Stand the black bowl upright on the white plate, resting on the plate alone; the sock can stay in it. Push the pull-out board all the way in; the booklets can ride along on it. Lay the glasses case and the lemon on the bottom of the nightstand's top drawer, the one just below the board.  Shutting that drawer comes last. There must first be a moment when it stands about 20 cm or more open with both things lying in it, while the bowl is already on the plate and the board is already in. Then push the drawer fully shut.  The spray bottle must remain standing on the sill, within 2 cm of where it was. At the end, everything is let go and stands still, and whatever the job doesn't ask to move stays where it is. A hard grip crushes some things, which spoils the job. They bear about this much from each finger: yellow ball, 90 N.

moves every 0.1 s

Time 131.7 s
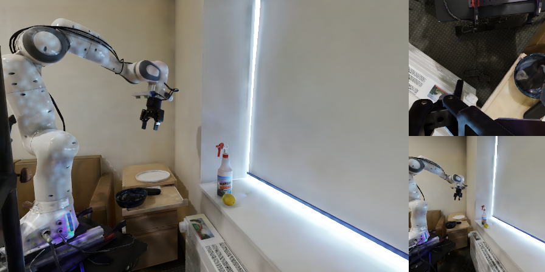C508 R431529501486597478420501559089e363452426

R495514502502504500460
R489528504504507500460
R486534505505509501460
R482540504506511501460
R480541504507513501466
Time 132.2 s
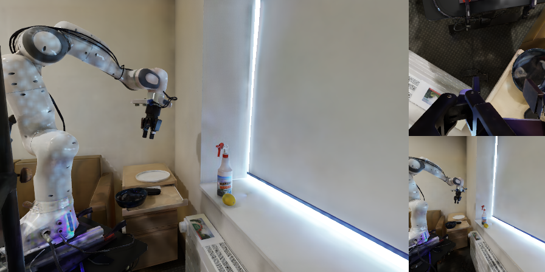C508 R428540503483597482424499565051e362452425

R480540504508514500476
R479540503508514500486
R479540502509514500500
R479539502509514500500
R479540502508514500500
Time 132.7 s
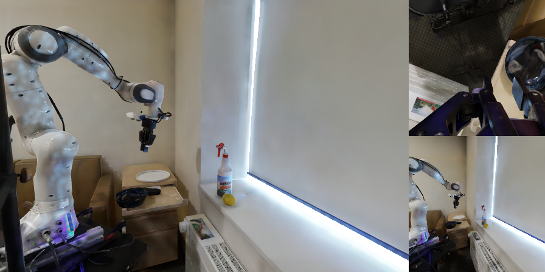C508 R422557506480598493435493575032e361452423

R479541503508515500500
R479540503508514500500
R479540504508514500500
R478540505508514500500
R479539505508514500500
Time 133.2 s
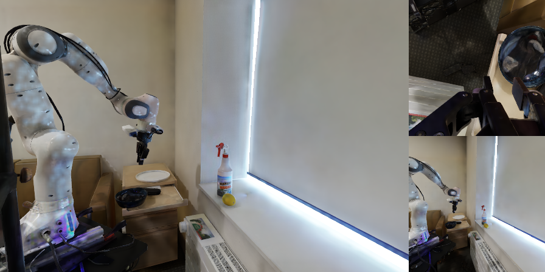C508 R415573507479598504448485584032e361452423

R478540506507514500500
R479541507507514500500
R480541507507514500500
R481543507506514501500
R482545507506514501500
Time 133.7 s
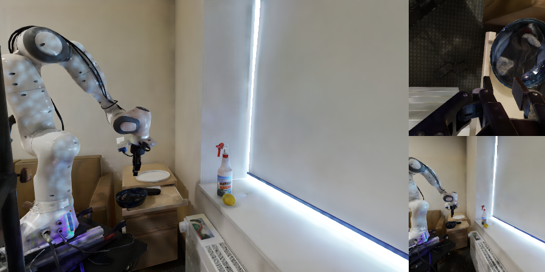C508 R408588510480597517463477590032e363452426

R483545507506513500500
R484546507506512500500
R486547506505511500500
R488546505505510500500
R495534502502507499500
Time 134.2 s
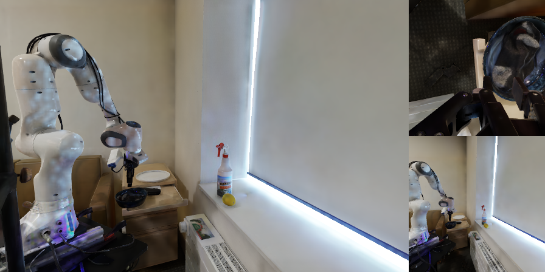C508 R401603512482594528477468592032e367453437

R498531503501506498500
R500526506502506498500
R500524508503505499500
R499523507503504499500
R500521507502503498500
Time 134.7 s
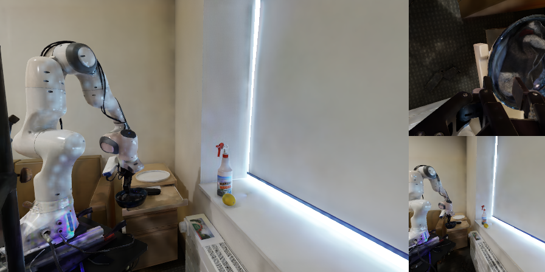C508 R398612512484593532485465593032e369455450

R500518507501503498500
R500515507501502498500
R501512506
R501511506501502498500
R500510505
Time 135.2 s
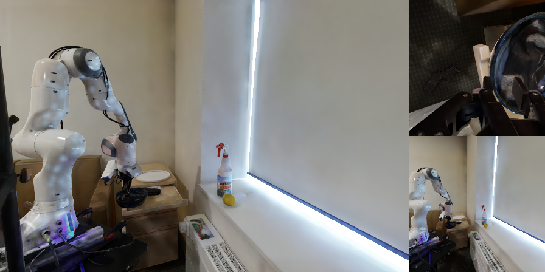C508 R397617513485593535489463592032e370458457

R499510505501502499500
R500508504
R500505504
R500503504
R500501505
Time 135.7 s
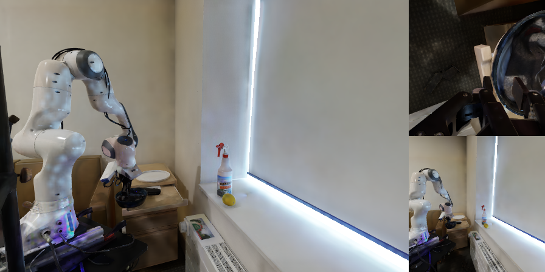C508 R397619513486593535490463593032e371459460

R500501505
R500501504
R500501503
R500501502
hold
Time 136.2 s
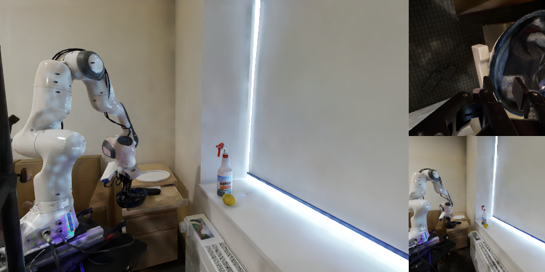C508 R397620514486592536490463592032e371459461

hold
hold
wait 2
R499514504
R497528508
R496533509
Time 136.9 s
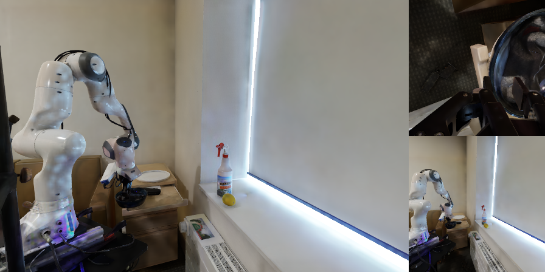C508 R396621515487592537490462592032e371460463

R496539511
R496540512
R497535512
R498530512
R500522510
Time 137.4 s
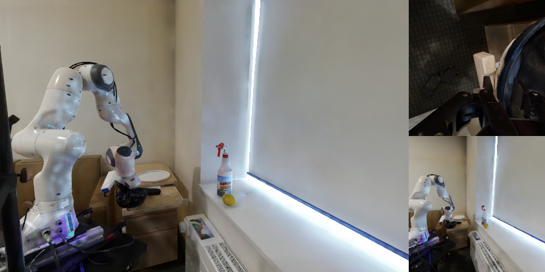C508 R394633518487593535490463593032e373468477

R501515508
R502505505
R502497502
R502494501501499500468
R502494500501499500468
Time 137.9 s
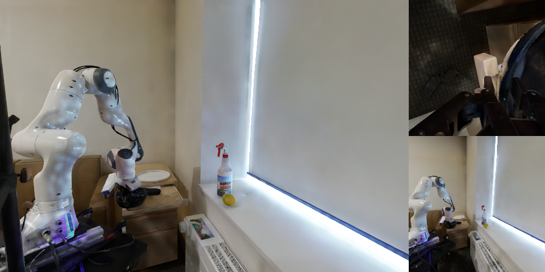C508 R394637519487593534489464593024e373472480

R502494500501499500471
R502494500501500500481
R502494499501500501491
R502494499501500501492
R502494499501500501492
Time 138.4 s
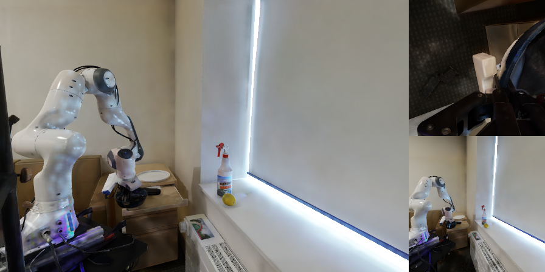C508 R394637520487593535489464593008e373472480

R502494499
R501494499
R499494499
R498494500
R498484500
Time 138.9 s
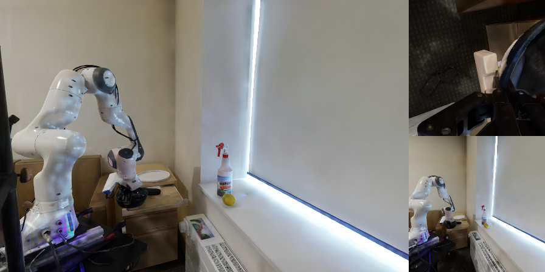C508 R395636519487593534489464593008e373470479

R498474500
R499459500
R501446501
R502444502
R502447503503501498492
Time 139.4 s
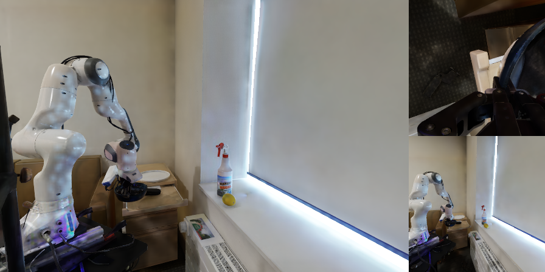C508 R395626517485593533489465593008e371464469

R501462504503501498492
R502476503502501498492
R503488503
R504495504
R505497506
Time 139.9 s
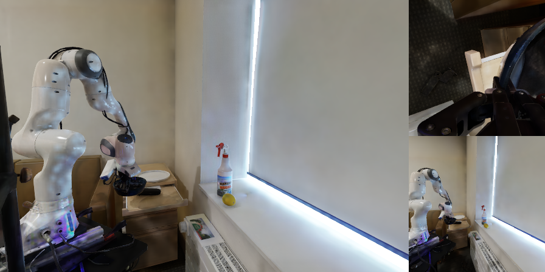C508 R394617516485592535489463592008e369458459

R505497508
R505497508
R504497508
R504498507
R502499504
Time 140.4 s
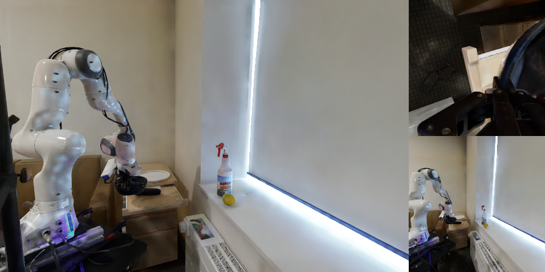C508 R395617518486592536489463592008e369458459

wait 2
R499502499
R499502499
R499502499
R500502499
R500502499
R500502499
R500502499
R500502499
R500501514
R501500529
R502499538
R503500546
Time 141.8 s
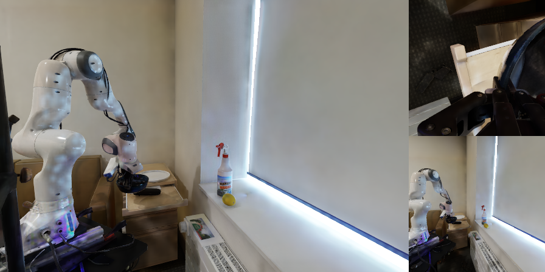C508 R395616525486592536490462592008e369459461

R503501549
R503503550
R503503551498500499492
R503504552
R503504552
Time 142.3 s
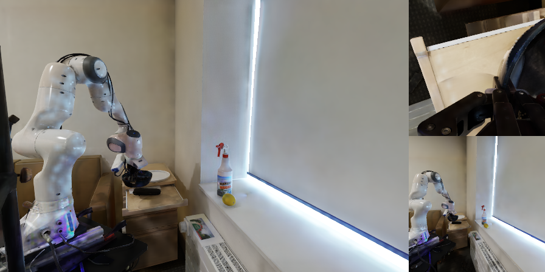C508 R396614542486592536490462592008e370463468

R503503552498500498492
R503503553
R504503552
R505503553
R506504553
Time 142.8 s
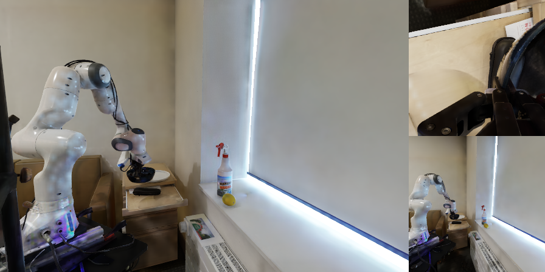C508 R397614560487593535489463592008e369467476

R506504552
R504504553498500500492
R503504553
R502503552
R502503553
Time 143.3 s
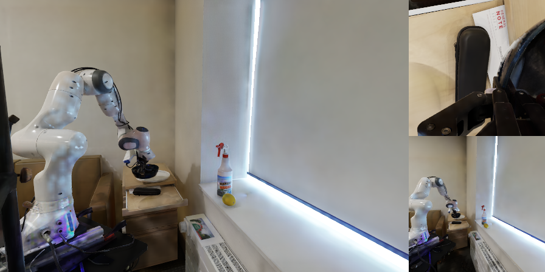C508 R399613578488593535490464593008e368474484

R503503553
R503504553
R503504554
R503504554497498500492
R503504553497498500492
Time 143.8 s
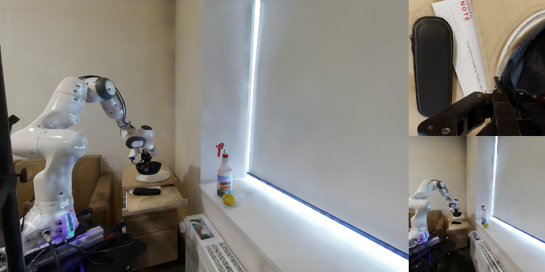C508 R400612596487593535490464593008e367482491

R503504554497499499492
R503505555
R503505554
R502517549
R502527542498498499492
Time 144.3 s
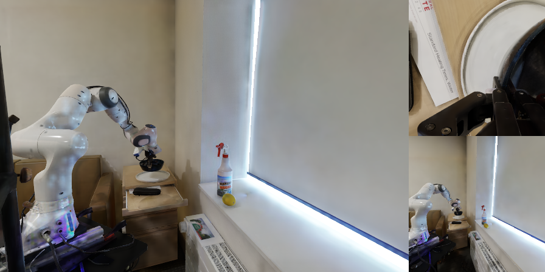C508 R401612613487593534491464593008e367492499

R502533534497498499492
R502529523497498499492
R502527515
R502522510
R501518507
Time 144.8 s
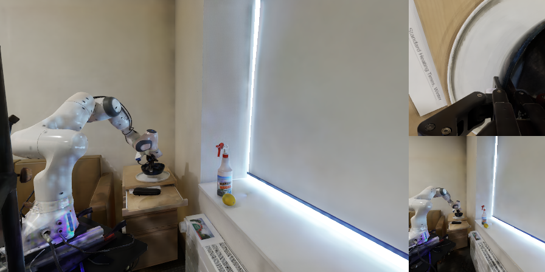C508 R401621619488594533490466593008e368503504

R500516505
R499514504
R498513504
R498512504
R497505505
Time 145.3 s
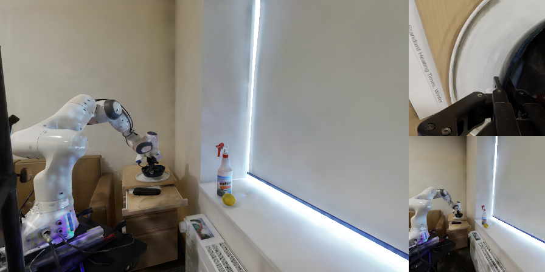C508 R402625620489594532489466594008e368506505

R497500504
R497500503500499501526
R497500503499499501526
R497501502499499501526
R496504499499499501516
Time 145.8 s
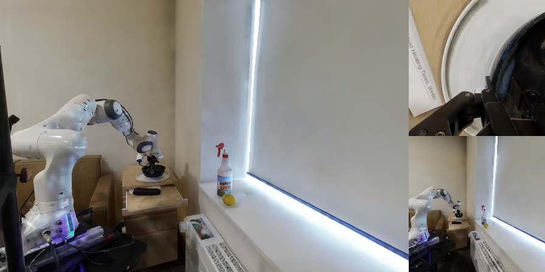C508 R403623622489593534489465593031e369506505

R495508496498499501506
R495510494497499501500
R495510494497499501500
R496509494
R498508495
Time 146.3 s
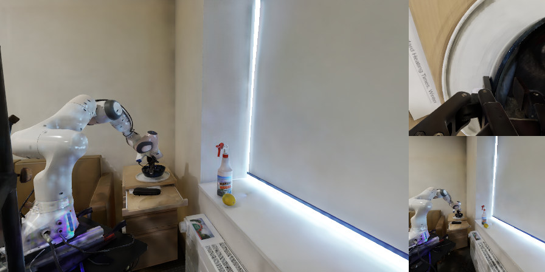C508 R401624621488594533489466593034e369507506

R500505497
R500503498
hold
hold
hold
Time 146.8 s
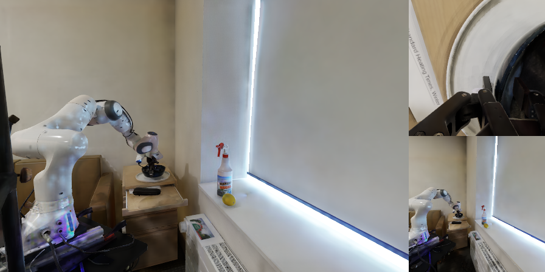C508 R401626620488594532489467594034e369507506

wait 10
R502486496
R503474492
R505469478497501499540
R504468462493503498540
R503472453491503498540
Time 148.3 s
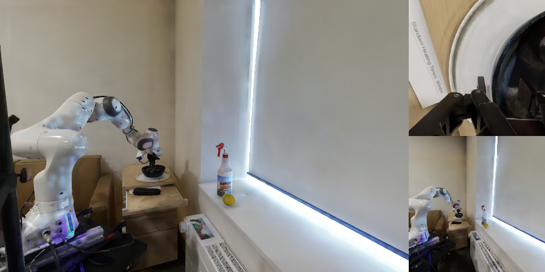C508 R404618618489595530490469595051e368502504

R499485446488505497540
R497498442487506497534
R496507442486506496524
R496513441486506496515
R497513442485506496505
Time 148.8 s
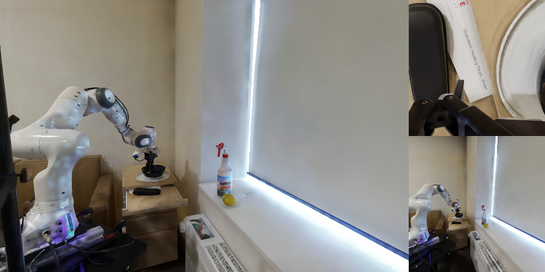C508 R403619600495599514495485599089e362494500

R498512445486506496500
R498505460491504497500
R498506467494503498500
R498507471496502499500
R499508473496502499500
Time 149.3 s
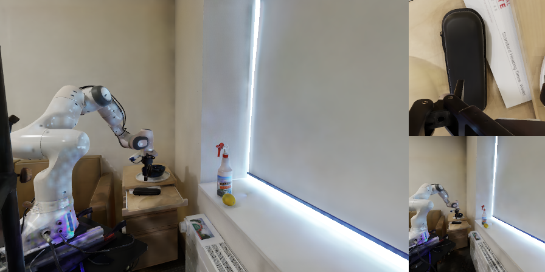C508 R403624588498600503500497600089e359492499

R500508476497501499500
R500506480
R499504484499501499500
R500502487
R500501489
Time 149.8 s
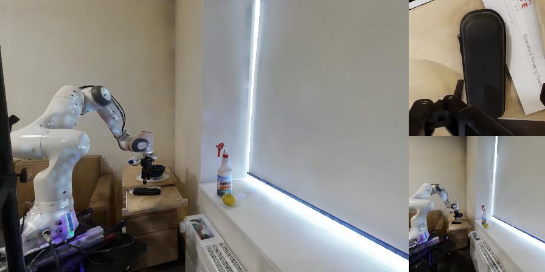C508 R403628582498600499501501600089e358492499

R500501491
R500502491
R500502492
R499501494
R499499497
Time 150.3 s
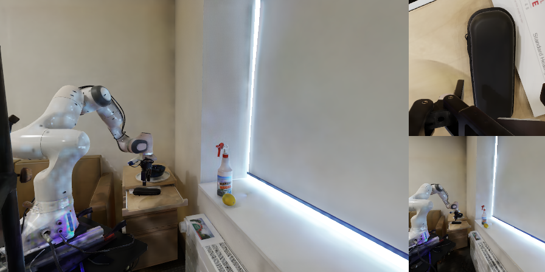C508 R403630579499600498502502600089e358492499

R499497499
R499497500
R499497500
R498497500
R498497499
R497498498
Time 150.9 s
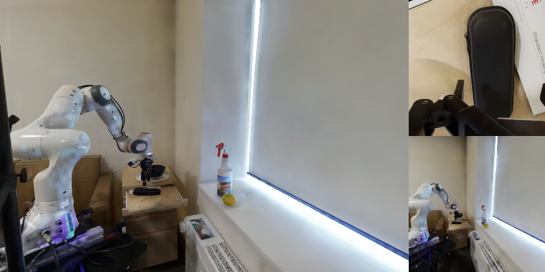C508 R404630579500600499502501600089e358491499

R498498499
hold
hold
hold
hold
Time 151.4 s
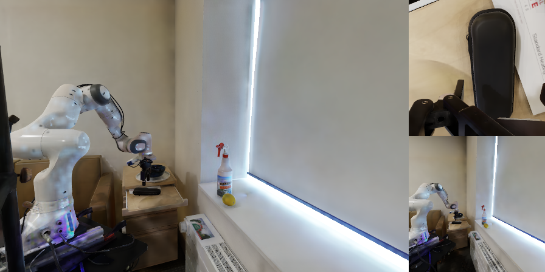C508 R403629579500600500501500600089e358490498

hold
hold
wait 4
R503516499499495499500
R505531497499491499500
R507537496499490499500
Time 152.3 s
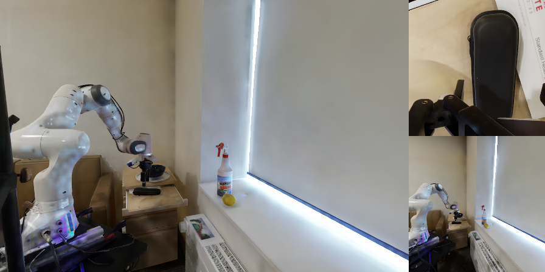C508 R403632578499600500496500600089e358492499

R508541497499493499500
R507540500500496499500
R505534504
R504530507
R503517508
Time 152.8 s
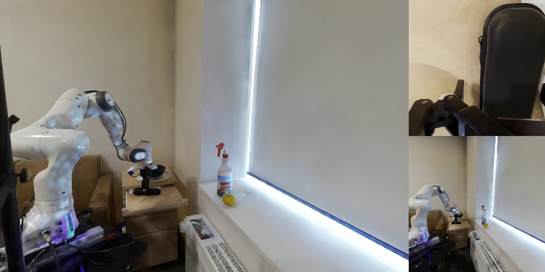C508 R404643576499600500492500600089e360498502

R504506508
R504501508500499500460
R503500507500500500460
R503501505500500500460
R503502503499500500460
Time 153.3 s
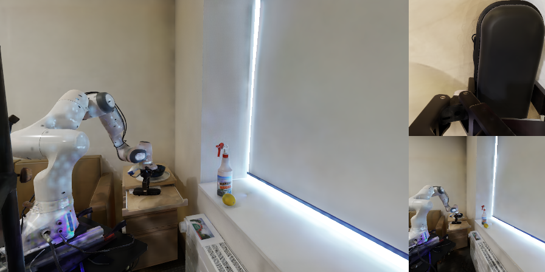C508 R404644577500600501491499600062e361499503

R502502502499500500460
R502502502499500500460
R502502502499500500460
R502503501499500500460
R502503501
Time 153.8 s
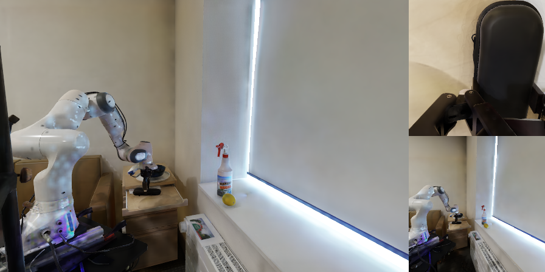C508 R404644578500600500491500600057e361499503

R502503501
R502502500
R502502500
R502491500
R502480500
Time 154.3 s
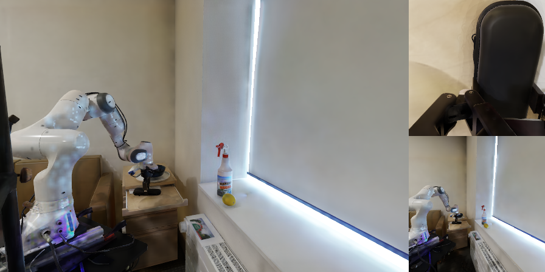C508 R404644578499600500491500600057e361499503

R501462500
R499447498
R495443495
R492444492
R490459487
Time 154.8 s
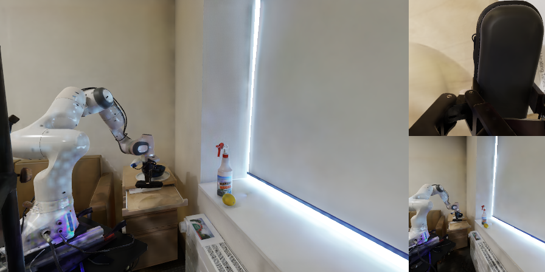C508 R407631582500600501490499599057e360494500

R491474484
R491485483
R492491483
R493492485
R493490487
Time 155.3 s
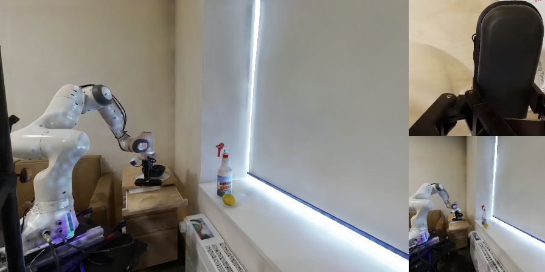C508 R406628580500600500490500600057e360491498

R493490489
R495491491
R497494494
R500498496
R502501499
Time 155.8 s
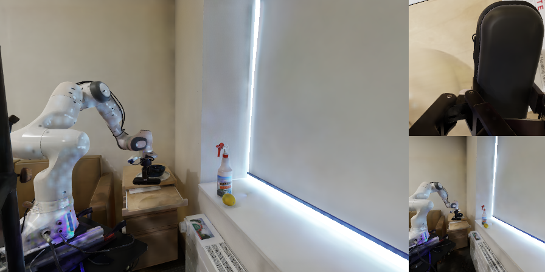C508 R404625577499600500491500600057e359487496

R502503501
R502503503
R501503503
R501503503
R501503503
R501503503
R501503503
R501503503
R491502508500506500490
R481500512500513500490
R469498516500520500490
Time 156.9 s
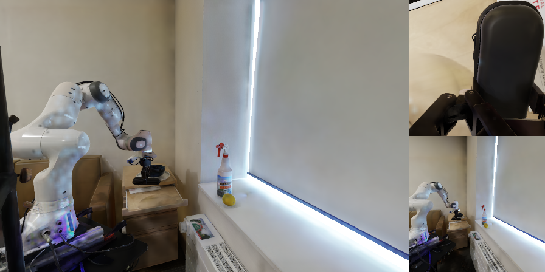C508 R402625579500600500499500600057e358487496

R461497517500524500490
R458496517500526500490
R459496518500527500490
R461497520500528501490
R462497523500528501490
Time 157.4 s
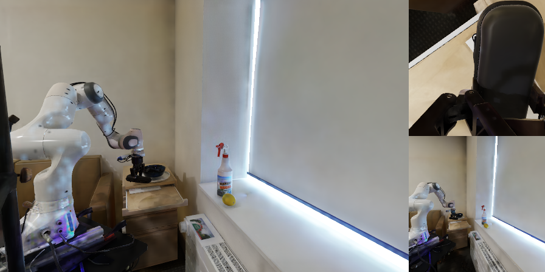C508 R386624585501600500529499596057e349489496

R464498527500528502490
R465499530499527502490
R467501534499526502490
R468502537499525501490
R469503539500523501490
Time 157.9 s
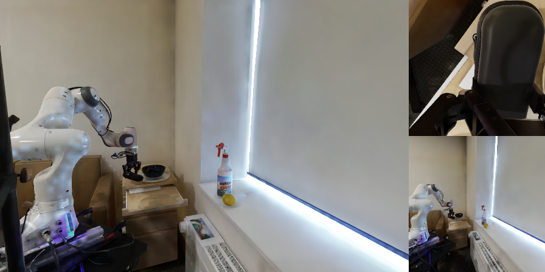C508 R373622596501600500558499581057e343495498

R470504540500523501490
R472513538500521501490
R476520534500518502490
R480524529500515502490
R487520521499510502490
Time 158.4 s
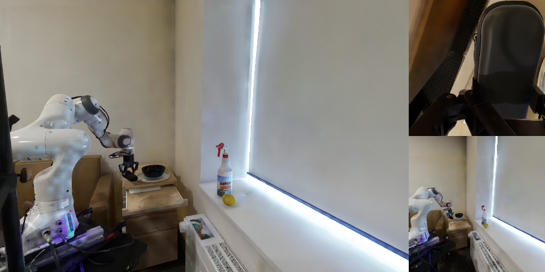C508 R364627607502600500575498567057e341506503

R493519514499506502490
R497517510500504502490
R498515507500503503490
R498513506500502503490
R497511506500502503490
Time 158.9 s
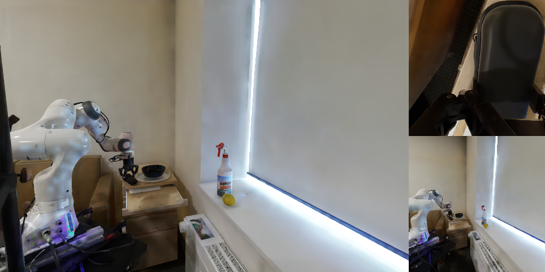C508 R364633608503600499576498565057e340512505

R496510506501502504490
R495509505501502504490
R495504505501502504490
R495500505501502504490
R495500505501502504522
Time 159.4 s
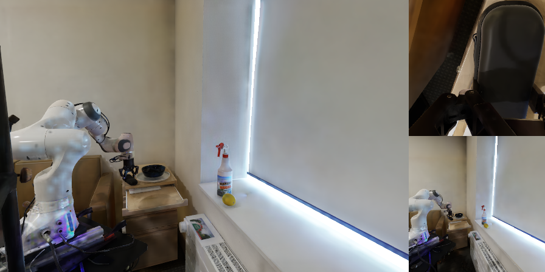C508 R364634609503600499577498564057e341513505

R495500505501502504522
R495500504501502504522
R495501504501502504515
R497501503500501503505
R498502501
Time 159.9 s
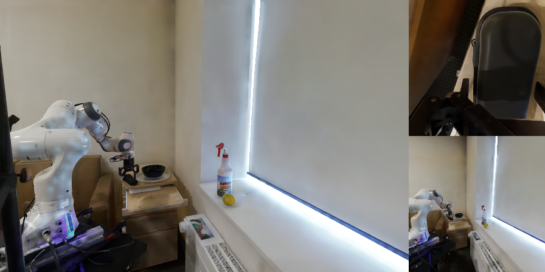C508 R363634610501600500578499563078e341514505

R498502500
R498501499
hold
hold
hold
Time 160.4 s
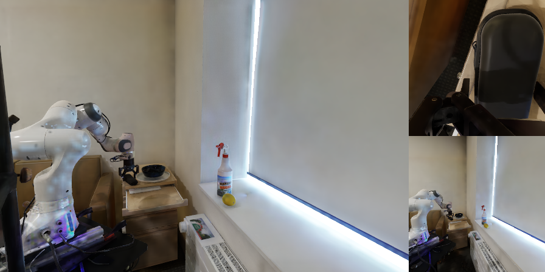C508 R363634610500600500578500563077e341514506

hold
hold
hold
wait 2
R501486500
R501472500
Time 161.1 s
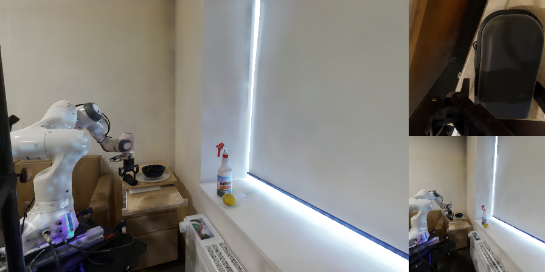C508 R363634610500600500577500563077e342513505

R505456493502498501460
R510444486503495503460
R518455471505491505460
R523470458507487508460
R526488450509485509460
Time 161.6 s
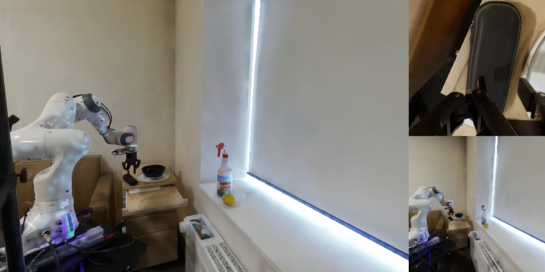C508 R369621608494600505570500571039e344502502

R526500446510484510468
R525504446511484510478
R524502447511484510488
R523499449511484510500
R523497450512484510500
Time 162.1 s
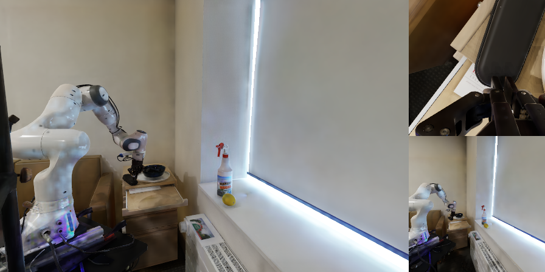C508 R380625592478596514554500584012e356490497

R524497452512484509500
R525498452512484508500
R525499452512484508500
R524500452511484507500
R523501452512484507500
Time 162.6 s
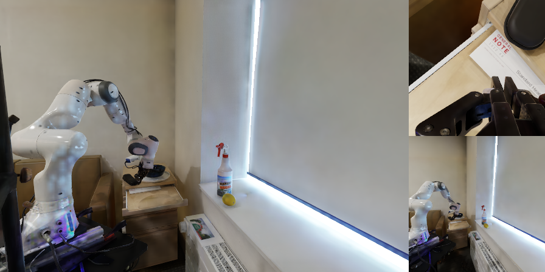C508 R390627579464591522537492593012e370485493

R522501452512485507500
R522501452514486506500
R522502452515487505500
R522502452517489503500
R521502453519490502500
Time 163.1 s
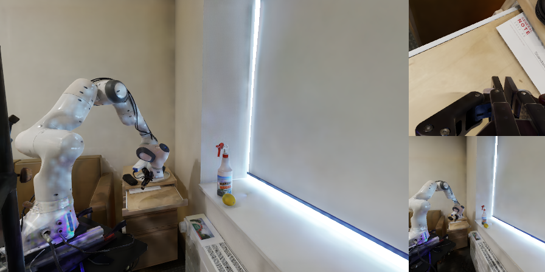C508 R403630564452581533520473594012e385483488

R521502453521492500500
R521502453522494498500
R520501455524496496500
R518501456524498495500
R516501458524499495500
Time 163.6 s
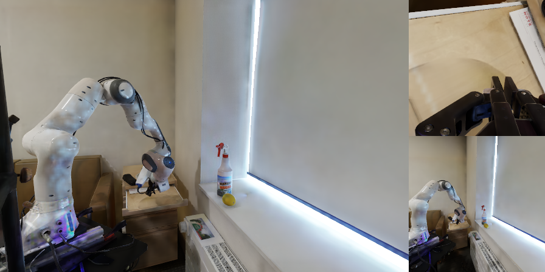C508 R413632551452568555512444582012e397483482

R515502459524500494500
R514504461524501494500
R514508461524501494500
R514511461523502495500
R514513461523502495500
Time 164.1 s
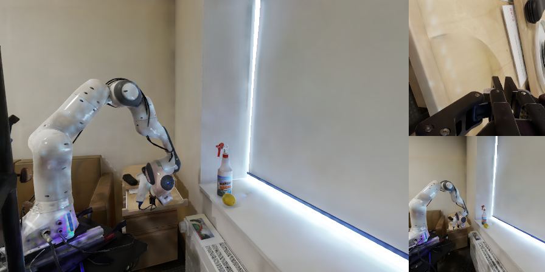C508 R421630541457551575508420559012e409486475

R515514461523502495500
R515515462523501495500
R516516463523501495500
R516517465523501495500
R514523466523500496500
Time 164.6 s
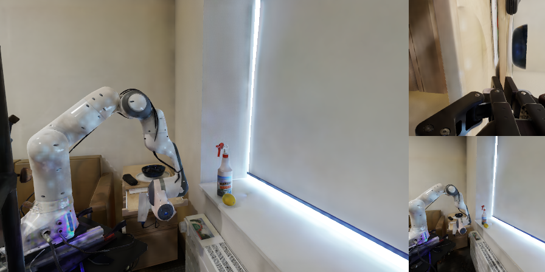C508 R432631529465523591501403525012e425500466

R512529467523498497500
R506541477518497499500
R501553486513496501500
R495558495509495503500
R487550507506494503500
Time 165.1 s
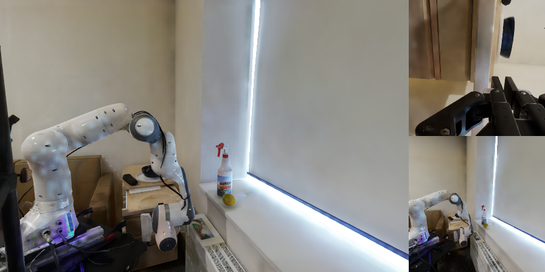C508 R439643523469504595497400503012e436522460

R483540513503494503500
R480526516501494503500
R481515518499495503500
R481509517498496502500
R480507518496496502500
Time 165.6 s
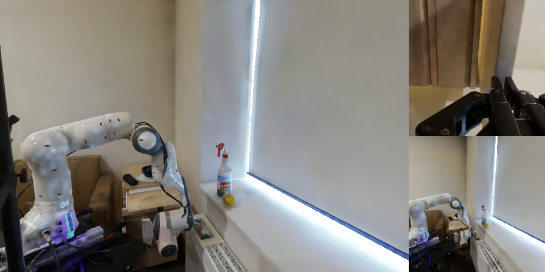C508 R436648531466497594498400496012e437532461

R477510525495497502500
R473512533494497502500
R470512539494497502500
R467512544494497502500
R467512546494496502500
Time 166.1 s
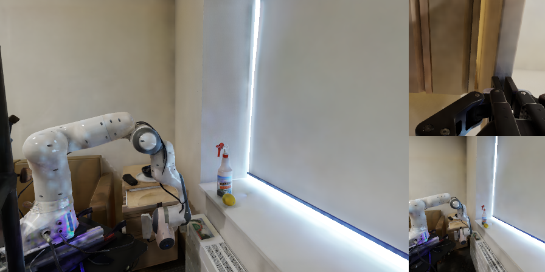C508 R431648544467497594498400496012e434532465

R467512545494496502500
R467512545494496502500
R467512544494497503500
R468513543493497503500
R468514543493497503500
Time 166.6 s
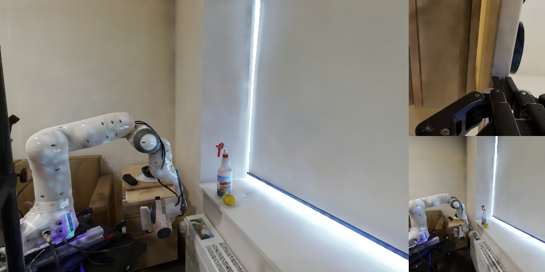C508 R425647561466497594496400496012e430532473

R468515543493497503500
R468515543494497504500
R467515544494497504500
R467516544494497504500
R467516544493497503500
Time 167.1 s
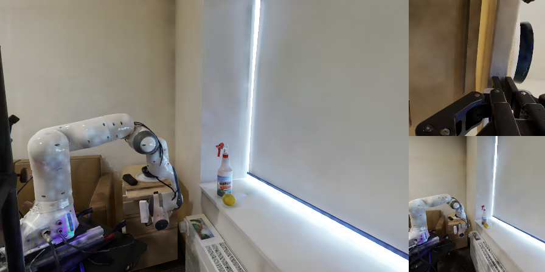C508 R418646578467497594497400496012e426534479

R473517530493497503500
R474517527493496503500
R476517523494497503500
R477518522494497503500
R477518520493497503500
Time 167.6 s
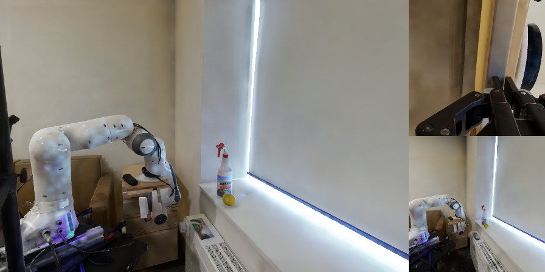C508 R414646589466497594497400495012e422536483

R478518518493497503500
R479518515493497503500
R481518510493497503500
R482518508493498503500
R482518507493498503500
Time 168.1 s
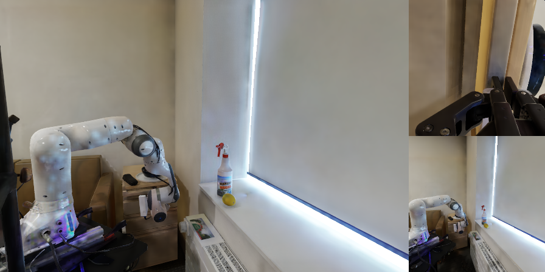C508 R412646594466496594497400495012e420538485

R481518508493498503500
R481518509493497503500
R481518508493497503500
R482518506493497503500
R483518503493497502500
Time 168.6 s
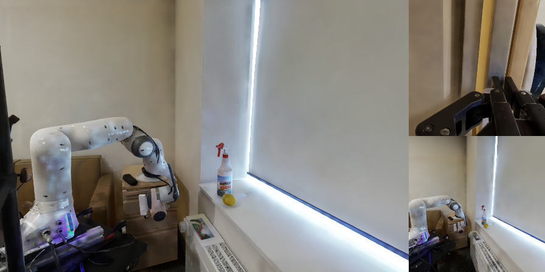C508 R411646597466496594497400495012e419539486

R484518501493497502500
R484518500493497502500
R484518499493498503500
R485516499494498502500
R488512499496498501500
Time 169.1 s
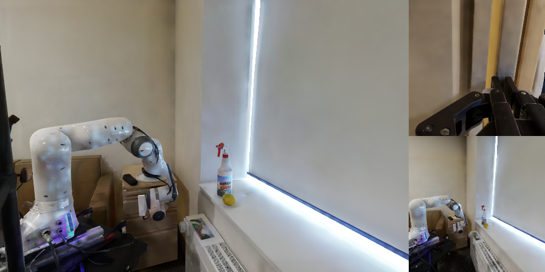C508 R408649597465500594499400500012e418540487

R493507499
R498502499
hold
R502499499
R502499499
R502499499
R502499499
R501499499
R501499498
R500500498
R500500498
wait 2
R498499501
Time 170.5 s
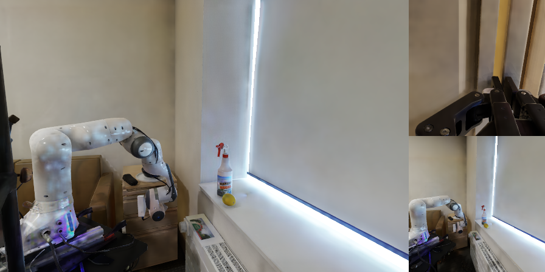C508 R407651597464501593499400501012e418540488

R497499503
R497499505
R496499507
R497499506
R497499506
R497499506
R497499506
R497499506
R498499506
R498499505
R498499505
R498499505
R498499505
R498499505
R498499505
R498499505
R498499505
R498499505
R500499499
R503499493
R504502490500500501514
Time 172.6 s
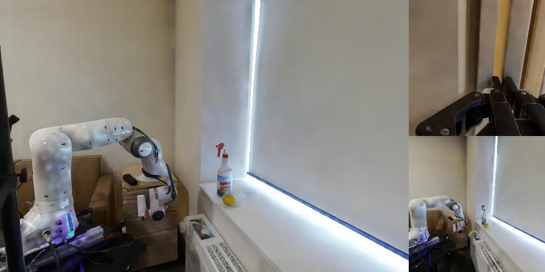C508 R407651598464501593499400501013e417540488

R505504487500500501514
R504507489501500501512
R503509491
R501509494
R501508495
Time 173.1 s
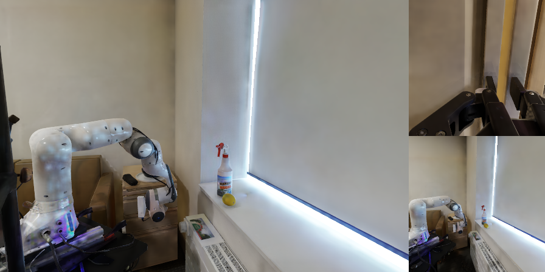C508 R407653597464502593499400502026e417541488

R501507497
R500507498
R500507498
R500508498
R501507497
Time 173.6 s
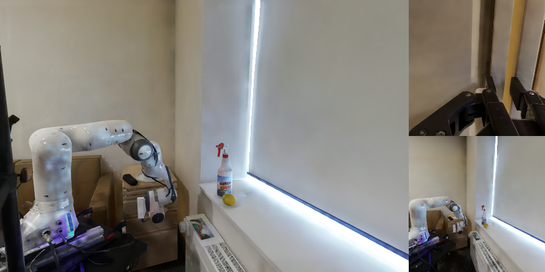C508 R407655598464502593499400502026e416544488

R502505497e497508501
R502504496e498506501
R502502496
R503501496
R504500495
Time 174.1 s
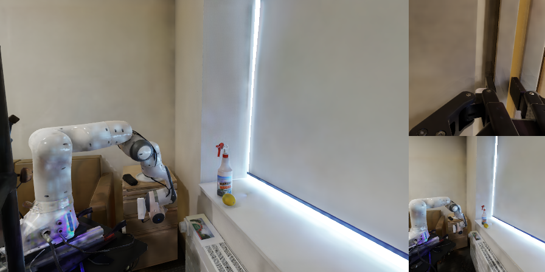C508 R406655598463502593499400502026e416545489

R504500495
R504501497
R502500498
hold
hold
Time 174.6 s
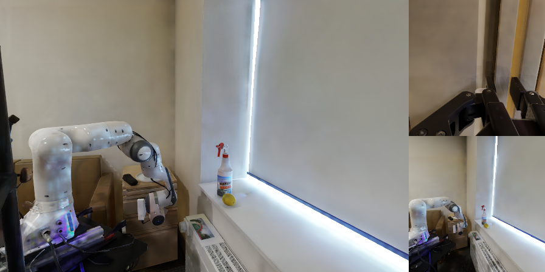C508 R407656597464500593500400501026e416546489

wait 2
R500499503
R499499505
R498501507
R496503508
R495505508
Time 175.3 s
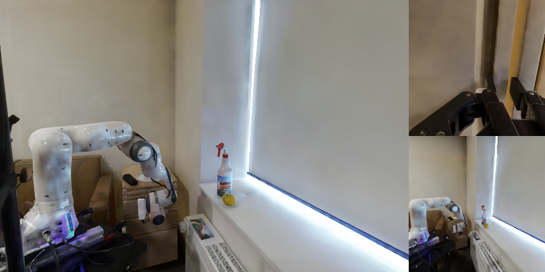C508 R407655598464500593500400500026e415546489

R495507507
R496506505
R498505504
R499504504
R499503503
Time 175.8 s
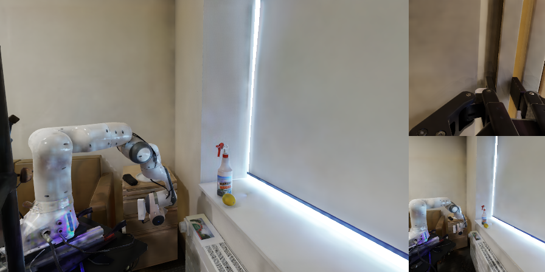C508 R407656599464499593500400499026e415547489

R498503503
R498503503
R498503502
R499503502
R500503501
R500503501
R500503501
R500503501
R500503501
R500503501
R500503501
R500503501
R500503501
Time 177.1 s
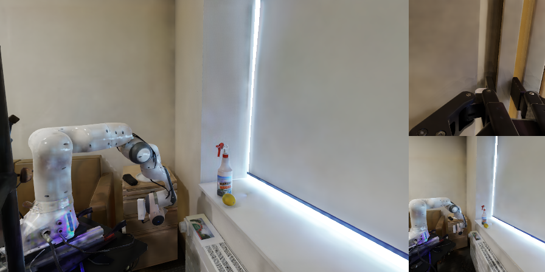C508 R406656599464499593500400499026e415548489

R500500500499500499474
R500496500499500499474
R500497500498500499476
R500500500498500499481
R502500495498500499481
R504500489498500499481
R510500475
R515500461
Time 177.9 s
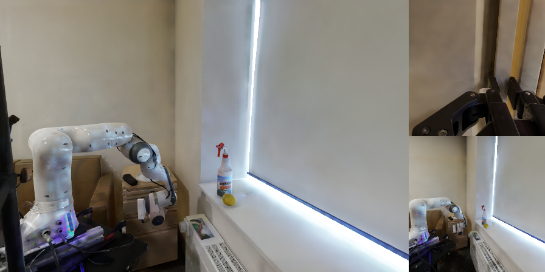C508 R406655599464498593501400498019e415548489

R516500460
R520499449
R523500442
R525499438
R526499434e521478482
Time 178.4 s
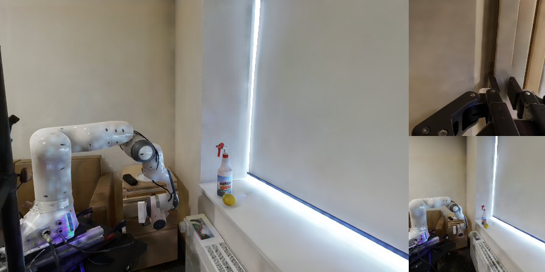C508 R411655587464498593501400498019e420544485

R527499432e520478481
R526499434
R526499435
R525499435
R525499437
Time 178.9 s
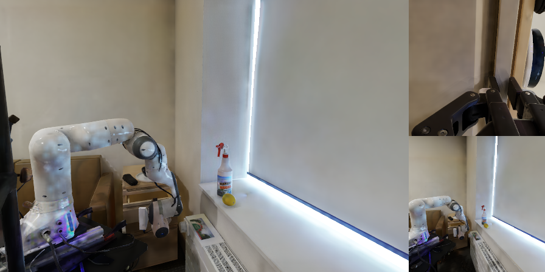C508 R417655570463498593501400498019e425541480

R525499436
R525499436498501499490
R525499437498501499490
R525499437498501498490
R525499436498501498490
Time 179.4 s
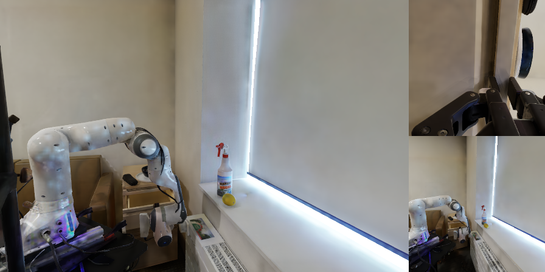C508 R424655553463498593501400498019e429540474

R523499441498501498490
R519499450498501498490
R516499458498501498490
R513498465498501498490
R512498468498501498490
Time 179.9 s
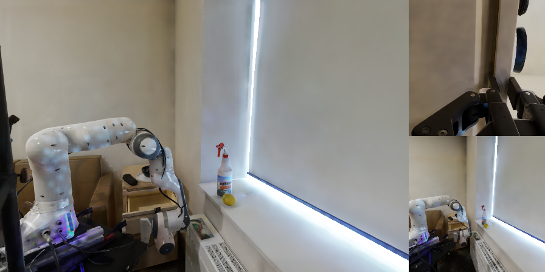C508 R428655542463498593501400498019e432539469

R510498473
R509498477
R507498480498501499514
R507498482498501499513
R507498482498501499513
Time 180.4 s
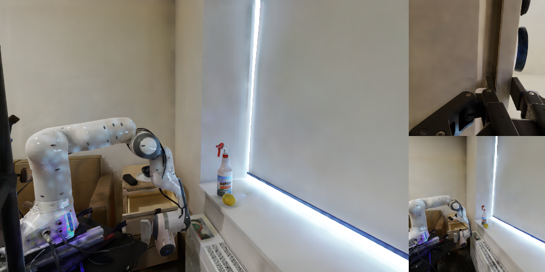C508 R430657538463500593501400500029e433539468

R505495484499501499506
R501492490
R496490496
R494490500
R495492502
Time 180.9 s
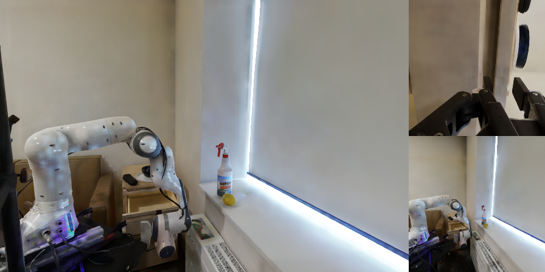C508 R432656535465501594500400501032e434538467

R496494503
R498497502
hold
R503501491
R507501481
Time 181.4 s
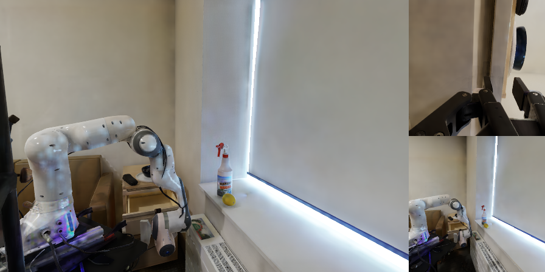C508 R431655535464501593500400501032e434535467

R507491479494500498500
R507480479488501496500
R503468487482501493500
R499460495476500490500
R494455503472500490500
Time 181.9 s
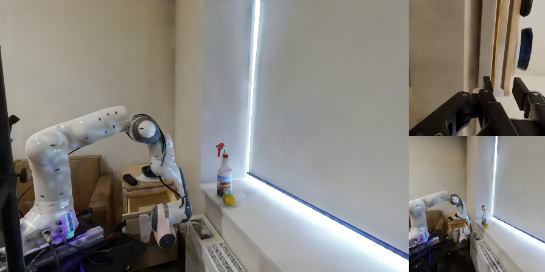C508 R432648529464516592494401514032e431520468

R491454508470501490500
R487456511470503493540e439399517
R486459512470505494540e435409510
R485463514470507496540
R485467516471509497540
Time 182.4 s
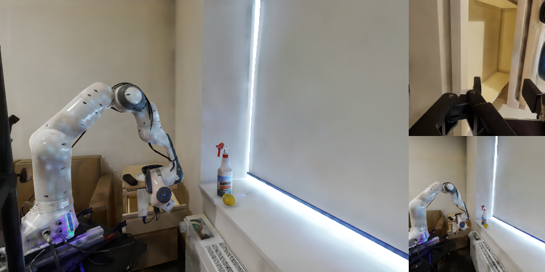C508 R427635534466550580484414548059e412489474

R484470521472510499535
R483472524472511500526
R484474527473512501516
R484475528473512500507
R484476528473511501500
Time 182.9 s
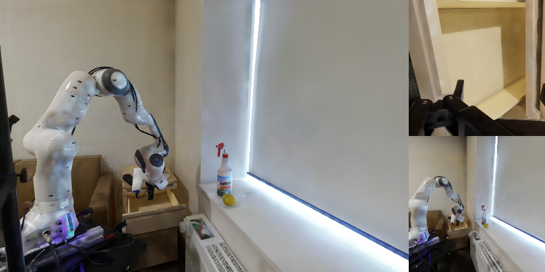C508 R418625543472575560488435575089e392473475

R484477528473511500500
R487477531474512500500
R489479532475512499500
R494484527482510499500
R495485527482511499500
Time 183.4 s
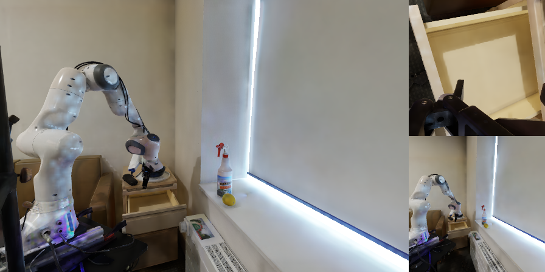C508 R410618551475590535493462592089e379469475

R495485527480511499500
R497486524483511499500
R495487524487509500500
R498492517492507501500
R502496511495506502500
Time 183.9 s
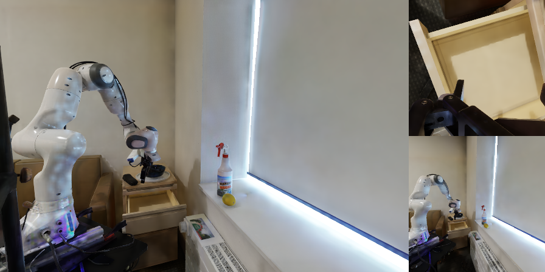C508 R407613557479596521499479598089e374468476

R505499508498505502500
R506500508499505501500
R504500509499504501500
R503500509499504501500
R502500509499503501500
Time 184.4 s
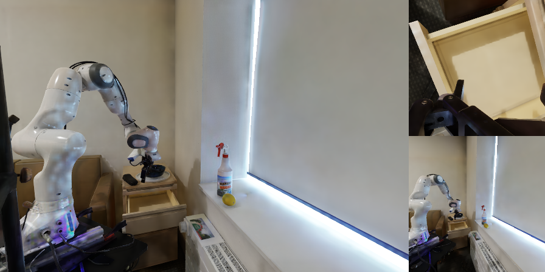C508 R408613557479596521502479598089e374468476

R502502507
R502503505
R501504502
R501503500
hold
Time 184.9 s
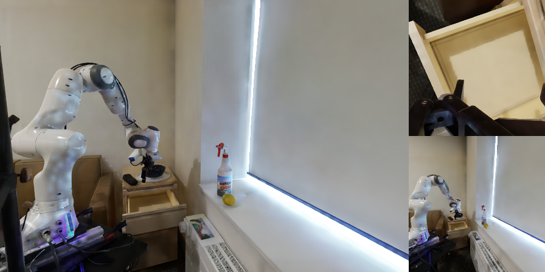C508 R408614559479596520504480598089e373469478

hold
R500498500
R499498500
R499498499
R499498499
R499498499
R499498499
R499498499
R489499510498505499500
R479500521497511499500
R475501527496513498500
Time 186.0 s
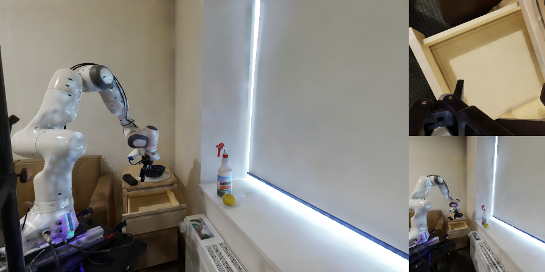C508 R405613561480596519509483598089e371470479

R472503533496515497500
R474507535495516496500
R478510536495517495500
R479512538495518495500
R479513540495519495500
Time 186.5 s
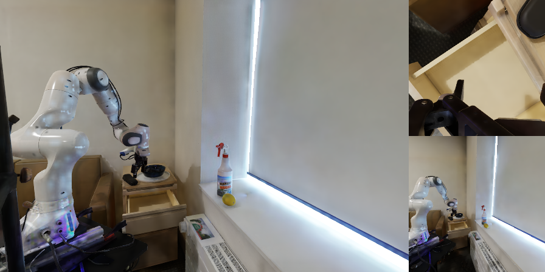C508 R392612573485598516528489595089e363473483

R479513540495518495500
R478513540494518496500
R476512540494518496500
R476512539494518497500
R475512540494518497500
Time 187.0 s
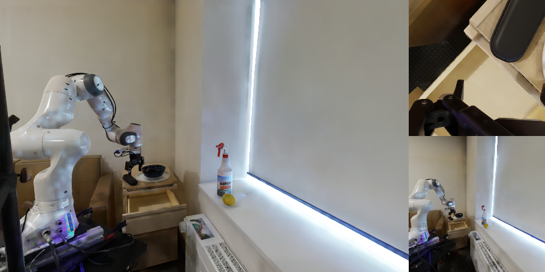C508 R381614586492599512549494587089e353480489

R474512541494518497500
R476512540494518496500
R476512540494517496500
R478512537494516497500e488537523
R481512533495513497500e492535521
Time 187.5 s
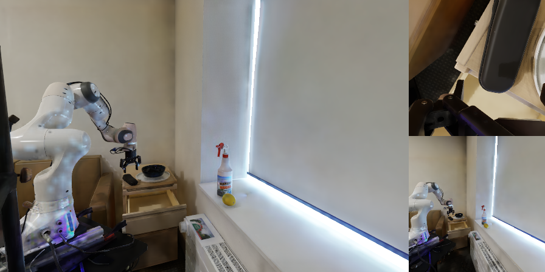C508 R370615598497600505566498575089e346489495

R486512529496511498500
R488512524497509499500
R490511521497508499500
R492510517498506499500
R493509515498505499500
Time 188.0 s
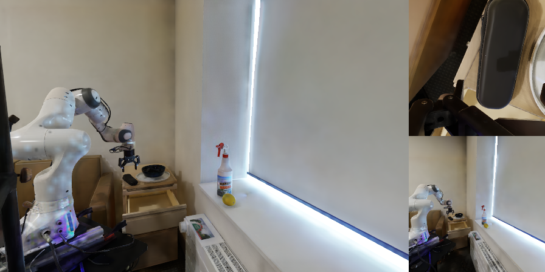C508 R366616604499600502574499567089e344496499

R493508514498504499500
R493508513498504500500
R493508512498504500500
R494508511499503500500
R496508509
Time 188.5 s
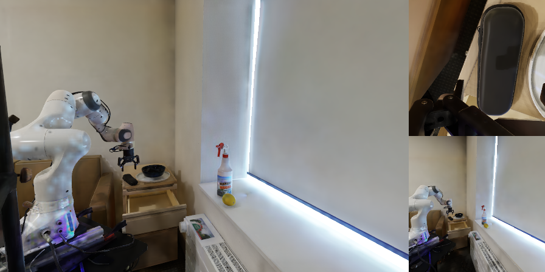C508 R364616607500600501577500564089e343499501

R497508506
R498508504
R499508503
R499507503
R499507503
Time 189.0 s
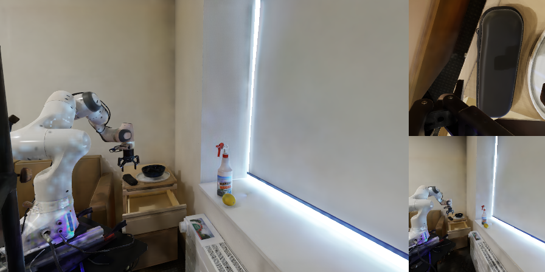C508 R364617608500600500577499563089e343500501

R498506503
R499505503
R499503502
hold
hold
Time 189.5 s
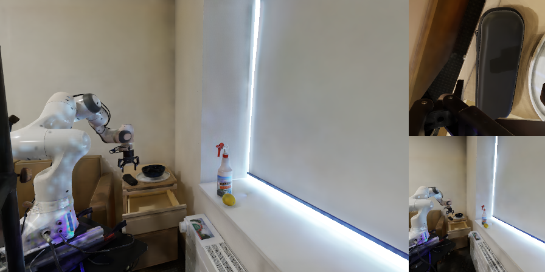C508 R364618609501600500577499564089e343502502

hold
R498499500
R498499500
R497500500
R498500499
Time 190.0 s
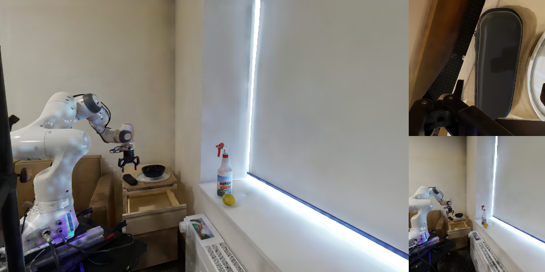C508 R364618609500600500578500563089e343502502

hold
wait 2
R501514499500500500493
R503529498500500500493
R505535498500500500494
R506540501
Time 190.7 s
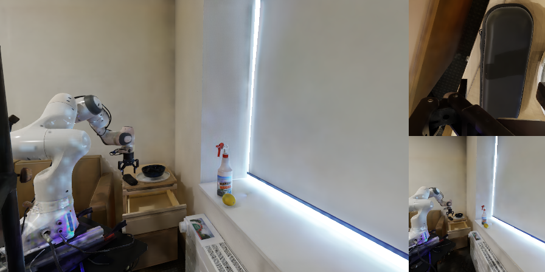C508 R363624607499600498578502562082e344505503

R506540505
R504534508503498499500
R503529509503498498500
R503521510503498498500
R503515510503498499500
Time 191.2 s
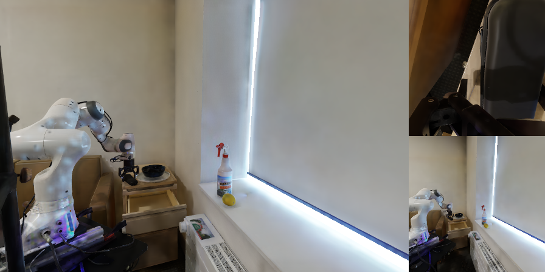C508 R364635606499600497578502562082e344511505

R502506510503499499500
R503498509503499499500
R503497508503499499460
R503497507503499499460
R503499505503499499460
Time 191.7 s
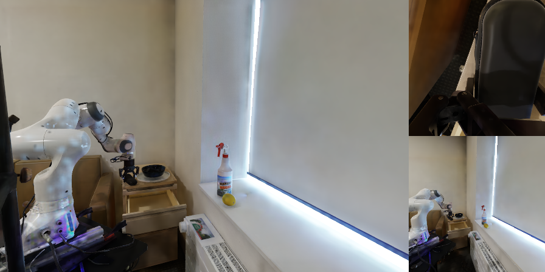C508 R364635607499600498578502562064e345512506

R503499504502499499460
R502500504502499499460
R502500504502499499460
R502500504502499499460
R502500503502499499460
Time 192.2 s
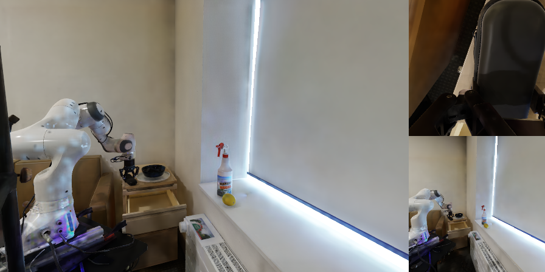C508 R364635608499600499578501563057e345512506

R502500502
hold
R501501498
R501502498
R500490498
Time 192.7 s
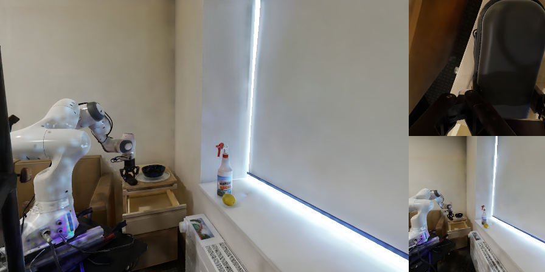C508 R365635609500600500578500563057e345512506

R500479498
R500464498
R499451497
R498454494
R498462489497500500490
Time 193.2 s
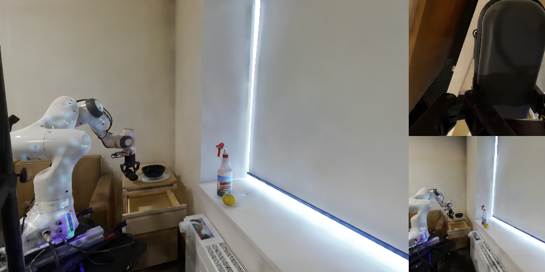C508 R365626612500600503578498563057e344508504

R499475487496500500490
R500486486496499499490
R501492486496499499490
R501493487496499499490
R501492489496500499490
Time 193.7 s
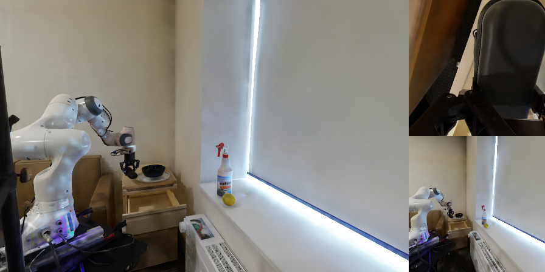C508 R364623611499600503578499563057e344505503

R501491490497500499490
R500491492497500499490
R500492494
R500495496
R500499498
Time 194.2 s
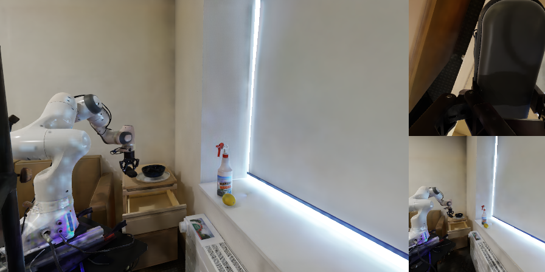C508 R364620608500600500577500564057e344503502

hold
R501503500
R500502501
R500501502
R500501503
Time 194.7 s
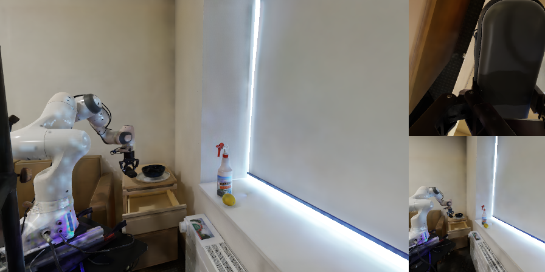C508 R365620608500600499578501563057e344503502

R500501503
R500501503
R500501503
R500501503
R511502492501502500490
R521502481501504500490
R527502475501505500490
R530501468501507500490
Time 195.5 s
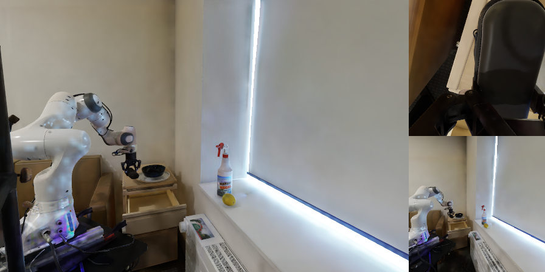C508 R371622604502600499580500560057e344501502

R529498464501507501490
R528497462502507502490
R528496460502507503490
R527496459503507503490
R527496460503507503490
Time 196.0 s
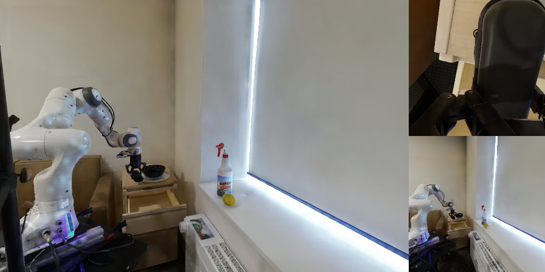C508 R383623591503600498586499552057e346494499

R527496460503507503490
R528497460503506503490
R527497462503506503490
R528497462503506503490
R529498462503506503490
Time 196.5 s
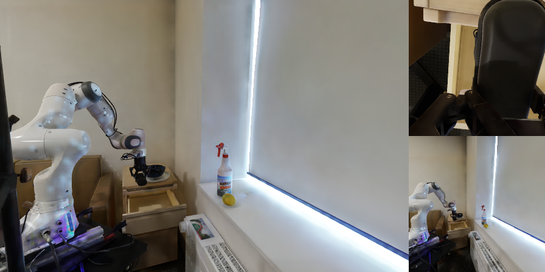C508 R395624578503600497590499543057e349489496

R529498464504506503490
R525510469504505503490
R520521474504504503490
R515527481504503503490
R508537490503502502490
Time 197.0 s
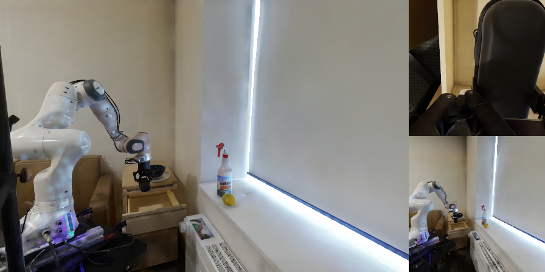C508 R404628567501600497593500536057e352486495

R504544498503500501490
R502550504503499501490
R502554507503499500490
R504556509503499500490
R506555510503499500490
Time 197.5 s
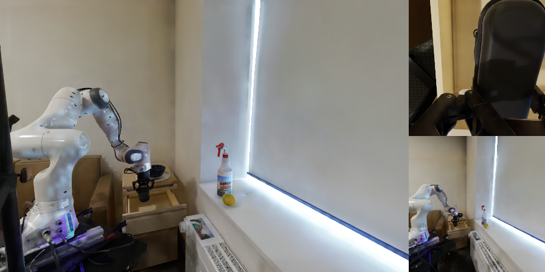C508 R403645564500600497594501535057e355496501

R506555511503499500490
R507555511503499500490
R506554511503499500490
R506555510503499501490
R506554510504499501490e518545514
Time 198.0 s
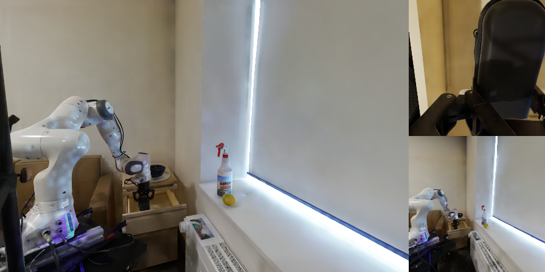C508 R403663565500600497593501536057e357510507

R506550510504500501490
R506542509504500500490
R506535509504500500490
R505529509504500500490
R504524509503500501490
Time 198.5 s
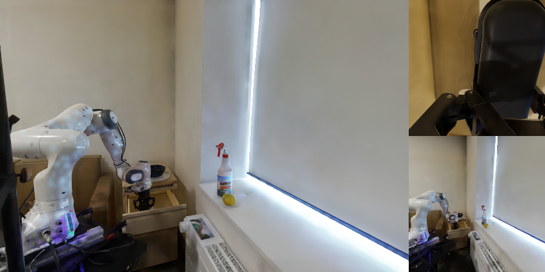C508 R403675566501600497593500536057e360520509

R504521508503500501490
R504519507503500501490
R504518505503500501490
R504516505503500501490
R504509504503501501490
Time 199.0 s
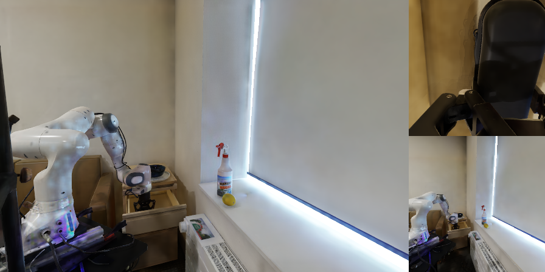C508 R404680566501600497593500536057e361525510

R504503505503501501490
R503501504503501501521
R503501504503501501521
R503501503503501501521
R503501502503501501515
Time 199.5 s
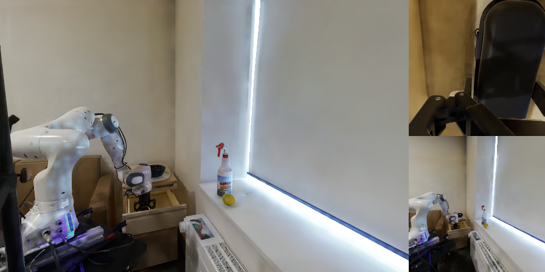C508 R404680567501600497593500536073e361525510

R503501502503501501505
R503501502503500501500
R502502501
hold
hold
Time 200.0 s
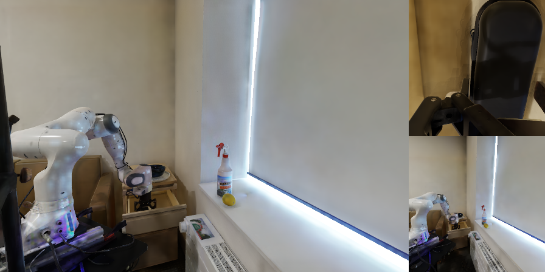C508 R405680567500600500593500536078e362525510

hold
hold
hold
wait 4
R501485499
R501472499
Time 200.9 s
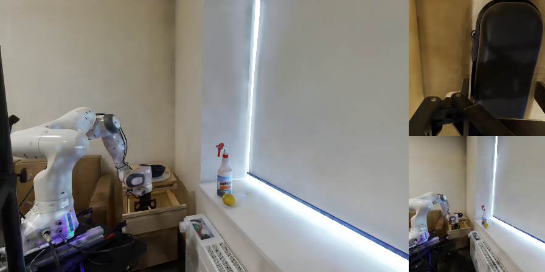C508 R405680568500600501593500536078e362524510

R501449497
R501429494
R499415490
R495409485497500501500
R493432481496500502511
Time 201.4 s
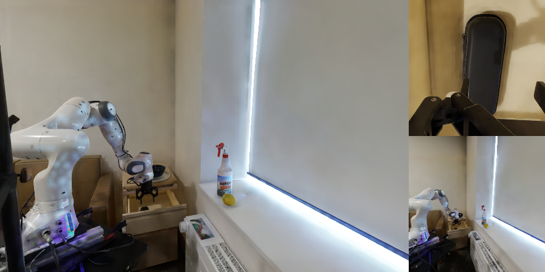C508 R407657571502600504593497536079e359508506

R496434474495497502511
R502435468495493501509
R512437459495486501500
R518438454496480501500
R521445449496476502500
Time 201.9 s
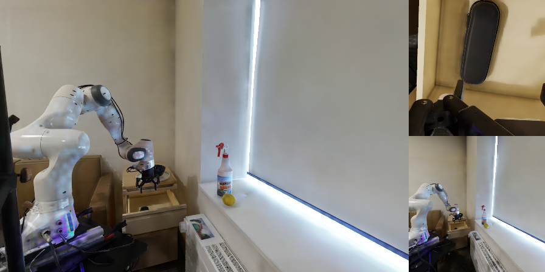C508 R412636564503600503587496549089e359490497

R522451447496474502500
R522456448496473503500
R522458449496473503500
R522459451497472503500
R522458452497472503500
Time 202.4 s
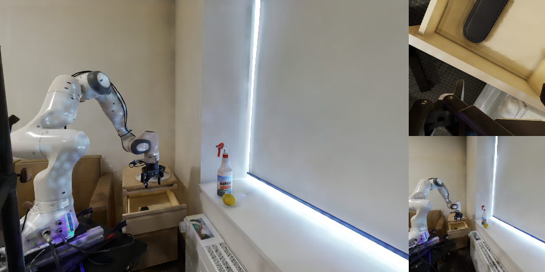C508 R422623550502600502568497573089e365477488

R521458453497472503500
R521458453498472503500
R521459454498473503500
R521460454498473503500
R521463456498474502500
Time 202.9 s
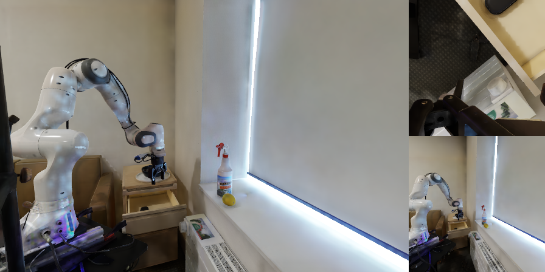C508 R435609535502600501535498594089e371466473

R521465459498475502500
R522469461498475502500
R523471463498475502500
R526474464498475502500
R529476464497475502500
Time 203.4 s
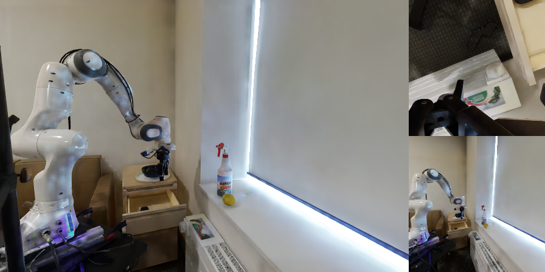C508 R446599523502600502503498600089e375460462

R531478466497475502500
R533480467497475502500
R537481470497476501500
R540483472497476501500
R542486474497476501500
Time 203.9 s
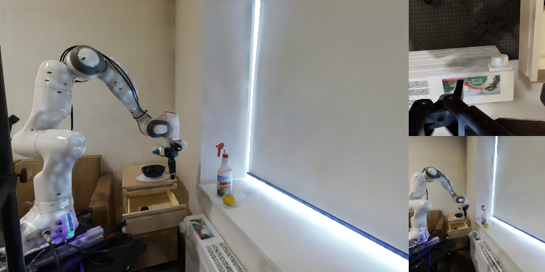C508 R459593513501600503472497596089e379459456

R543489475496476501500
R545493477496476501500
R547497480496477501500
R549502484496477501500
R549506486496478501500
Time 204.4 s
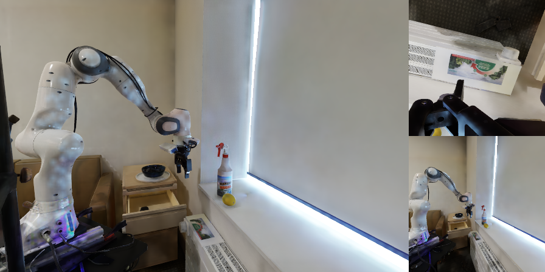C508 R475590505501600503444498583089e384461457

R550510489496479501500
R550512490496479501500
R551514492496480502500
R551515493496481502500
R552517495497481502500
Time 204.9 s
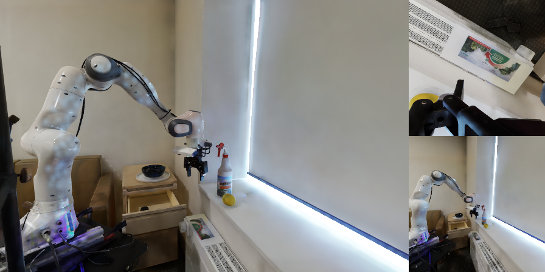C508 R492592500502600502424500565089e394467463

R553518496497482502500
R552519497497482502500
R552519498497482502500
R552520498497482502500
R552520498497483502500
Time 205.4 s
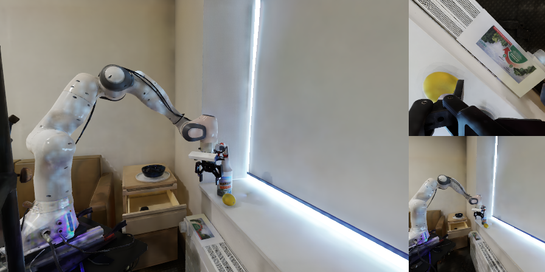C508 R509597498502600502411501545089e405477467

R551519498498483502500
R547518499498485502500
R541516500498487502500
R535514500498489502500
R528512501498491502500
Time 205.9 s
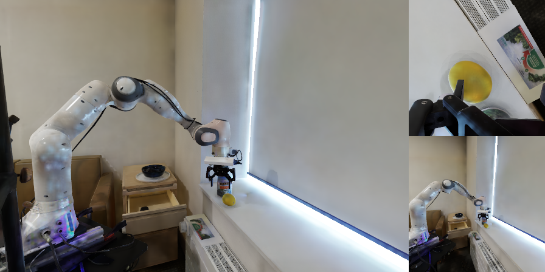C508 R524602497502600501404501529089e416487468

R523510501498493502500
R519509501498494502500
R516508501498495502500
R514507500498496502500
R513507500498496502500
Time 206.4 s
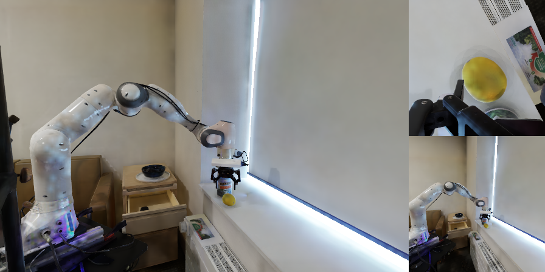C508 R530603497502600501402501521089e420493468

R513507499498496502500
R512507499498497502500
R509506499498498502500
R506505499498499502500
R503504499
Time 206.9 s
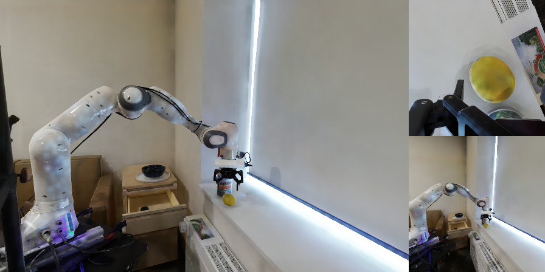C508 R533604497502600501402501518089e423496467

R502504499
R501503499
R501503499
R502503498
R501502498
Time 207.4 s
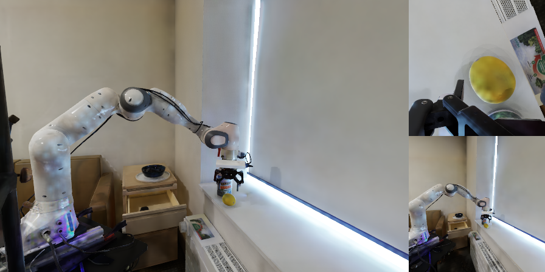C508 R533605497500600501402500518089e424497467

R501500498
hold
R500498499
hold
hold
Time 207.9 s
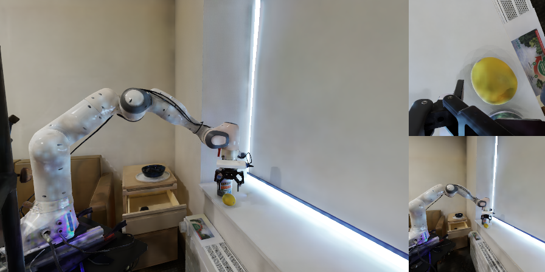C508 R533605497500600500402500518089e424498467

hold
hold
hold
hold
hold
R499501501504494501500
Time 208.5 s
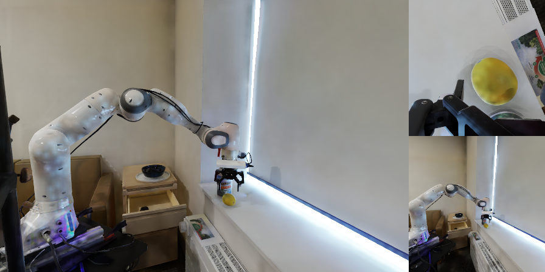C508 R533605496500600500402500518089e424498467

R500502501508489501500
R502504501512483502500
R504503501516479502500
R505501502518478501500
R506501504519477501500
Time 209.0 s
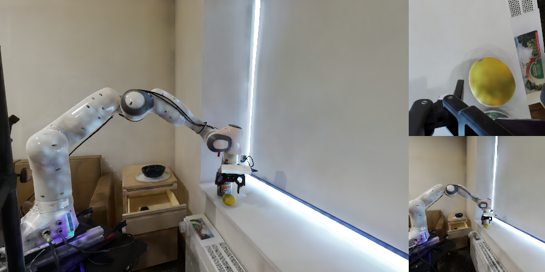C508 R534608496495599511400496497089e428499461

R505501506519477501500
R504501507519477502500
R505503508519476502500
R507506508519476501500
R505521513517480501500
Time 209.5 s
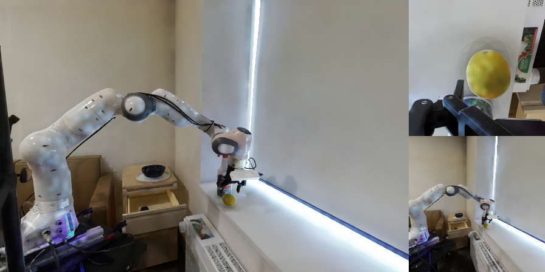C508 R534608496487595528405496469089e432502453

R503535519515484500500
R502533519511489500500
R501533520508493499500
R501528519505496499500
R502523517505497498500
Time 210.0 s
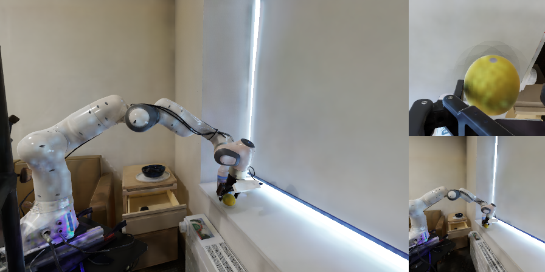C508 R532618500481592534409496459089e436510452

R504521515504498498500
R506512510504499497500
R508505507503499497500
R509501505503499496460
R508500505503499497460
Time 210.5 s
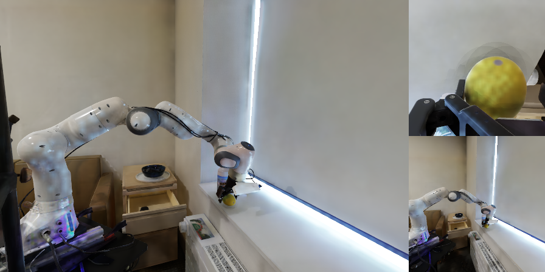C508 R532620501481592534409496458082e437513452

R507502505503499497460
R505504504503499497460
R504505503503499498460
R503506503503499498460
R503506503502500498460
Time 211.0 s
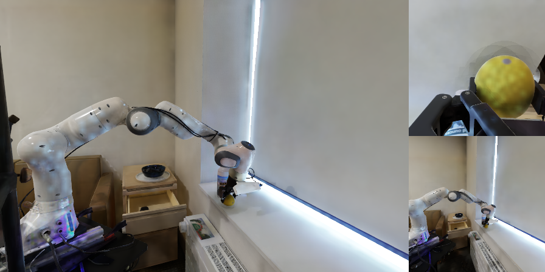C508 R533620502481591536409498458064e437513452

R503506502502500498460
R503506502
R502506501
R502506501
R501506501
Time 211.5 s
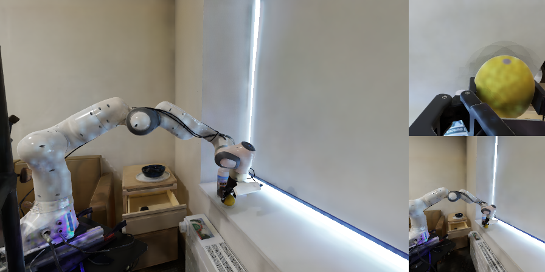C508 R533620502482591538410500457064e437513452

R502493495
R502481489
R502471483
R502461479
R498463483
R493469488
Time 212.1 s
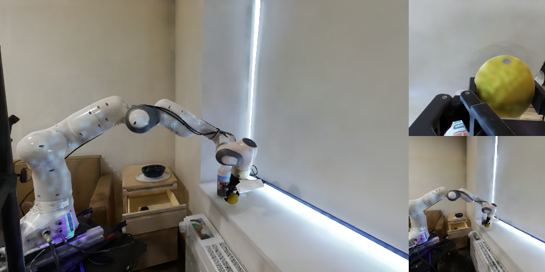C508 R537616499485592537409502458064e437511451

R488477492499499503490
R486483494499499504490
R486485495499499504490
R487484495499499504490
R489484495499499503490
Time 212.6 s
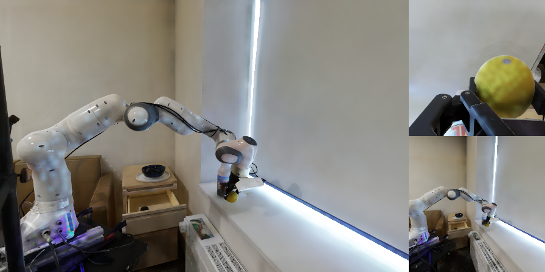C508 R535613498484591538409501458064e436509450

R492487495
R495492496
R497499496
R499503498
R501505499
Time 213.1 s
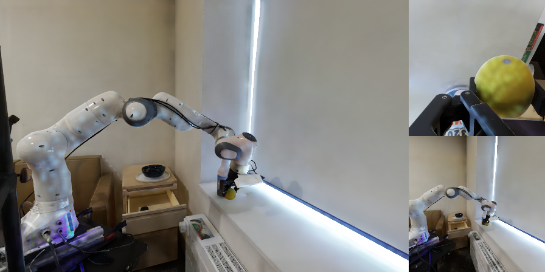C508 R533609497482591537410500457064e435505450

R503504500
R504502501
R504501502
R504501502
R504501502
R504501502
R504501502
R490501505500505500490
R474501507499509500490
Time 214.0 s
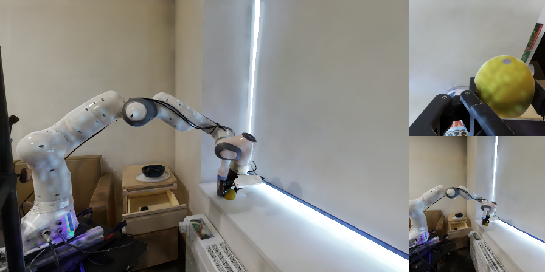C508 R533610497483592536409499459064e434504450

R465500508498511500490
R451496509498513501490
R443491509498515501490
R439488506498516501490
R436488503498516501490
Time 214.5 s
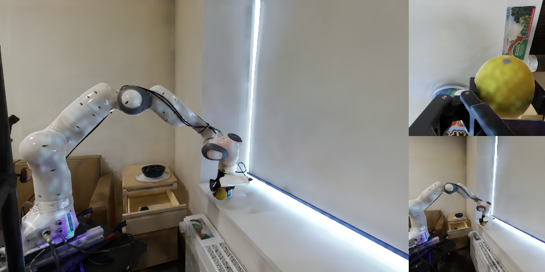C508 R521612502487593535404497474064e427493453

R435488500498516501490
R435489498498517501490
R436490497497517500490
R436490497497517500490
R438490497497517500490
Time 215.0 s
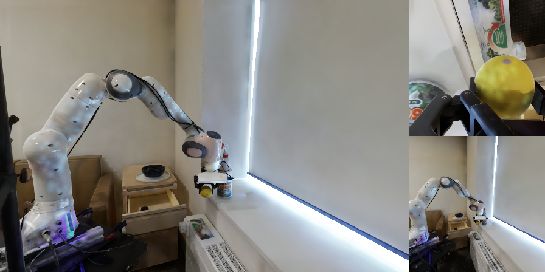C508 R504611506492594534401495490064e417480455

R439490499497518500490
R440491500497518500490
R441492501497518500490
R443494503497518500490
R444495505497519500490
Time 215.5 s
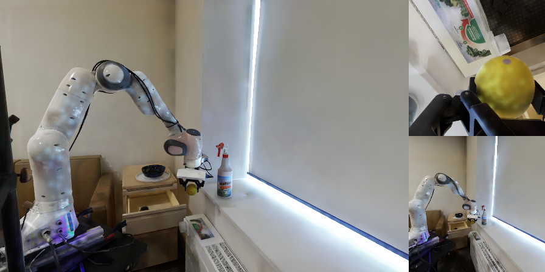C508 R483610511497595531401493512064e405471458

R446496507497519500490
R448497510497519500490
R451499512497519500490
R453500514498519500490
R456502516498519500490
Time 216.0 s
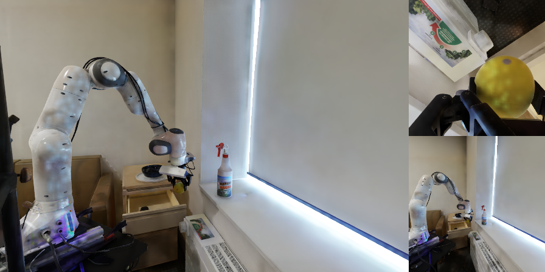C508 R468612519501596527405493531064e397468461

R459503518497519500490
R462504519497519500490
R466506521497519499490
R470509521496518499490
R474512521495518499490
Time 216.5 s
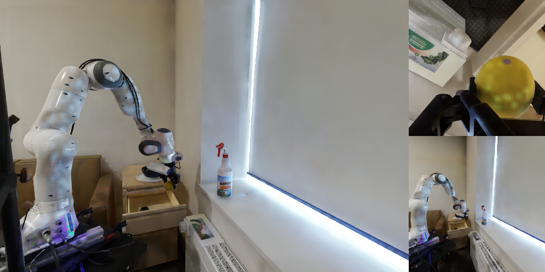C508 R451614533505597524416491553064e389468469

R479516523495517499490
R484518527495517499490
R488518530496516498490
R491519532496516498490
R492520534496516498490
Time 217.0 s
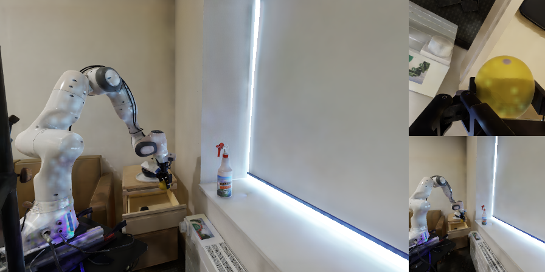C508 R442619546508598518428493569064e381473479

R493521534496516499490
R493521535495515500490
R493521536495515500490
R494520536495515500490
R494521536495515500490
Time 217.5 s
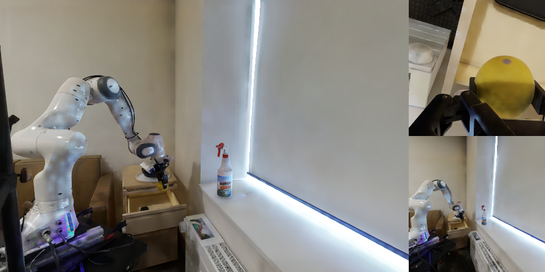C508 R436625560510599514441495581064e375481490

R494522537495515500490
R495522536495515500490
R497527533495513499490
R499533530495512499490
R500537526496511499490
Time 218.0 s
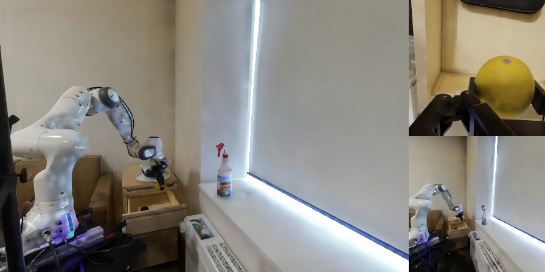C508 R429635575509599508457497590064e369495500

R505543518496509499490
R508547511497506498490
R509549507497504499490
R509550503498503499490
R509551502
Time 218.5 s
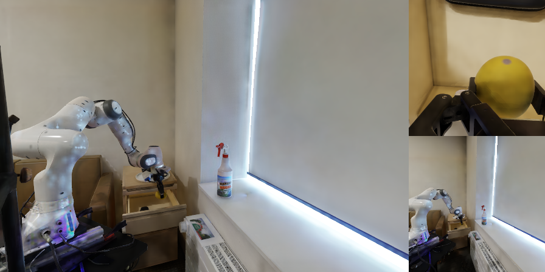C508 R429652578511599503463501593064e369510507

R510550502
R511550503
R511548503
R510544504503502500490
R509535504503501500490
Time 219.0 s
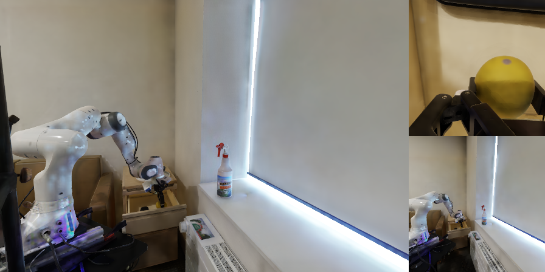C508 R430669577511599502463502593064e372524509

R508529505503501500490
R507523505
R507518505
R507516504
R507513503
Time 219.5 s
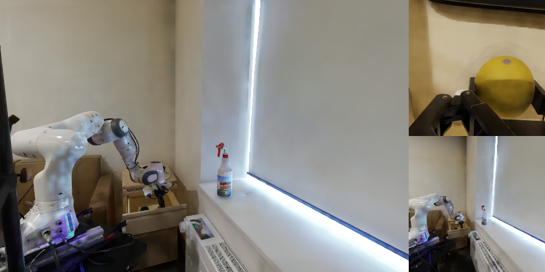C508 R430677578510599502463502593064e374531510

R506512503
R506513502
R506510501
R506506501
R506506501502502499526
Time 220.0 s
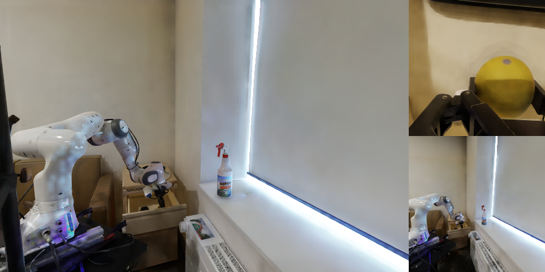C508 R431677579510599503463501593064e374532510

R506506501502502499526
R506506500502501499526
R506506500502501499519
R506504499501501500510
R505503499
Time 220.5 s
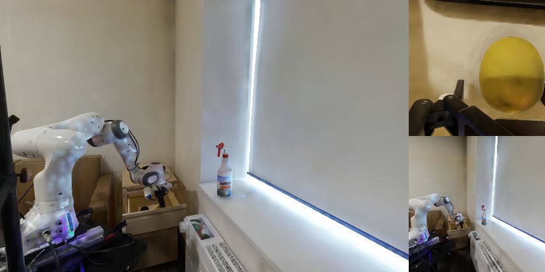C508 R431678579511599503464501593089e375533510

R504501499
R502499500
hold
hold
hold
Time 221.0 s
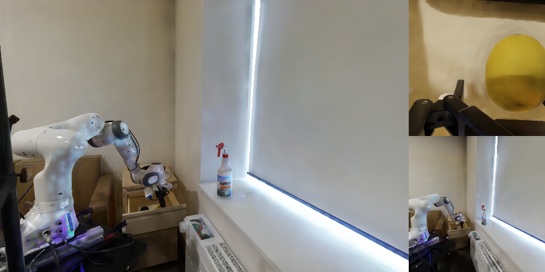C508 R432679579511599504464500593089e375534509

hold
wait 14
R500500498
R500500498
R500486497
R500472497
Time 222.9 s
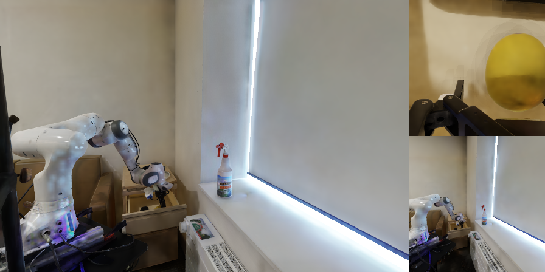C508 R433678579511599504464500593089e375532509

R501449496
R500430495
R498417490
R496411485
R497422472503499504500
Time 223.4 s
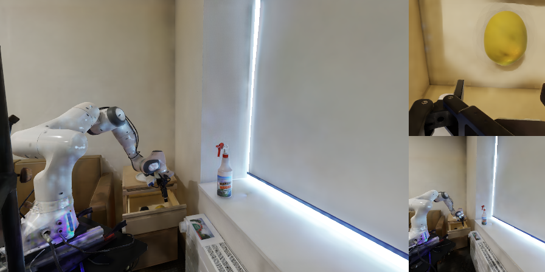C508 R435655580512599505465499593089e373515507

R498436461505499506500
R501462450509498508500
R504481447513498509500
R507492448515498508500
R510497450515498508500
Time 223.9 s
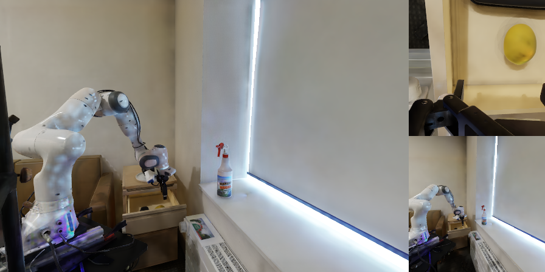C508 R436645562501599516465485592089e384496497

R511496453516498507500
R512495457516498507500
R514494458516498506500
R516495459516499506500
R517496459516499506500
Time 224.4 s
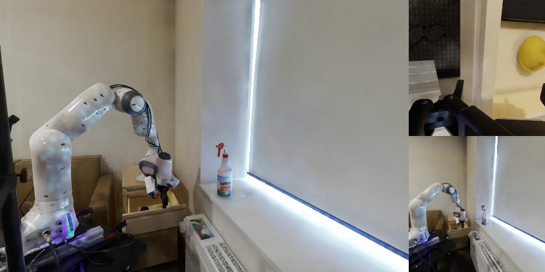C508 R439646544489593535467463587089e411492477

R518500460516499506500
R518506460515500505500
R517511462515500506500
R513522472513500506500
R511532481512500505500
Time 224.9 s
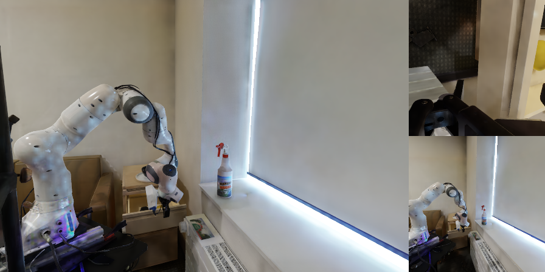C508 R443650526480585550470447579089e430496453

R509537489510500504500e533547465
R508543502508501502500
R509547511506501501500
R510550516504501499500
R511552517503501498500
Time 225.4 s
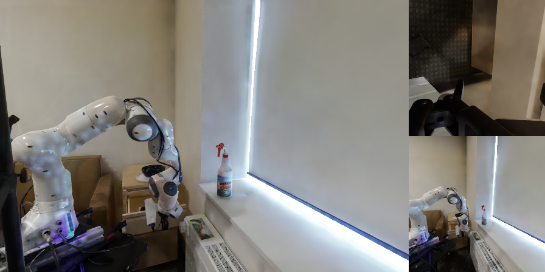C508 R441664524475579556472439574089e438511446

R513555515501501498500
R514557513500502497500
R511549519499502497500
R508540525499501496500
R507528527498501496500
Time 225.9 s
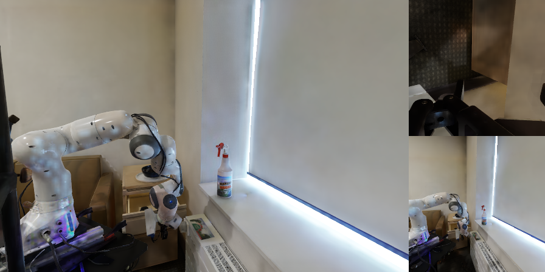C508 R439679529475578557473437573089e440527449

R508517527498501496500
R508510527498501496500
R508506526498502496500
R504505533498503497500
R499504544499504498500
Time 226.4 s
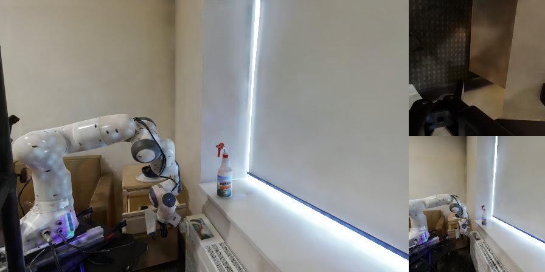C508 R437682537475579556469439573089e439531455

R495504552499504499500
R493504557499504499500
R492504559499504499500
R493504558499504499500
R493504558499505499500
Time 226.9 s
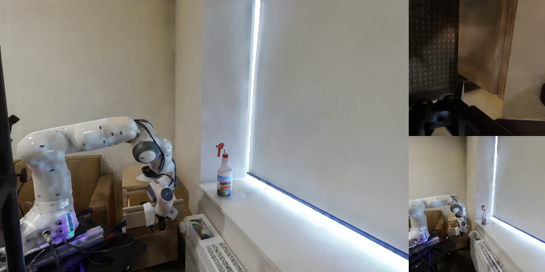C508 R430681553475579556469439573089e434535466

R493504557500505499500
R494504556500505499500
R494505556500505499500
R494505556500505499500
R494505555499505498500
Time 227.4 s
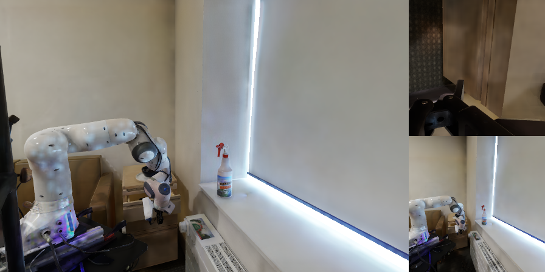C508 R423681571475579556470439573089e426538478

R495505554499504498500e464514539
R497505550499504498500
R499505545500504498500
R503504535501504499500
R506504527501504500500
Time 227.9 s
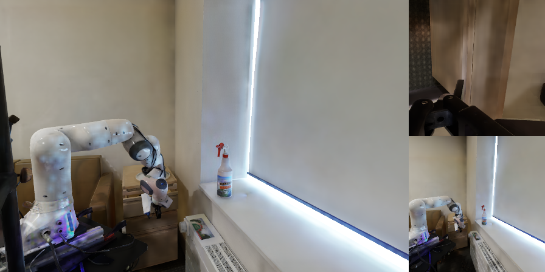C508 R418682585477580555469440574089e416539489

R508505520501503501500
R509505518501503500500
R509504518501503500500
R507503519501503500500
R506503520
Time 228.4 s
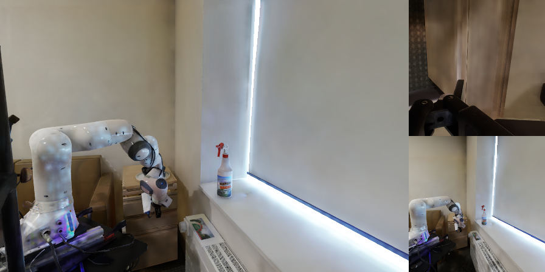C508 R417682588476580555470440574089e413541492

R507503518e486509509
R507503518e486509510
R507503518
R507502516500503500500
R506501516500504500500
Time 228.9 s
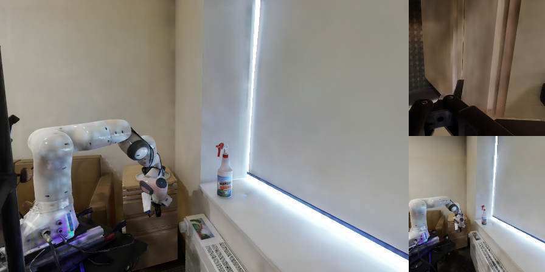C508 R417682591476580555469440574089e410541494

R507501515501504500500
R508501513501504500500
R508501511501504500500
R509501510501504500500
R509501510501504500500
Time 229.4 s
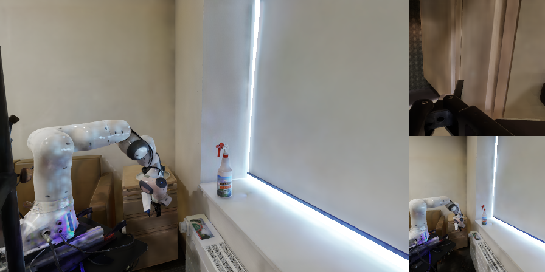C508 R416682593477580555469440574089e409542495

R509501510501504500500
R508501509501503500500
R505501507
R503500505
R500500504
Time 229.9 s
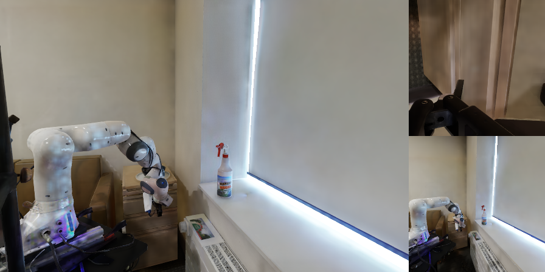C508 R419683594478580556471440574089e408544495

R499499504
R498498503
R497498503
R497498503
R497498503
R497498503
R497498503
R497498503
R497498503
R503496489
R508494475
R510494470
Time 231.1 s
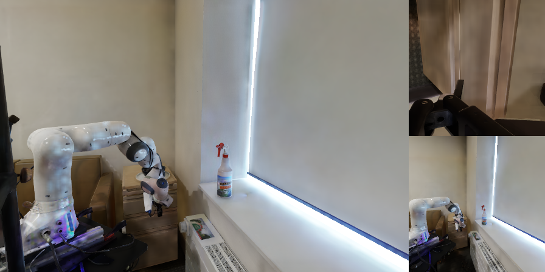C508 R420683594478579557472439574089e409543494

R513481461
R513468454
R510449454
R506434455497497499500
R501435458497496499500
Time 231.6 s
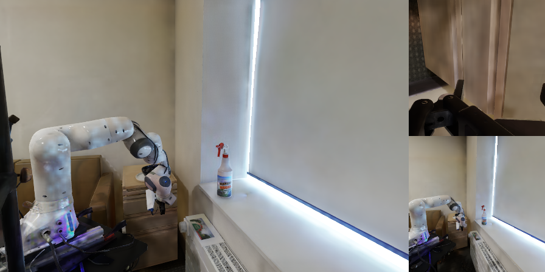C508 R426672587479577560475436573089e418535487

R497442459496496498500
R493461461496496498500
R491478464495496498500
R491490467496496498500e504474490
R493496470496496498500
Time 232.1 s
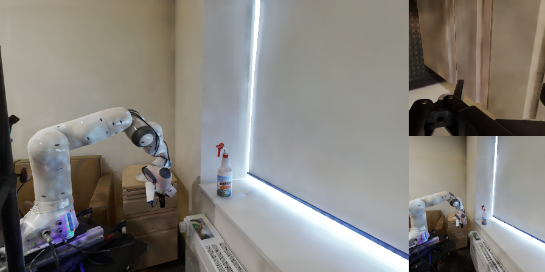C508 R426661584478577559475437573089e421522484

R495497472496497498500
R498497474497497498500
R497497477497497498500
R494498480497497499500
R490502485497498500500
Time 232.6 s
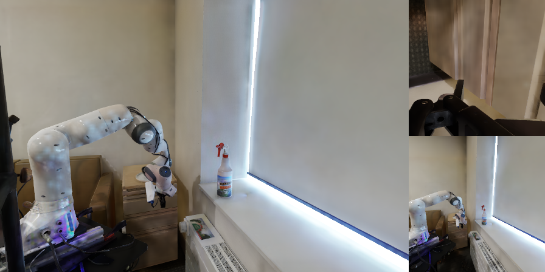C508 R428659579479579558472439574089e421519482

R489504490
R491504496
R496504501
R499502504
R501501505
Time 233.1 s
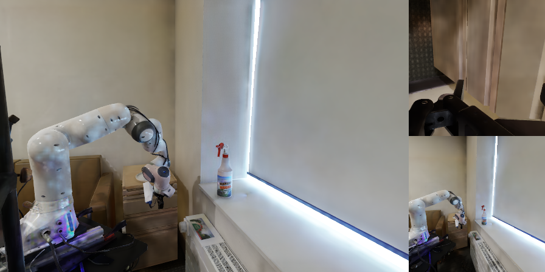C508 R425660576478580556471440575089e421517482

R502501505
R502501505
R502501504
R502502503
R501502502
R501503501
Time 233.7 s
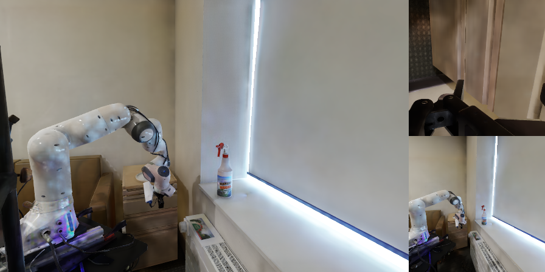C508 R425659577478580556471440574089e421517483

R501503500
R500503500
R500503500
R500503500
R500502500
hold
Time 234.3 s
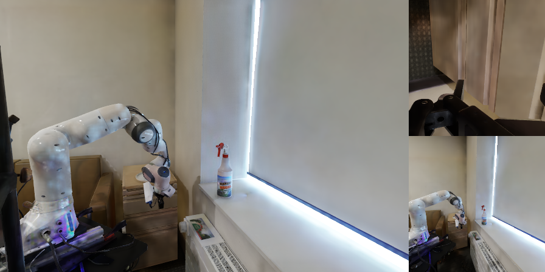C508 R425660577478580556471440575089e421518483

hold
hold
hold
hold
hold
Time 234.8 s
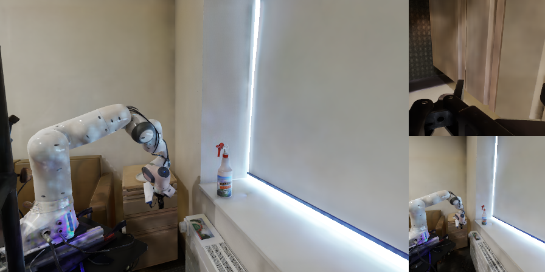C508 R425660577478580556471440575089e421518483

hold
hold
hold
hold
hold
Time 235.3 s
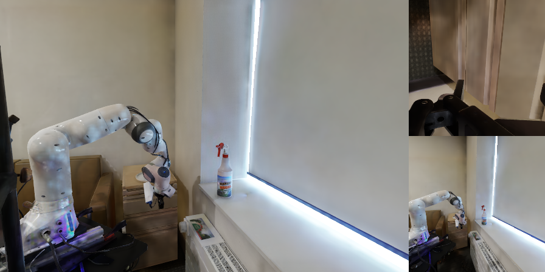C508 R425660577478580556471440575089e421518483

hold
hold
hold
hold
hold
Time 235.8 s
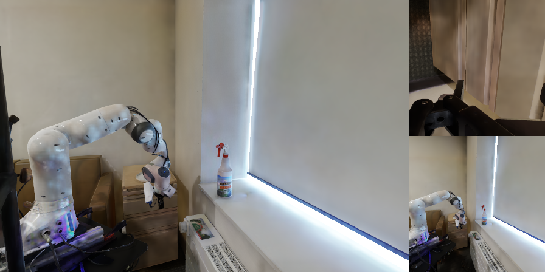C508 R425660577478580556471440575089e421518483

done
